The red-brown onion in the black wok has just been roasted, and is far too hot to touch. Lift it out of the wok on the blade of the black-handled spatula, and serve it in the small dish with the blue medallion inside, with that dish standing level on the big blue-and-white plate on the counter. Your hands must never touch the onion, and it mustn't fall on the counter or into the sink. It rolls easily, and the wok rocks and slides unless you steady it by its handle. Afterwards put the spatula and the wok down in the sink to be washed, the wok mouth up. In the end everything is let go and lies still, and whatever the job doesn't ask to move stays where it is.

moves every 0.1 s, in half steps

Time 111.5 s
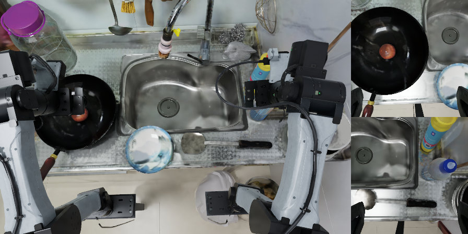C569 R558644320500588548600498504098 L421645316499589546600501500098

L483512489500488496460
L466526477499478491460
L449532466500464485460
L445528460505458483473
L464512472507470488484
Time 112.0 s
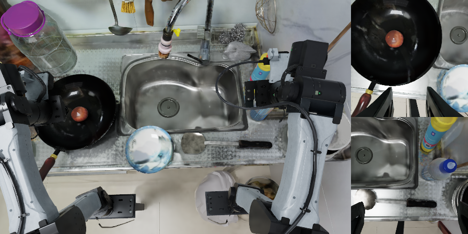C569 R558644320500588548600498504098 L412653310496591541598495519034

L466514473508470486500
L458520470509466484500
L467516474507472488500
L466516473505470487500
L457520472508466486500
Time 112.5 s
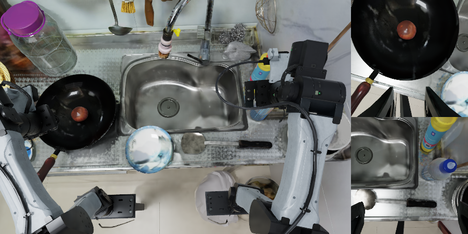C569 R558644320500588548600498504098 L403660304496592539591487540033

L464514477507470488500
L465518475507470488500
L459522473508466486500
L466516477506472490500
L464518477505470487500
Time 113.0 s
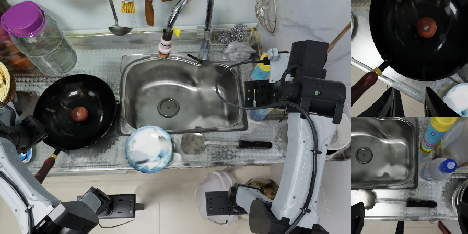C569 R558644320500588548600498504098 L395666298495593537579481558033

L454524475505464487500
L462522478505470489500
L459528479503470486500
L452532476504466484500
L461528480503470486500
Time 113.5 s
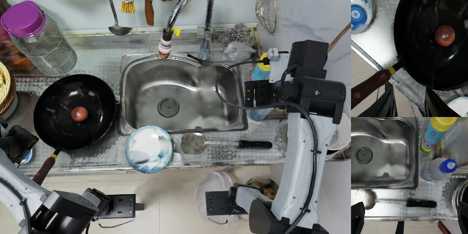C569 R558644320500588548600498504098 L385673291493593536562475575033

L460532477502468484500
L452532474504464484500
L459526479503470488500
L460530477502468486500
L450532473503464486500
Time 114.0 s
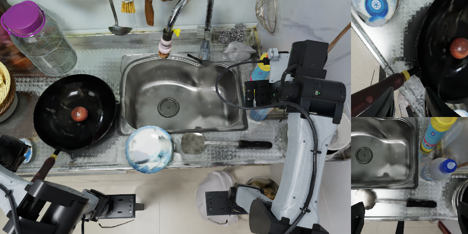C569 R558644320500588548600498504098 L376679286494594534542472586033

L457528478503468488500
L458532476502466486500
L450532473502462486500
L456526476503468488500
L452528474503466488500
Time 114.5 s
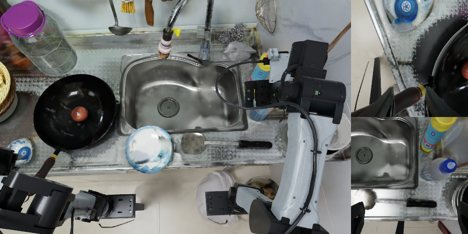C569 R558644320500588548600498504098 L368687280497595531519470594033

L444526473503462488500
L451520478502468490500
L444522484505466493500
L429522488507464499500
L434520488508468497500
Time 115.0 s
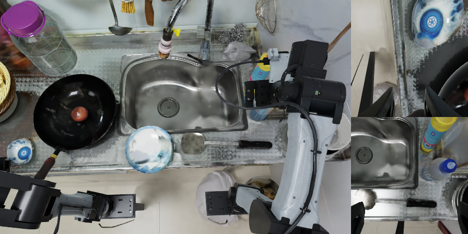C569 R558644320500588548600498504098 L360697275500596529496471596033

L445526501512474498500
L450522516516482504500
L457522521518486503500
L474528517516488498500
L485520509510490496500
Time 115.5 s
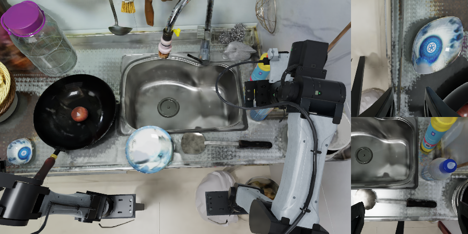C569 R558644320500588548600498504098 L352702277495594535489465593033

L492516510510492497500
L491516511509494499500
L493518512510496497500
L495518511510496497500
L495516513510498497500
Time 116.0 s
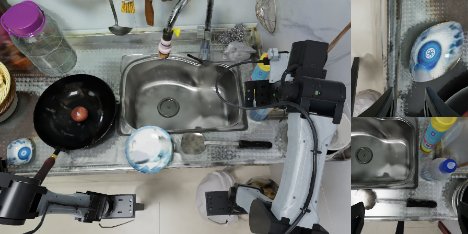C569 R558644320500588548600498504098 L350706279494592539486461591033

L495516513509498499500
L495516513509498499500
L498512510507498499500
L499506508508498497500
L499504508505498498500
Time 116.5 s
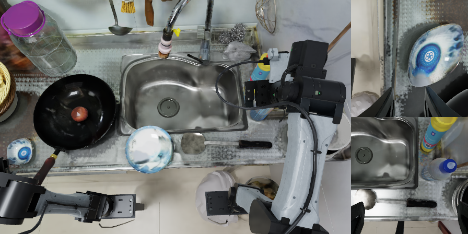C569 R558644320500588548600498504098 L350708280494591541485459590033

L498502506
L498502506
L498502506
L498502504
hold
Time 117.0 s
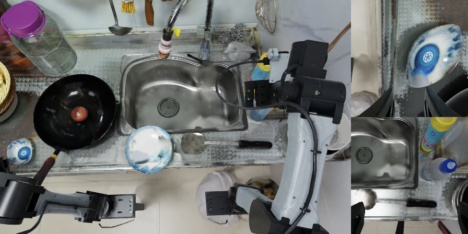C569 R558644320500588548600498504098 L350708280494591542485458589033

hold
hold
hold
hold
L494512504504502502500
L491524507508502501500
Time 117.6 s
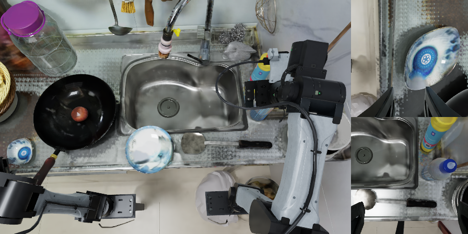C569 R558644320500588548600498504098 L349708281493590543485456589033

L495534511511502500500
L500534511512502498500
L501520507507502499500
L500514506507502499500
L498512506506502500500
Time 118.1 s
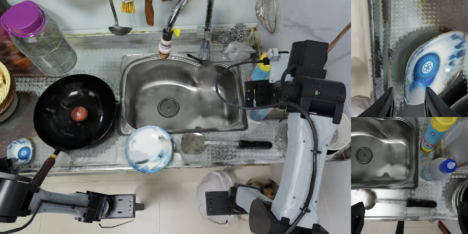C569 R558644320500588548600498504098 L348715283494587549486451586033

L499514508508502501500
L503510503
L502510505
L500510506504502500500
L501514507506502500500
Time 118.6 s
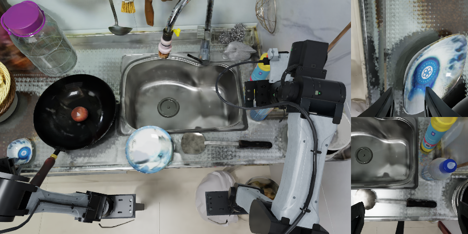C569 R558644320500588548600498504098 L347717285493585552487448584033

L503514508
L504508506
L503502503
hold
hold
L502500501500500500495
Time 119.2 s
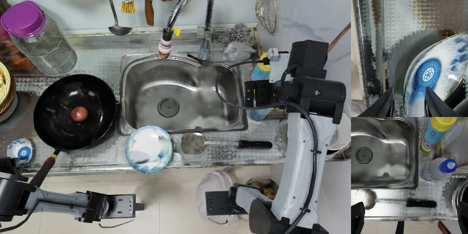C569 R558644320500588548600498504098 L347719286494584553487446583032

L502500501500500500495
L502500501500500500490
L500498500500500500490
L499498502502500501490
L499498502502500501490
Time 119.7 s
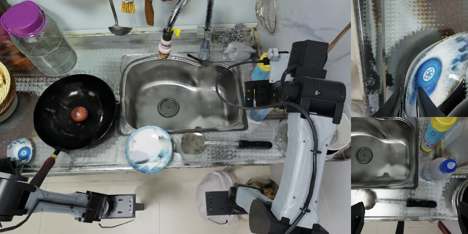C569 R558644320500588548600498504098 L348719286494584553487446583015

L500498500500500500492
L500498500500500500494
L500500500500500500495
L499500497500500500495
L499500497497500501495
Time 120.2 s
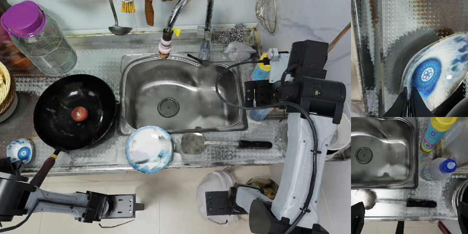C569 R558644320500588548600498504098 L348719286494584554487446583005

hold
hold
L499500497497500501505
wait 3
L504478500
L507456503500502500500
L511418505499506502500
L502384512501508509500
L489354521505512519500
L491344527507516525500
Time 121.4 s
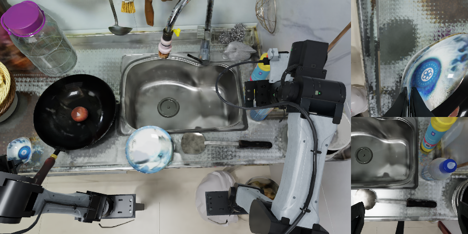C569 R558644320500588548600498504098 L354709285502586551483450585005

L523360529508522523500
L546374530507528520500
L561404529508530518500
L561426529507530520500
L569446526507530516500
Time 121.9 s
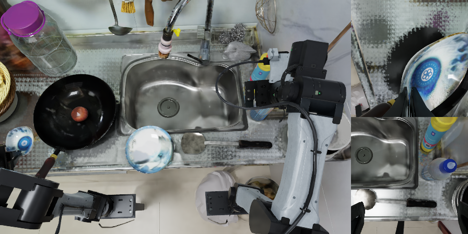C569 R558644320500588548600498504098 L366689289504586551500449586005

L584468521505530509500
L589484519504530506500
L590488517504530506500
L564486513504522506500
L562486512504522506500
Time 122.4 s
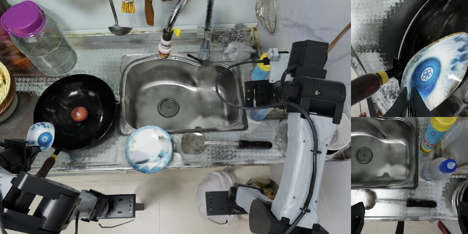C569 R558644320500588548600498504098 L382687292512586549514450585005

L572490514504524506500
L588490517505528504500
L565488511505520504500
L563488510505520504500
L573492512503522503500
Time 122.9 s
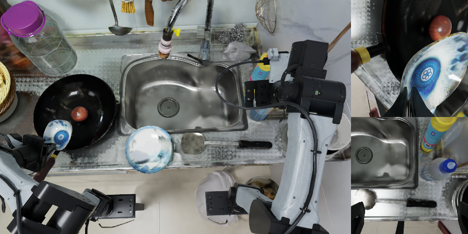C569 R558644320500588548600498504098 L396687294517587546528451582005

L589492515504524502500
L565490511504516502500
L563492509503514499500
L573494511501516498500
L588494512501520498500
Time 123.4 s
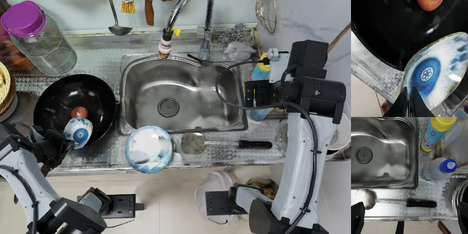C569 R558644320500588548600498504098 L411687296523587543541451577005

L563492509503512499500
L562494506501510498500
L570496509501514498500
L585496513501518498500
L558494511503510499500
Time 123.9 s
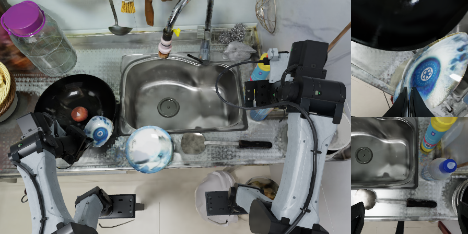C569 R558644320500588548600498504098 L426687298529588538552452571005

L558498506501508498500
L566502508501512498500
L581502507501516498500
L580510500501514498500
L578520493501512498500
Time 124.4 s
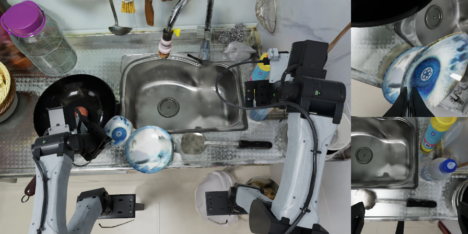C569 R558644320500588548600498504098 L442689299534588533563453562005

L565522488499508497500
L561528482498508499500
L558536478498508499500
L547530480499506497500
L537530483499504497500
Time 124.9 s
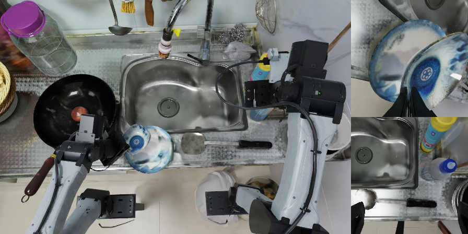C569 R558644320500588548600498504098 L454697295537589527569454556005

L535528488501504498500
L534528486
L527522487501502498500
L516510493
L511510500
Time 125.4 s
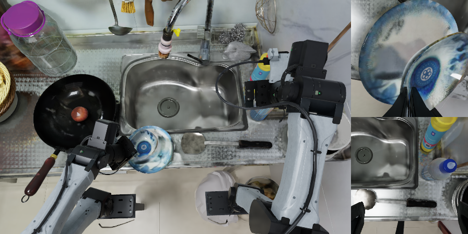C569 R558644320500588548600498504098 L459703292537589525571455554005

L509510504
L507514503
L507514503503502499500
L507514503
L508516501
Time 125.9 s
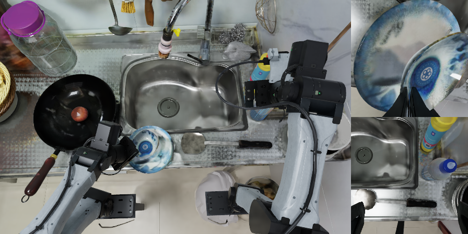C569 R558644320500588548600498504098 L460706293538589527571454554005

L506516500
L504510500
L504504500
L506500502
L506498502
L506498502
L504498502
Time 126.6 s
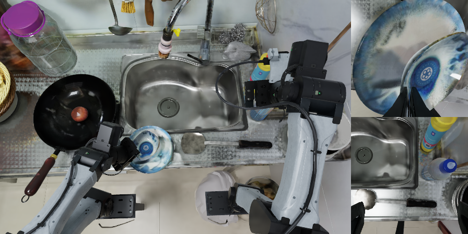C569 R558644320500588548600498504098 L461707293538589526571454554005

L504498502
hold
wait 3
L503506499501500498500
L504512500502500496500
L502514496
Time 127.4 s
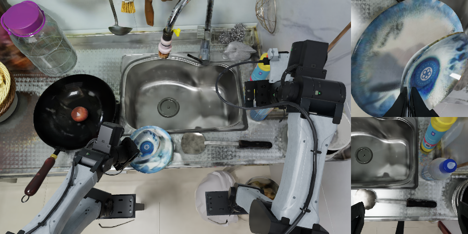C569 R558644320500588548600498504098 L461708293538588528570453553005

L502514496500500496500
L503514497500500494500
L506512496500500494500
L507514494499502493500
L506512496501500492500
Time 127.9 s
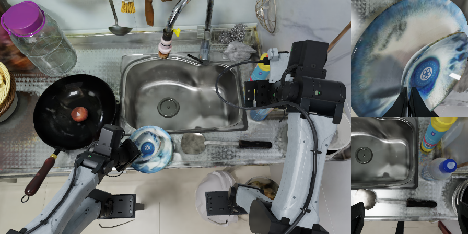C569 R558644320500588548600498504098 L462711293540587529570450552005

L506512496499500491500
L504512495499500491500
L505512498501500492500
L503512497500500494500
L503512497499500493500
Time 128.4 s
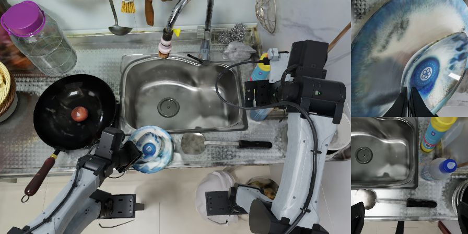C569 R558644320500588548600498504098 L462714293543585531569447550005

L503514497499498493500
L502512496499498493500
L500514496498498495500
L501514498
L501512498
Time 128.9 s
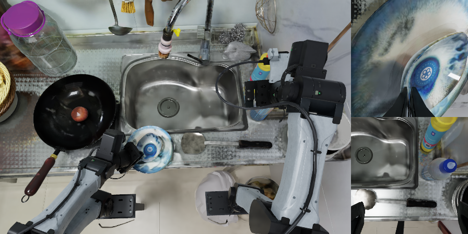C569 R558644320500588548600498504098 L463717293544584532567446550005

L500514496
L500500500500500500500
L500500500
hold
hold
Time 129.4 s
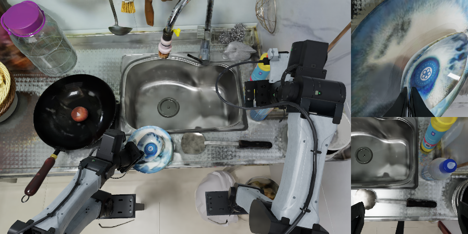C569 R558644320500588548600498504098 L463717294545583533567444549005

R500500500500500500460 L498500499500500500514
R500500500500500500460 L498500499500500500514
R500500500500500500479 L498500499500500500509
hold
hold
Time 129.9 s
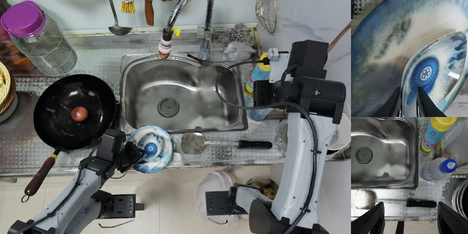C569 R558644320500588548600498504057 L463717294545583533567444549018

hold
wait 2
L496470505508506501500
L494440510516510502500
L497436523522510500500
L498418527523508496500
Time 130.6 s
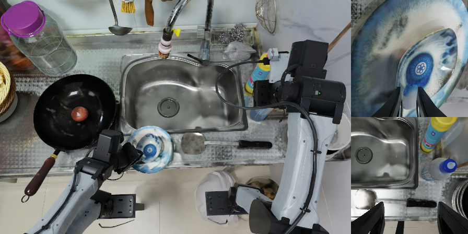C569 R558644320500588548600498504057 L462713292544584532569445547018

L490416509514506497500
R500512496496508505500 L491398507514504497500
R499522491492518510500 L494386510517504496500
R500528489489522511500 L495398511515504495500
R500536483485530515500 L481410514507488494500
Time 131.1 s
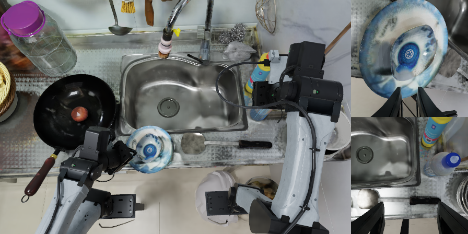C569 R557647319499590544600502497057 L458698289543584533569446548018

R500544478484536519500 L468418515499472493500
R499550476481540520500 L457432521494462493500
R500548474481544520500 L451448525491456494500
R500546474481546520500 L447460524491452496500
R501546472480546522500 L443466522490450498500
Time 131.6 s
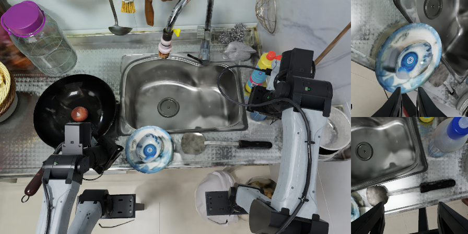C569 R557657315497594533596511476057 L449690290536586535556450566018

R501546472480546522500 L439464523489448500500
R500546474480546522500 L434464523489448500500
R497548475480546522500 L433464522491448501500
R495548474481546525500 L432466518491448501500
R495550474481546525500 L434468514490446503500
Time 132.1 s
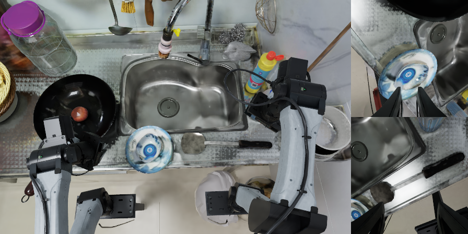C569 R557668309493598519582517446057 L436685292524590535526459587018

R494548478481546525500 L432470513488446502500
R493546480481546525500 L432474509488446502500
R494546483481546525500 L431476506488446502500
R495550485481546525500 L435478501488446502500
R495552485481546525500 L435478500490448503500
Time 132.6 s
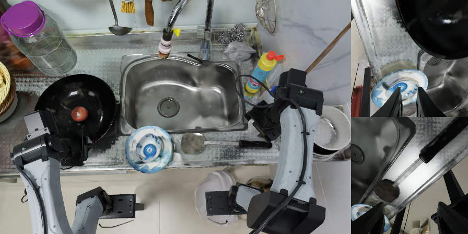C569 R557677304483598509561518423057 L425683292514594531495470595018

R493550484481544525500 L434482497490448504500
R493548484481544525500 L433484494488446504500
R493548484481544525500 L433486490488446504500
R492550484481544525500 L432488487488446504500
R492552484479544524500 L433488485487446505500
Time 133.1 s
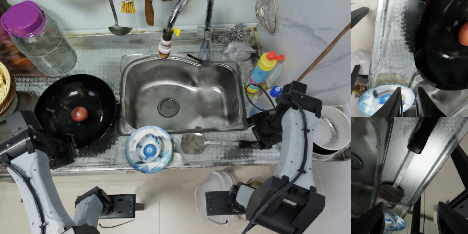C569 R557688300472596502535513407057 L413683290505597523464480591018

R493554486479544524500 L433488484487448505500
R495560491479544524500 L433490484487446505500
R496566494481544525500 L431490483487446505500
R497574501482540523500 L431490483485446505500
R500576506483536521500 L432488481485446505500
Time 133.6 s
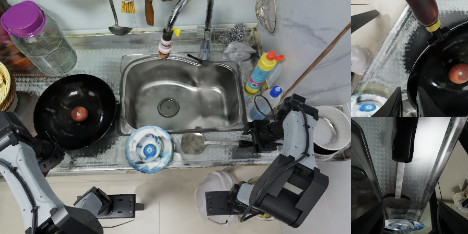C569 R558702299460592500509504400057 L402683286500599513436490576018

R501570509486528518500 L432490481485446505500
R501562509487524516500 L432490481487446505500
R498538506491516511500 L431492483486446507500
R496518500494510509500 L429494484486446507500
R496504500498506506500 L438506481486448507500
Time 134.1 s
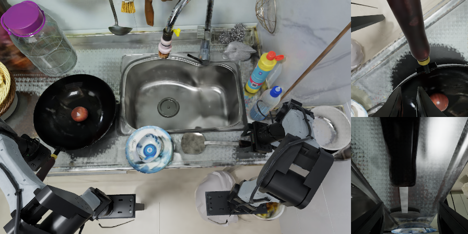C569 R558711301455589499498498400057 L391684282497600502415497553018

R496504498498506504500 L449516481487454505500
R496504498 L459518483487460505500
R496504498 L468512489491472505500
L474512494494476504500
L479514498497480503500
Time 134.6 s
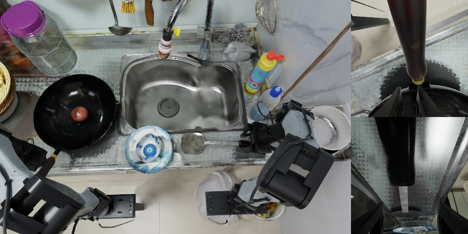C569 R558711301454589500496498400057 L387688280498600495407500537018

L484518498497480503500
L486520497497482501500
L490522494496482500500
L492526493494482498500
L492526493494484498500
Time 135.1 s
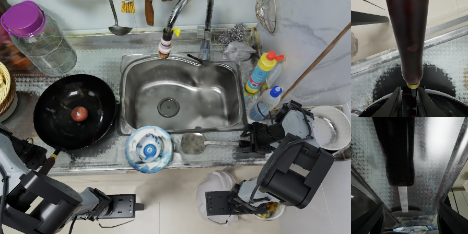C569 R558711301453588500495497400057 L386690281499600495404500530018

L492518493496488498500
L494514493496490498500
L494510493496492500500
L494510493496494500500
L494510493
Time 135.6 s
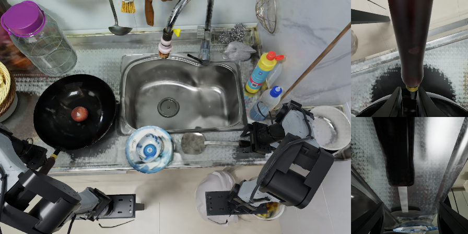C569 R558711301453588500495497400057 L386691280500600494403501526018

L494510493
L496508494
L497504497
hold
hold
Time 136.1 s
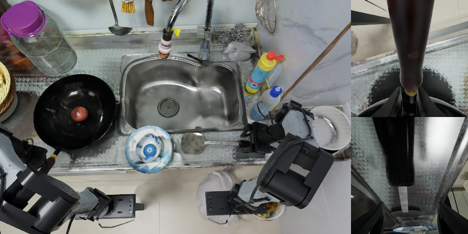C569 R558711301453588500495497400057 L385692280500600492403502524018

hold
hold
hold
L500500500502500501540
L500500500502500501540
L503500499501500498522
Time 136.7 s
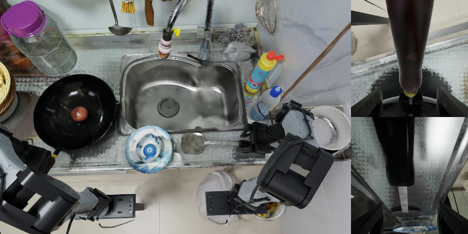C569 R558711301453588500495497400057 L385692280499600492403501524058

hold
hold
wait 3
L499504502
L498510504
L501512503
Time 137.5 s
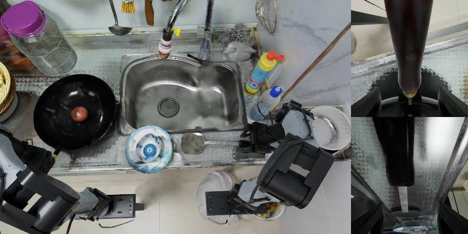C569 R558711301453588500495497400057 L385693280499600492403501524060

L502518501
L502520501
L503520499
R501504503 L503520499
R500510506 L502520501
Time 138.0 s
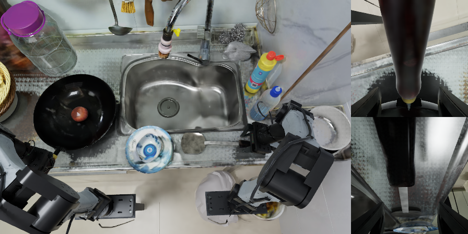C569 R558712301453588500495498400057 L384696280499600492403501523060

R500512506 L504518502
R498512506 L504520500
R498512506500502500500 L504522500
R496510505 L502520501
R495512502 L502520501
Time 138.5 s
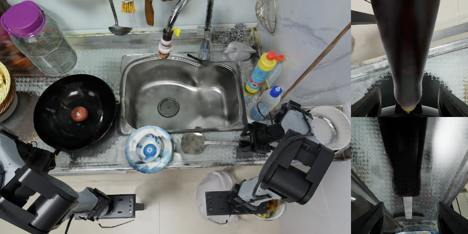C569 R559714302454589501495498400057 L384699280499600492403501523060

R496514505 L502520501501500498500
R494512504497502501500 L504518500
R494512504 L504520500
R492514503 L504520500
R493512501 L504518500
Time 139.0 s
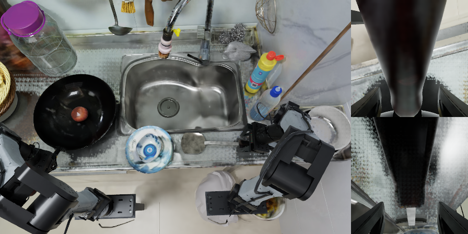C569 R559717303454589501493498400057 L384702280498600493403500523060

R491512501 L504520500
R491514501 L504520500
R491514501 L504520500
R491514501 L504514500
R491514501 L504510500
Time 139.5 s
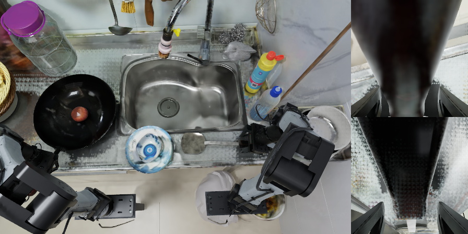C569 R559720303454589501493498400057 L384704280499600493403500523060

R491512501 L504506500
R489512500 L504506502
R491514501 L504506502
R491514501 L504506502
R500500500500500500500 L500500500500500500500
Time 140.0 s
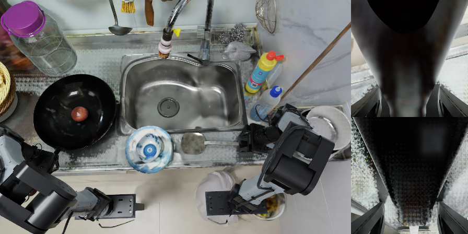C569 R559722304453588503492500400056 L384705279499600493403501523060

R500500500 L500500500
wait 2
R502502501501500498495 L500500500500500500495
R502502501501500498495 L500500500500500500495
R500500500500500500490 L500500500500500500490
R498500499500500500490 L500500500500500500490
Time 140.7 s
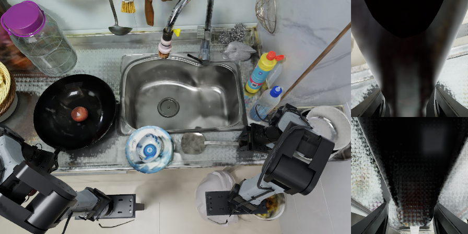C569 R559722304453588504492500400046 L384705280499600493403501523050

R500500500500500500490 L500500500500500500490
R501500498500500500490 L500500500500500500490
R501500498500500500490 L500500500500500500490
R500500500500500500490 L500500500500500500490
R500500500500500500490 L500500500500500500490
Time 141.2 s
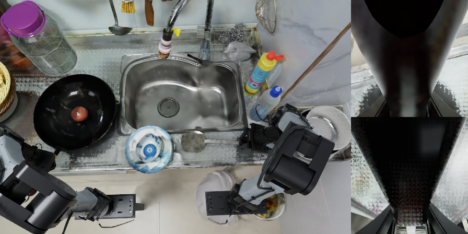C569 R559722304453588504492500400033 L384705280499600493403501523033

R500500500500500500495 L500500500500500500490
R500500500500500500495 L500498500500500500490
R500500500500500500495 L500500500500500500495
R500500500500500500505 L500500500500500500495
L500498500500500500495
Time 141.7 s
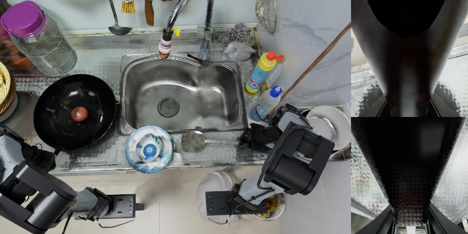C569 R559722304453588504492500400033 L384705279499600493403501523032

L500498500500500500505
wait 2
L499490502502502501490
L499480502504504500490
L497468503509506499490
L497454507511508500490
L495440513511510500490
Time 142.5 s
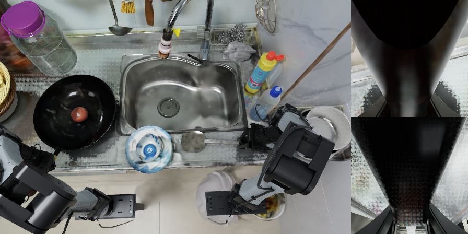C569 R559722304453588504492500400033 L385704279502600493403503523032

L494432519511512505490
L493434523513512505490
L490434535517510505490
L490442539521510506490
L490452546526508506490
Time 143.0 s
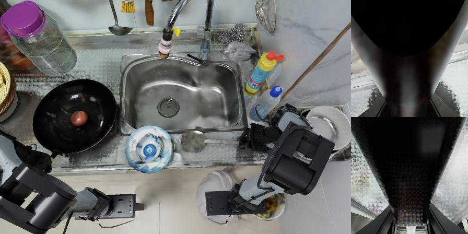C569 R559722304453588504492500400033 L385699276502599486403506524032

L493458549528506505490
L493458549528506505490
L493458549528506505490
L493458549528506505490
L496460548529504503490
L500466548530504501490
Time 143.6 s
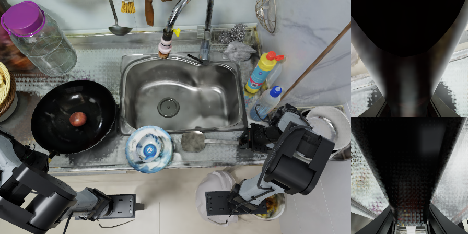C569 R559722304453588504492500400033 L383696276499599485404503527032

L506472548529502499490
L513480542528500496490
L517492537523500490490
L518500531520498489490
L514502525515498491490
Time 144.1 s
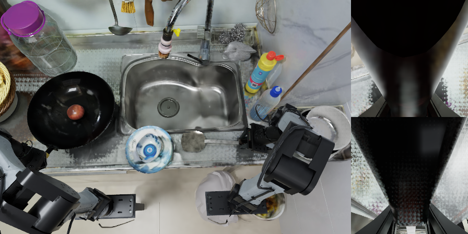C569 R559722304453588504492500400033 L383693279497600493404500528032

L510502519512498492490
L507502514509498495490
L504502510506498496490
L502502505
L500502504
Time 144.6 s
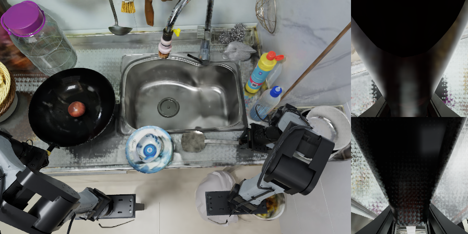C569 R559722304453588504492500400033 L384693281500600496404501528032

L500502504
L504504510501502498490
L510506517499506497490
L518510531497514497490
L522514541493520497490
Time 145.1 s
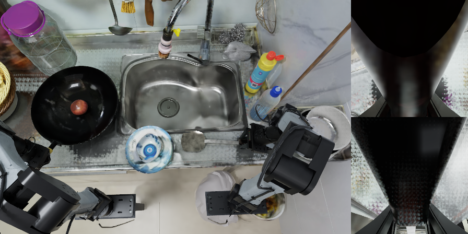C569 R559722304453588504492500400033 L386693284499600496405500532032

L525514549492526499490
L527516554491530501490
R509472504504500495500 L526514554490532503490
R519444508509500493500 L524512553492532503490
R521442511512498492500 L513510536493522501490
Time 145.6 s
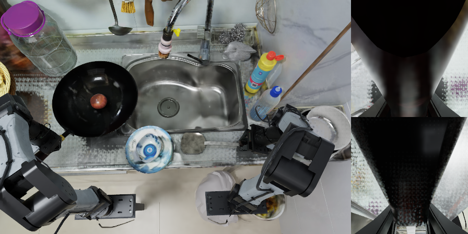C569 R559719302454589501492497400033 L392694296496600495414499552032

R518424518516498492500 L515510538493522501490
R505412509513498495500 L518510546492526503490
R501426507510498496500 L513512536492520503490
R494424515516498493500 L519516534493520501490
R482418512513498495500 L519514534493522501490
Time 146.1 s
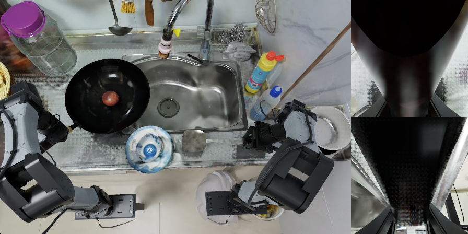C569 R558708301455589502492499400033 L396694304494600495423498564032

R477414510513500495500 L515514537493520501490
R468412521513500495500 L516514539493522501490
R457412521510500496500 L517514537493522501490
R447410519510502496500 L519514538493524501490
R462430519512504498500 L512514524493518501490
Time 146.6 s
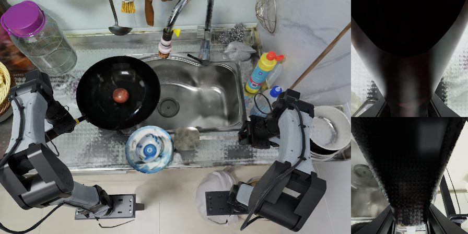C569 R551694301458591503495501400033 L401694312493600496432498574032

R461432527506506496500 L515514528492522503490
R453430535500504494500 L519516534490524503490
R454434538500504494500 L519516534490522503490
R465444553503506493500 L520518530491524501490
R468454563500508494500 L519518527488524502490
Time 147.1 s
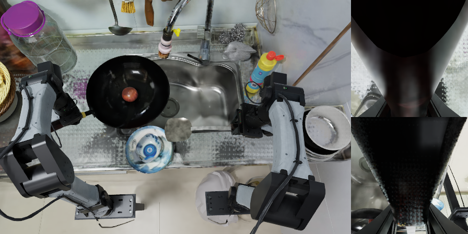C569 R544685307462592503496502400033 L405695319491600497442498581032

R468456573503506493500 L520516530488524502490
R470462579502506494500 L524518531488526502490
R475468583502506494500 L523518529488526502490
R479474582502504494500 L522520526488526504490
R481476583503502493500 L521520528488526504490
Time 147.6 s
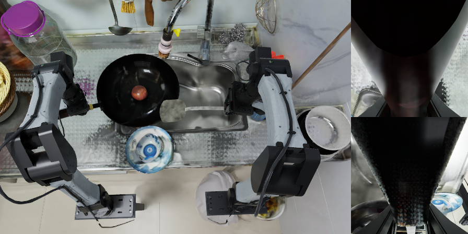C569 R539681325467594503494501400033 L410695329490599498456497590032

R480476585506502491500 L521522528486528503490
R483478579506502491500 L520522525486526503490
R491482570506500491500 L518522520488524504490
R500486558504500491500 L514520512488520504490
R504488549506498491500 L510520508488518504490
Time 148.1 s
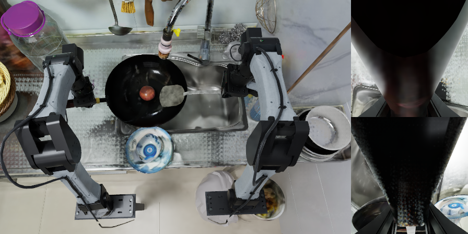C569 R538681340472596504494502400033 L414696337489599499470497595032

R501488539505498493500 L507520505488514504490
R499484530504498495500 L505520498486510503490
R496488524 L507516494488510502490
R494490521 L507512494489508500490
R492494520 L509508495492508499490
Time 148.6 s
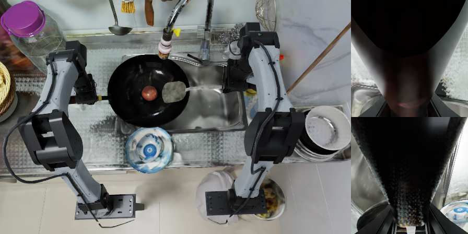C569 R539682344475597503494502400033 L416696340488599500475497597032

R492494520 L512506496492508499490
R491494522504498502500 L515508495493508497490
R491492522 L516510493493508497490
R492488519 L513512490491506496490
R490484513506498502500 L509514489491504496490
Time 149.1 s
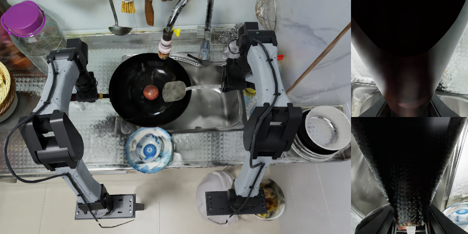C569 R539685347475597502494500400033 L417694341488599502478495597032

R491480511506498500500 L506514490491504496490
R491480511506498500500 L507514488491502496490
R492482510506498502500 L507514488491502496490
R491484507 L507516488491502496490
R491486505 L506516490491502496490
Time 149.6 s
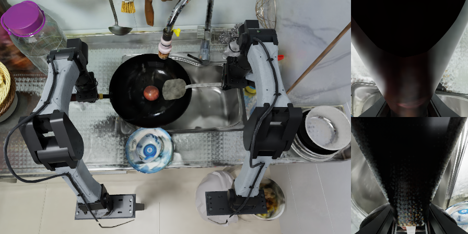C569 R539683348475597504494502400033 L417695341489599501478497598032

R491490501 L506514491493502497490
R493494501 L504510495
L505504498
L505500498
L505502498
L503500499
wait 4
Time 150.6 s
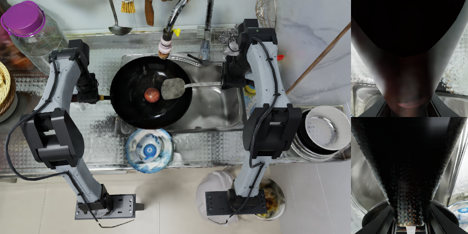C569 R538682348474597504495503400033 L417696340489599499479499598032

hold
R498502499499506487500 L503500499
R494504500497512475500 L503498499500498500490
R491506501500512463500 L504496500
R498506504501510455500 L504494500502496501490
R505510504501510451500 L504490502
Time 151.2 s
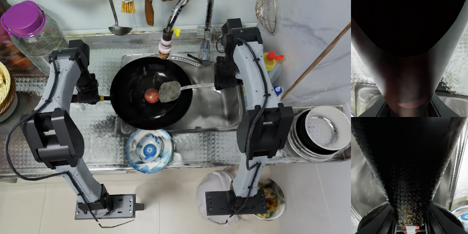C569 R533683348488599504494503400033 L418696340489599498479499598032

R508512507502510447500 L503488503504494502490
R498538504495510465500 L505482504505492504490
R487558499488512487500 L505478504507490505490
R496550498491512496500 L504478506507492505490
R495544496493510506500 L501474507509492506490
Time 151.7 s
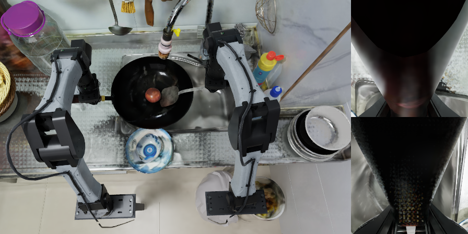C569 R529688348501600501491501400033 L419696339489599497477500597032

R489540495498508514500 L501470507508492507490
R481542494499508523500 L501466507509492510490
R478536491499506528500 L501464507509494510490
R466530488501504530500 L505464509511496509490
R455526488501502530500 L507462509512496507490
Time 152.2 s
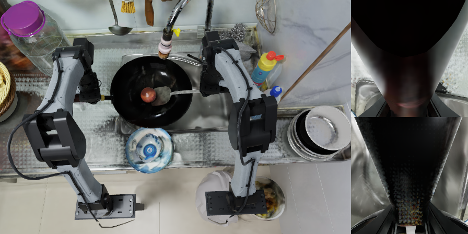C569 R523699349487599500490499401033 L419694339484599496475499597032

R451522489501502529500 L510460508512498507490
R450520490499502528500 L508456507512498507490
R444522488499502528500 L505456509511498509490
R440524488498502527500 L503454508513498512490
R437524485495502528500 L501456509513496512490
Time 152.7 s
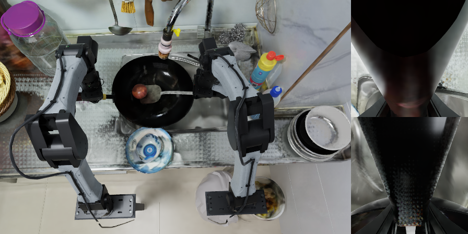C569 R514704350471596502489499401033 L421691339481598496475499597032

R433522485494502530500 L501456507513496512490
R431516485493500532500 L503458508513498510490
R429514484492500531500 L505462509512498507490
R430502491494500530500 L503464508512498507490
R432492498497500529500 L499466508512498507490
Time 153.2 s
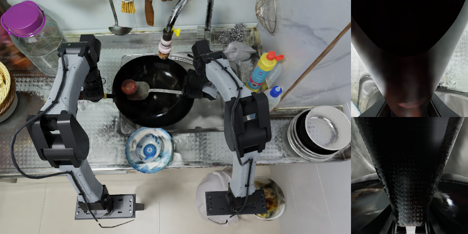C569 R504705350458591504489499401033 L422689339479598496475498597032

R438482492495500524500 L497470507512498507490
R442474489494500521500 L499470508513498505490
R458462498497498518500 L500470506511498505490
R471450503500498517500 L501470507511500505490
R491442507504494517500 L500472504509500504490
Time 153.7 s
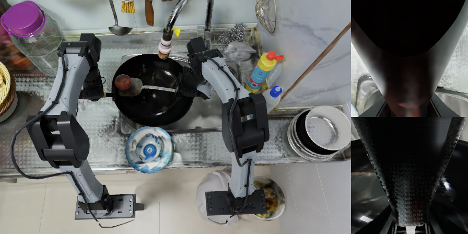C569 R497700351452588503488497401033 L422688339477597498474496597032

R501438507507492516500 L499478502507500503490
R503442508508492516500 L499488502
R507444509511492515500 L497496501
R507444505511494515500 L496502500
R509442506512494513500 L494504500
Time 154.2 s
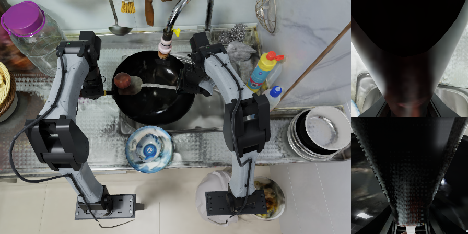C569 R498695350450586501491496400033 L423685340477597501475493597032

R512442507513496512500 L494504500
R511438509513498512500 L492504499
R510440508513498512500 L494504500
R509448506511498509500 L494510500497502501490
R507456503509496506500 L494516500493508501490
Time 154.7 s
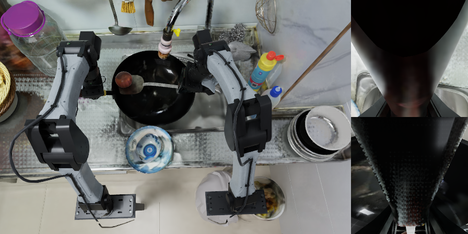C569 R500693350450587500492496400033 L423685340477597501475493597032

R508460501507494503500 L496520500491512501490
R508464507509496504500 L496518500493510501490
R507472509511498505500 L496518500493508501490
R506478507509498506500 L496518500493506501490
R507478505507500505500 L496518500493504501490
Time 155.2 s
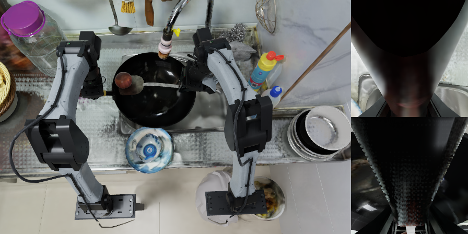C569 R500691350450587500494496400033 L423685340477597501479494598032

R507478505507500505500 L496518500493502501490
R506478507507500505500 L496518500493502501490
R505478504507500505500 L496518500493502501490
R503478503507500505500 L496518500495502502490
R500480500505500504500 L497518501
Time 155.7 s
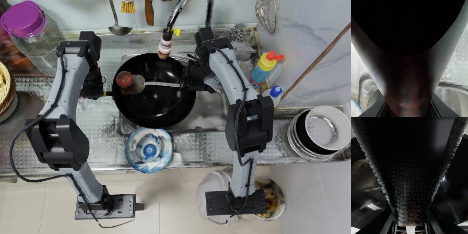C569 R502690350450587501494497400033 L423686340477597501480495598032

R496482498 L496516500
R496488498 L498512499
R498496499 L498508499
L499504497
L502502496
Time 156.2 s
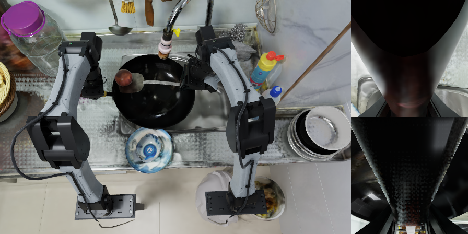C569 R501688350449586502494499400033 L422687340476597500480495598032

L500504496
L500504496
L500502496
R506512490498500499500 L483504489496496498490
R514522477496500500500 L464504483494492498490
R522526462 L448504479494492498490
R529524451 L443502475492492499490
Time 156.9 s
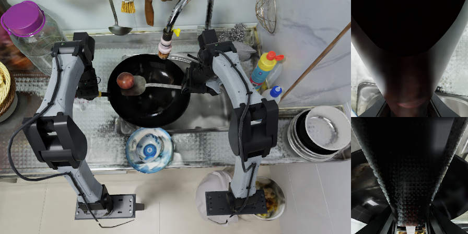C569 R504690347449586502493498400033 L416687339476597498476496597032

R538518440496496498500 L440500471492492499490
R542516433 L437496470493492497490
R545516428 L435500469493490497490
R546520424 L433502468491488496490
R536522437 L452504474491492496490
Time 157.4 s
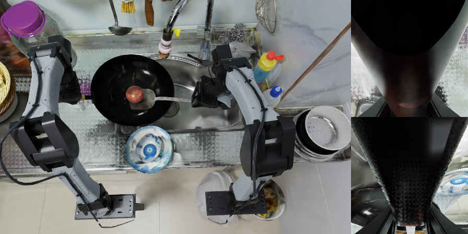C569 R512690334449586501494498400033 L403687336477597494468498595032

R536522437497494501500 L456506476491492496490
R539524432496494500500 L454506479491492496490
R537526431494494500500 L456504482493492497490
R538528429496494500500 L447498483495490496490
R541534426496494500500 L441490485497490497490
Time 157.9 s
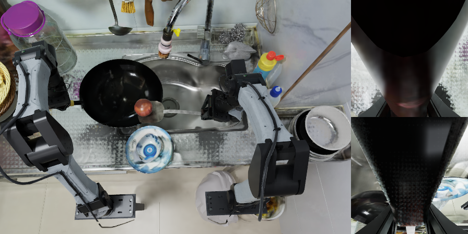C569 R521692321448586502495500400033 L392689330479597487458503591032

R533532440496494500500 L453486489499492497490
R530540441496494500500 L459486490499494497490
R531550435493494501500 L465490490499496497490
R527550440491494501500 L473492491
R524556447494494500500 L484482496501496498490
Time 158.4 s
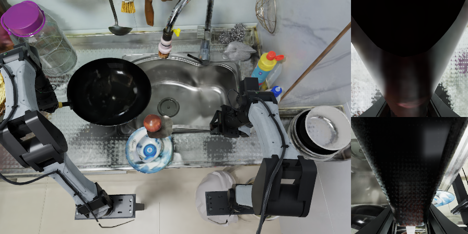C569 R528697310448585502496500400033 L383688328480597485452503587032

R524566447496494500500 L497470503504494502490
R519560447494496500500 L501470507506494500490
R519562447492494499500 L503478508506496500490
R520562452492494499500 L505484504
R516556457490496498500 L505486504
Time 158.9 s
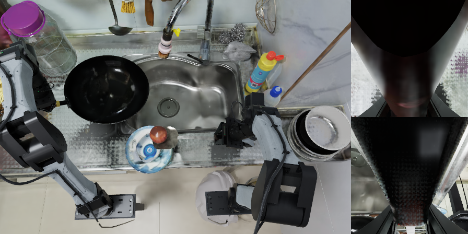C569 R532706303448585503497501400033 L382686328479597486449502586032

R514554456489496495500 L506486502
R513550458490496494500 L506486502
R512546460488496493500 L505486504
R509526467486500486500 L505488504
R507508477488502482500 L503492503
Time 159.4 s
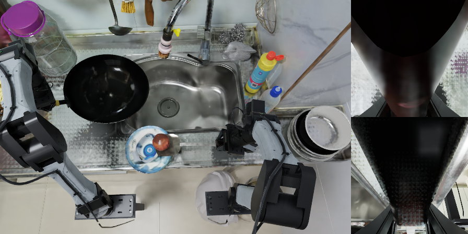C569 R535711300451587502498501400033 L382685328479597486449501586032

R506502481488504482500 L504494502
R502502484486502486500 L502496501
R503500488490500487500 L502496501
R503496497494500489500
R503492499496498490500
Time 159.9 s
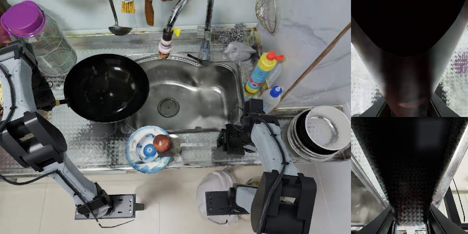C569 R535708299457590503497502400033 L383685328480597487449501586032

R503494499495498491500
R502502494494498493500
R500506494491500494500
R501508492491500494500
R501510492491500494500
R501510492491500496500
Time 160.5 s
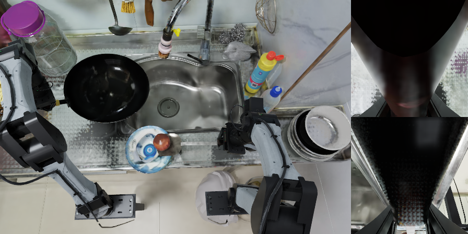C569 R535707300458591504498504400033 L383685328480597487449501586032

R499510491491500496500
R501508492491500496500
R500508496493500497500
R501506498
R500504500
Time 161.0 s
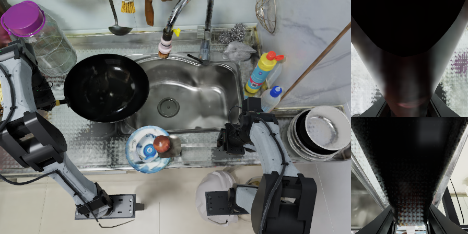C569 R535708299460592501498500400033 L383685328480597487449501586032

hold
hold
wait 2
R496500498501500492500
R494498498500500483500
R494492498501500481500
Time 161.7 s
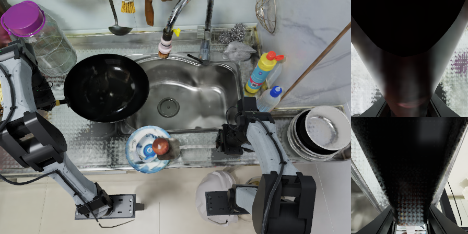C569 R534708298463593498500498400033 L383685328480597487449501586032

R501482503503504482500
R506478502504506480500
R508478501502506479500
R508478501502504479500
R510478502504504480500
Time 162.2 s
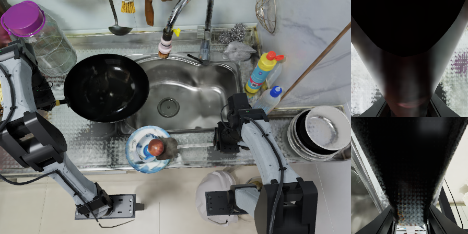C569 R531704298471596498500498400033 L383685328480597487449501586032

R510478502504504480500
R511478500504504480500
R510478502504504480500
R508478501504504480500
R508476501504504480500
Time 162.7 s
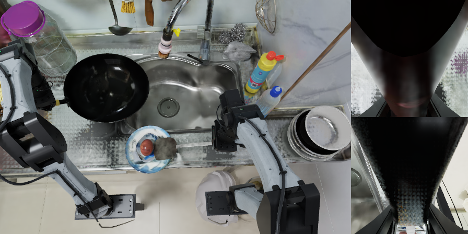C569 R530700298478598498501498400033 L383685328480597487449501586032

R508474501505504478500
R514482503506506481500
R517492505506506485500
R520498504505504489500
R517498500505502489500
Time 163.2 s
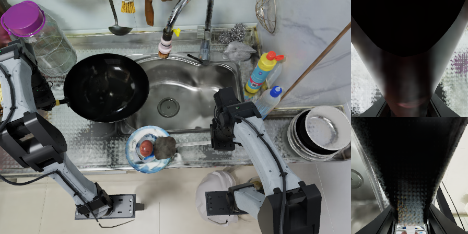C569 R529697298484599498499498400033 L383685328480597487449501586032

R516498502504502491500
R517498500504502491500
R514498502503502493500
R513500501503502493500
R508502501
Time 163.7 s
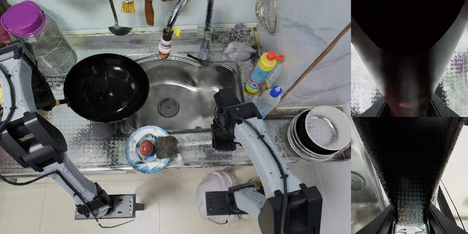C569 R531696298487599500499500400033 L383685328480597487449501586032

R506502500
R504502500
hold
hold
hold
R507490499502496505500
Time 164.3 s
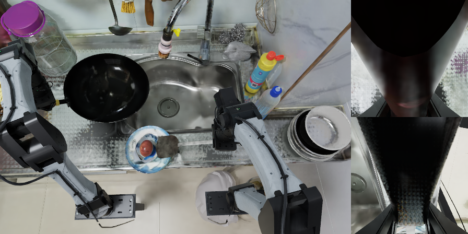C569 R531696299488599500499500400033 L383685328480597487449501586032

R513478499503492510500
R523468501501492513500
R525460508501492518500
R514468540507490520500
R502478568510490519500
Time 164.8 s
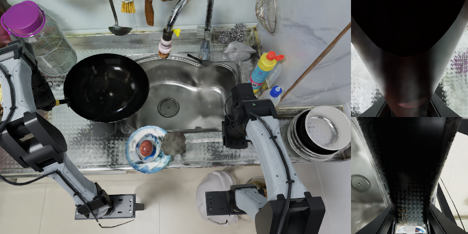C569 R538691299486599501497500400033 L383685328480597487449501586032

R492490568506490517500
R488502573504492517500
R486504583502496516500
R486508593502498516500
R485510595502500516500
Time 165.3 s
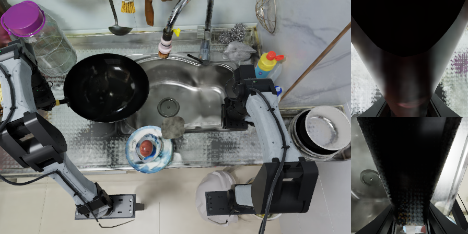C569 R538691316480598502499501400033 L383685328480597487449501586032

R486512593502500516500
R486510593502502516500
R489508565501500513500
R478518560501502513500
R469528565500502515500
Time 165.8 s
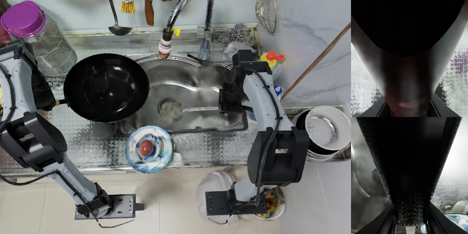C569 R537694331477597503497502400033 L383685328480597487449501586032

R459540578498504516500
R465532553496502516500
R460546529496500516500
R458558518495500517500
R452582511491500518500
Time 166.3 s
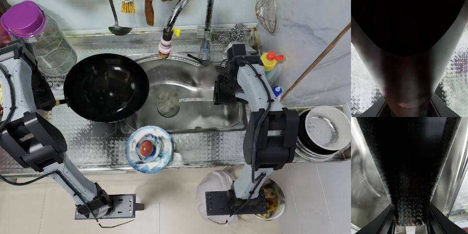C569 R533701341473596505495504400033 L383685328480597487449501586032

R458582492484498517500
R456586486484498517500
R454584490491498518500
R448594490492498519500
R458574481487498516500
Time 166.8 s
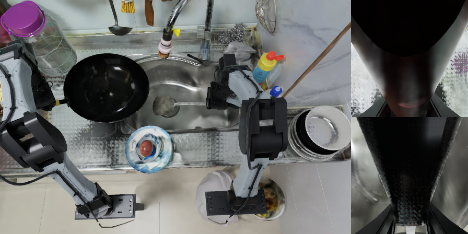C569 R528717343469595504495502400033 L383685328480597487449501586032

R460574477487500516500
R459578485491500516500
R456588482491498518500
R457596472486498518500
R460598471488498519500
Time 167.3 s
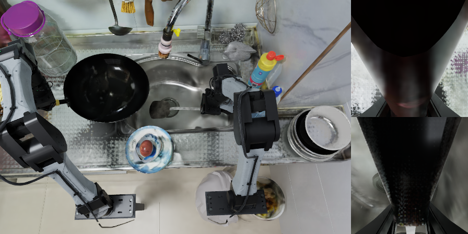C569 R524731344464593504494502400033 L383685328480597487449501586032

R462584472489498517500
R463586468487498516500
R463590468489498517500
R470578468489498515500
R471582460487498516500
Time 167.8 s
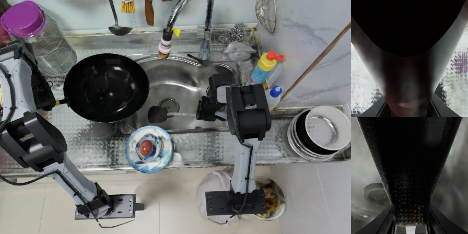C569 R520746343461592504493501400033 L383685328480597487449501586032

R469580466491498516500
R471572466491498516500
R471568460488498514500
R472560467489498515500
R473554472492498514500
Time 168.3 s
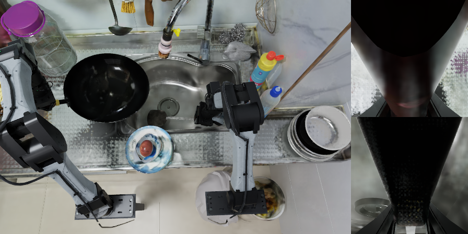C569 R518758342458591505493502400033 L383685328480597487449501586032

R475548472492498514500
R476536475492498514500
R479532476491498511500
R479528483494498510500
R480528490496496509500
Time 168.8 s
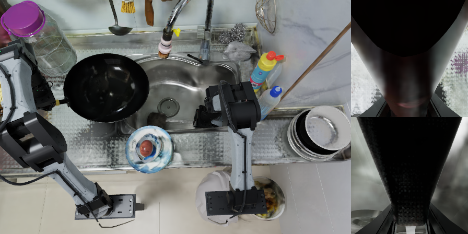C569 R518763341457590503492500400033 L383685328480597487449501586032

R481526494497496507500
R482526497499498508500
R484524496500498506500
R486520492497498507500
R485516489495496507500
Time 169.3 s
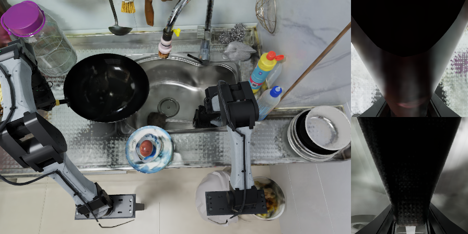C569 R518765342457590504491501400033 L383685328480597487449501586032

R485514489497496507500
R486512488497496507500
R485514483495496507500
R485514483495496507500
R486510486495496507500
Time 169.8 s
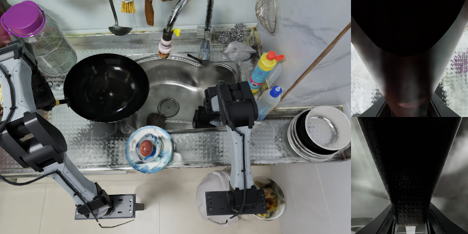C569 R517767342457590503492500400033 L383685328480597487449501586032

R488504493498498506500
R492498499
R496500500
hold
hold
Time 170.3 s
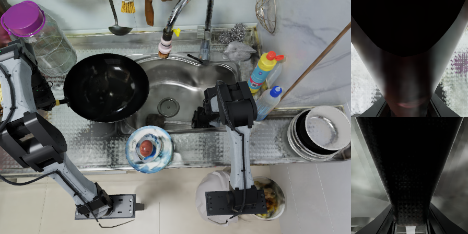C569 R516767341455589502493499400033 L383685328480597487449501586032

hold
hold
R500500500500500500516
R500498500500500500516
R500478500500500500510
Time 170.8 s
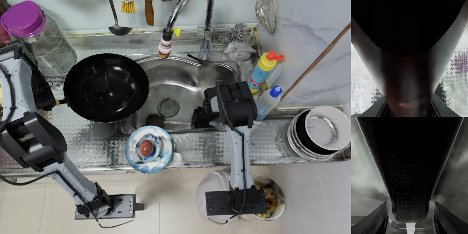C569 R515767341453588502493498400048 L383685328480597487449501586032

R502460501
R501432503
R500404511
R498408514508500497500
R501408509508500497500 L515502511500502500490
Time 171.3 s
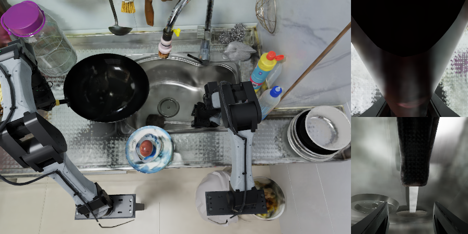C569 R514756342453588502493499400048 L383685328480597487449501586032

R507410494 L533502520499506502490
R510412491 L541504526501506503490
R512404498 L549506533501508503490
R514402497 L549508533498506504490
R515400495 L547510534498504504490
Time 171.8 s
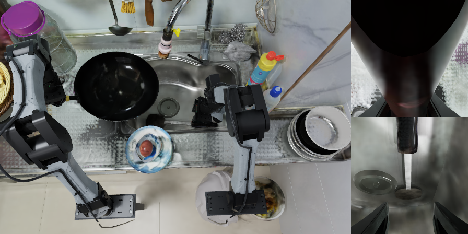C569 R515740340453588500493496400048 L392684333478597489455500589032

R518396499505502498500 L550514542500508506490
R521394502508502497500 L555520546498510506490
R523394507510500497500 L555528546493512506490
R527394502512500498500 L556536549491514507490
R536396495512502498500 L553544545491512507490
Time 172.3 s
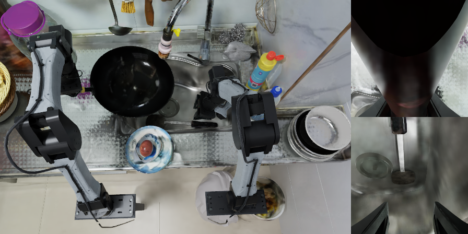C569 R516723337453588498494494400048 L405683342476597495466496594032

R539400490512502498500 L550544542490512509490
R542404481512502498500 L547544539490510509490
R545408473512500498500 L546542540491510511490
R548414468510500497500 L545542538493508512490
R552424457510500497500 L544544535493508512490
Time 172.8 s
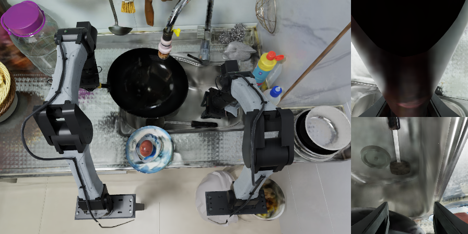C569 R522707332453588500493496400048 L418687349473596496476497597032

R553434448508500497500 L543546533493508512490
R554440442506500496500 L540546529493506512490
R553450439504498495500 L537546526494506515490
R547460444504498495500 L531544524494504515490
R542468450 L524540521494504515490
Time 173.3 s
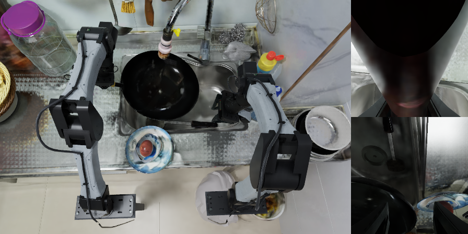C569 R530696323453588502493498400048 L429690353471596497484498599032

R535474456 L516538519495502513490
R530480463 L508534518497500514490
R527484466 L498532514495500513490
R524486467 L492532514495500513490
R522486468 L490534513493502512490
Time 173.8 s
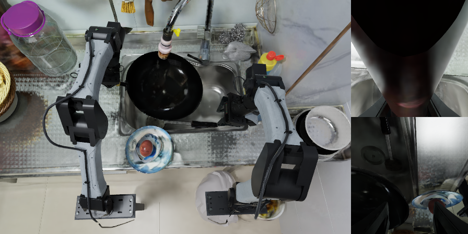C569 R534692319452588502494499400048 L432692355470595498486498599032

R522488468 L490534513493504512490
R521488470 L490532513493504512490
R521490470 L491532511493506512490
R518492471 L491532511493506512490
R517494474 L492530510493506512490
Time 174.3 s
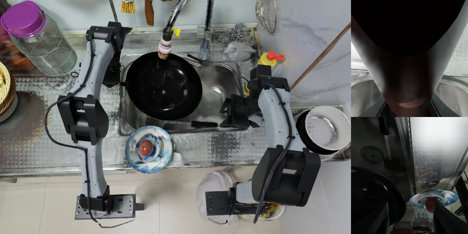C569 R536690317452588503494500400048 L432693356469595497487498599032

R514496477 L493530508493506512490
R513498479 L493530508493504512490
R513498479 L491528507493504512490
R513498479 L491528507493502512490
R513498479 L490526504494502510490
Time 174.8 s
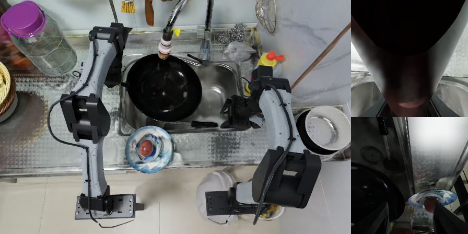C569 R536689316452588503494500400048 L432695357467594496489500599032

R511500485 L490516503497502507490
R508502490 L493504501
R505504493
R503502497
hold
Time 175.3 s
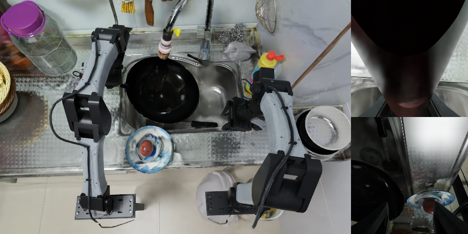C569 R537689314453588502494499400048 L431697357464593495489501599032

hold
hold
hold
hold
hold
L500500496
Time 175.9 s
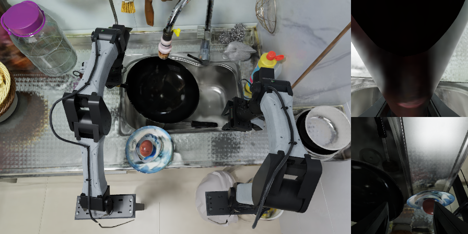C569 R537689314454589502494499400048 L431697357464593495490501599032

L502504496
L502508494497500501490
L504512495
L504514495
L504514495
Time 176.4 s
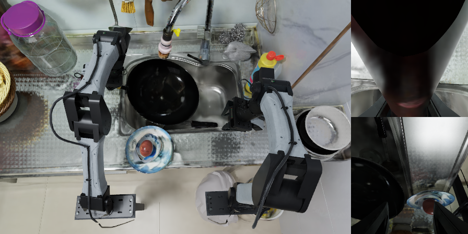C569 R537689314454589502494499400048 L431700357464593494490502599032

L504506495
L508504497
L509504499502500501490
L511504500
L510504497
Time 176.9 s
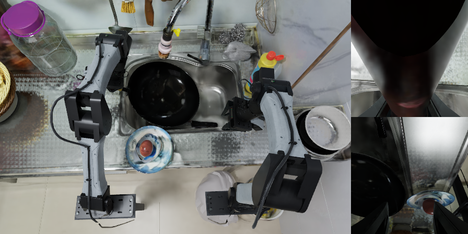C569 R537689314454589502494499400048 L432703356464593493490503599032

L510508497
L510510497
L508508497501498503490
L509510499
L509510499
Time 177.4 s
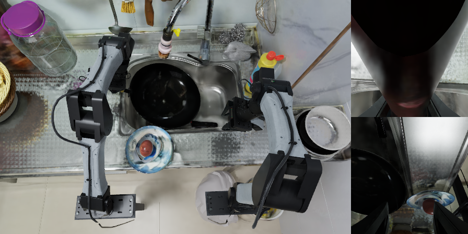C569 R537689314454589502494499400048 L433705356463593494491503600032

L507512499
L507514499500496504490
L506514496
L507516499
L505522498
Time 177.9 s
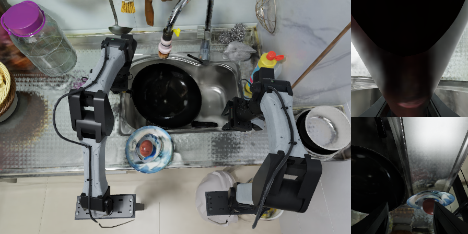C569 R537689314454589502494499400048 L435707356463593495491502600032

L503522497
L503524497498498506490
L504526495498498506490
L505526498498498506490
L506528496498498506490
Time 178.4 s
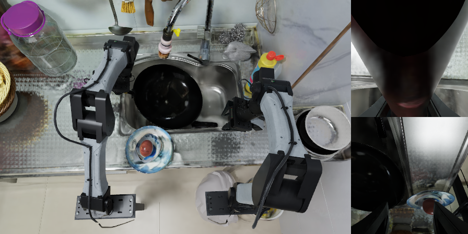C569 R537689314454589502494499400048 L436709357463593496491501600032

L504528495498498506490
L504530495497496507490
L502530494497496507490
L503532497497496507490
L502534494497496507490
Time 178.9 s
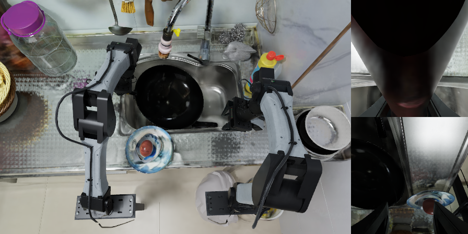C569 R537689314454589502494499400048 L437711357463593496491500600032

L502536494495496507490
L502538494495498507490
L502538494495498507490
L502538494495498507490
L503540493495496507490
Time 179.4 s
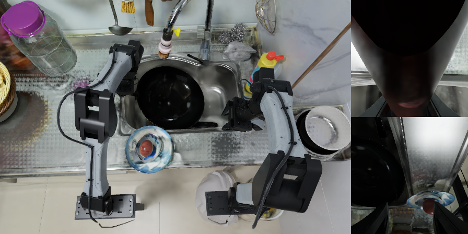C569 R537689314454589502494499400048 L439714356463593497491500600032

L503538493495496507490
L503540493495496507490
L505540493495496507490
L502538494495496507490
L503540493495496507490
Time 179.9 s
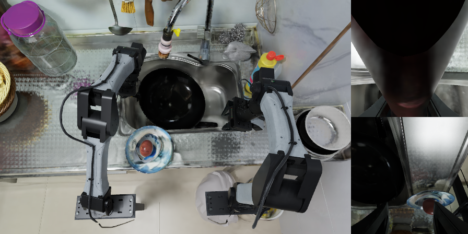C569 R537689314454589502494499400048 L440717356462593496491501600032

L503540493497498507490
L503538493497498507490
L503536493495498507490
L503536493495496507490
L502538494495496507490
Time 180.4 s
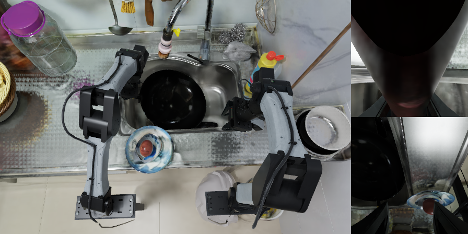C569 R537689314454589502494499400048 L441720356462592496491500600032

L502540494497496507490
L503540493497498507490
L503536493497498507490
L499536491495496507490
L499538493495496507490
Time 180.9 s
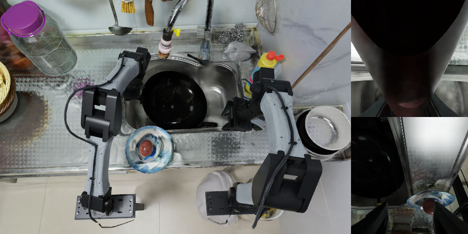C569 R537689314454589502494499400048 L443722356462592497491500600032

L497540492495496507490
L498536499498496506490
L499536502498496506490
L499536502498496506490
L499536502498496506490
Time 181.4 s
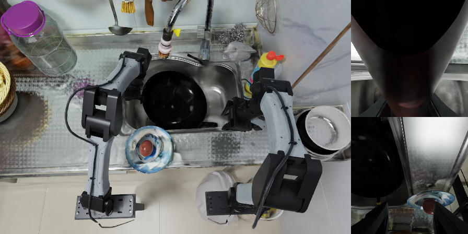C569 R537689314454589503494499400048 L443723356461592497492499600032

L497534501497496503490
L497534501497496503490
L497534501497496503490
L500534500
L501532498
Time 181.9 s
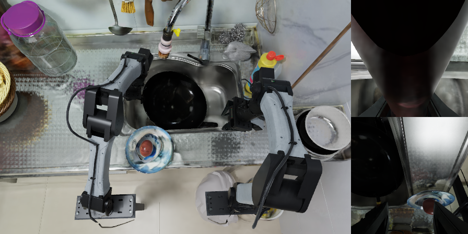C569 R537689314454589503494499400048 L444723357460592498492499600032

L499532497
L500500500500500500490
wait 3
L500502500500500500529
L500502500500500500529
L490500494498500506518
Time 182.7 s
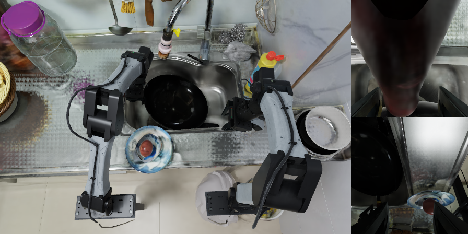C569 R537689314454589503494499400048 L447724358467595500491497600059

L474500489496502516500
L471498492497502518500
L471498492498502516500
L471498492498502516500
L475500492497502514500
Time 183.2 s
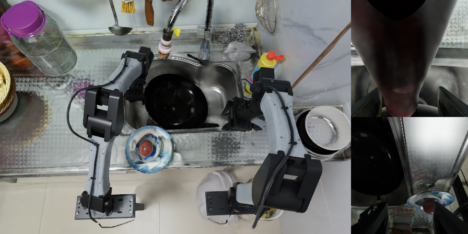C569 R537689314454589503494499400048 L446723358465594500491497600059

L475486492497502512500
L476472495497502507500
L477454497
L479434504
L479414509510500497500
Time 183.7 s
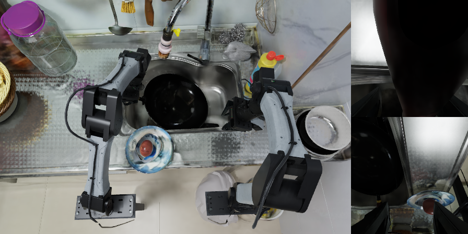C569 R537689314454589503494499400048 L441721353460591492491505600059

L477398514515500495500
L472388499518498492500
L471388482517498490500
L466396451512496487500
L464412429506494485500
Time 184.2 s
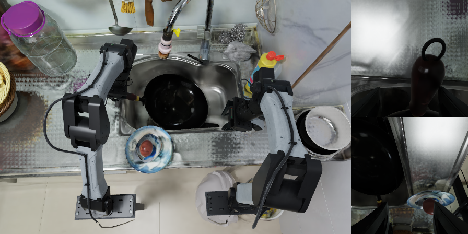C569 R537689314454589503494499400048 L433702348462593497488499599059

L464424418505494483500
L467430417505494483500
L474434427505494483500
L480440433505496483500
L487454447504496484500
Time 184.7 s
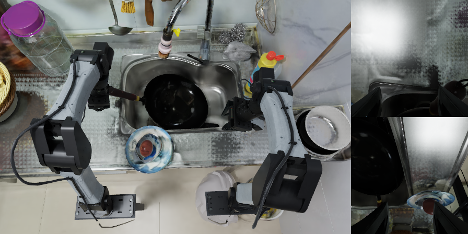C569 R537689314454589503494499400048 L424689333469595496482498598059

L493464458504498484500
L501478477503500488500
L507488488502502490500
L511494494501502492500
L510496496503502493500
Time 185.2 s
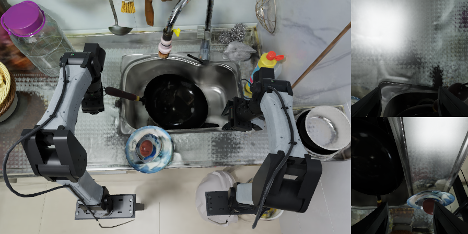C569 R537689314454589503494499400048 L423686329471596496481498598059

L510494496503502493500
L510494497503502493500
L509492499504500495500
L504494500
hold
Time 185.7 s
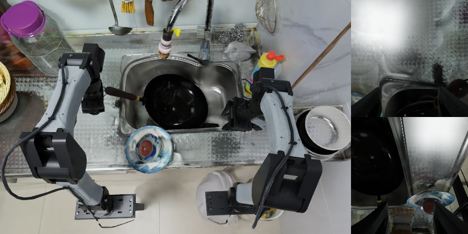C569 R537689314454589503494499400048 L424685328474597497481498598059

hold
hold
hold
hold
hold
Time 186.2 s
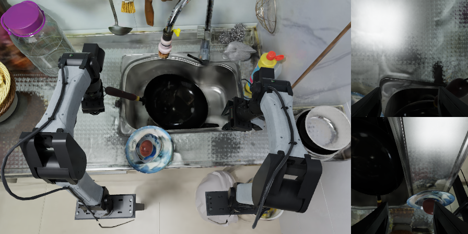C569 R537689314454589503494499400048 L424685328474597497481498598059

hold
hold
hold
hold
hold
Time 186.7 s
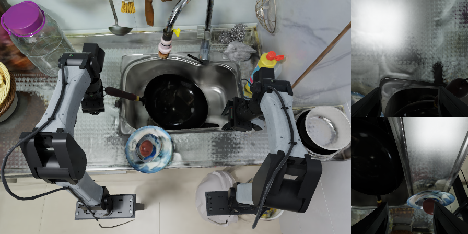C569 R537689314454589503494499400048 L424685328474597497481498598060

hold
hold
hold
hold
hold
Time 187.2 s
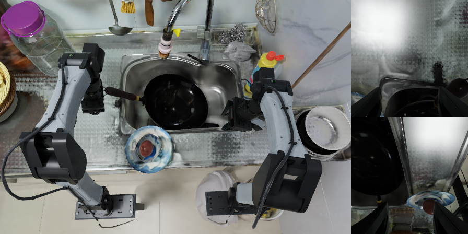C569 R537689314454589503494499400048 L424685328474597497481498598060

done
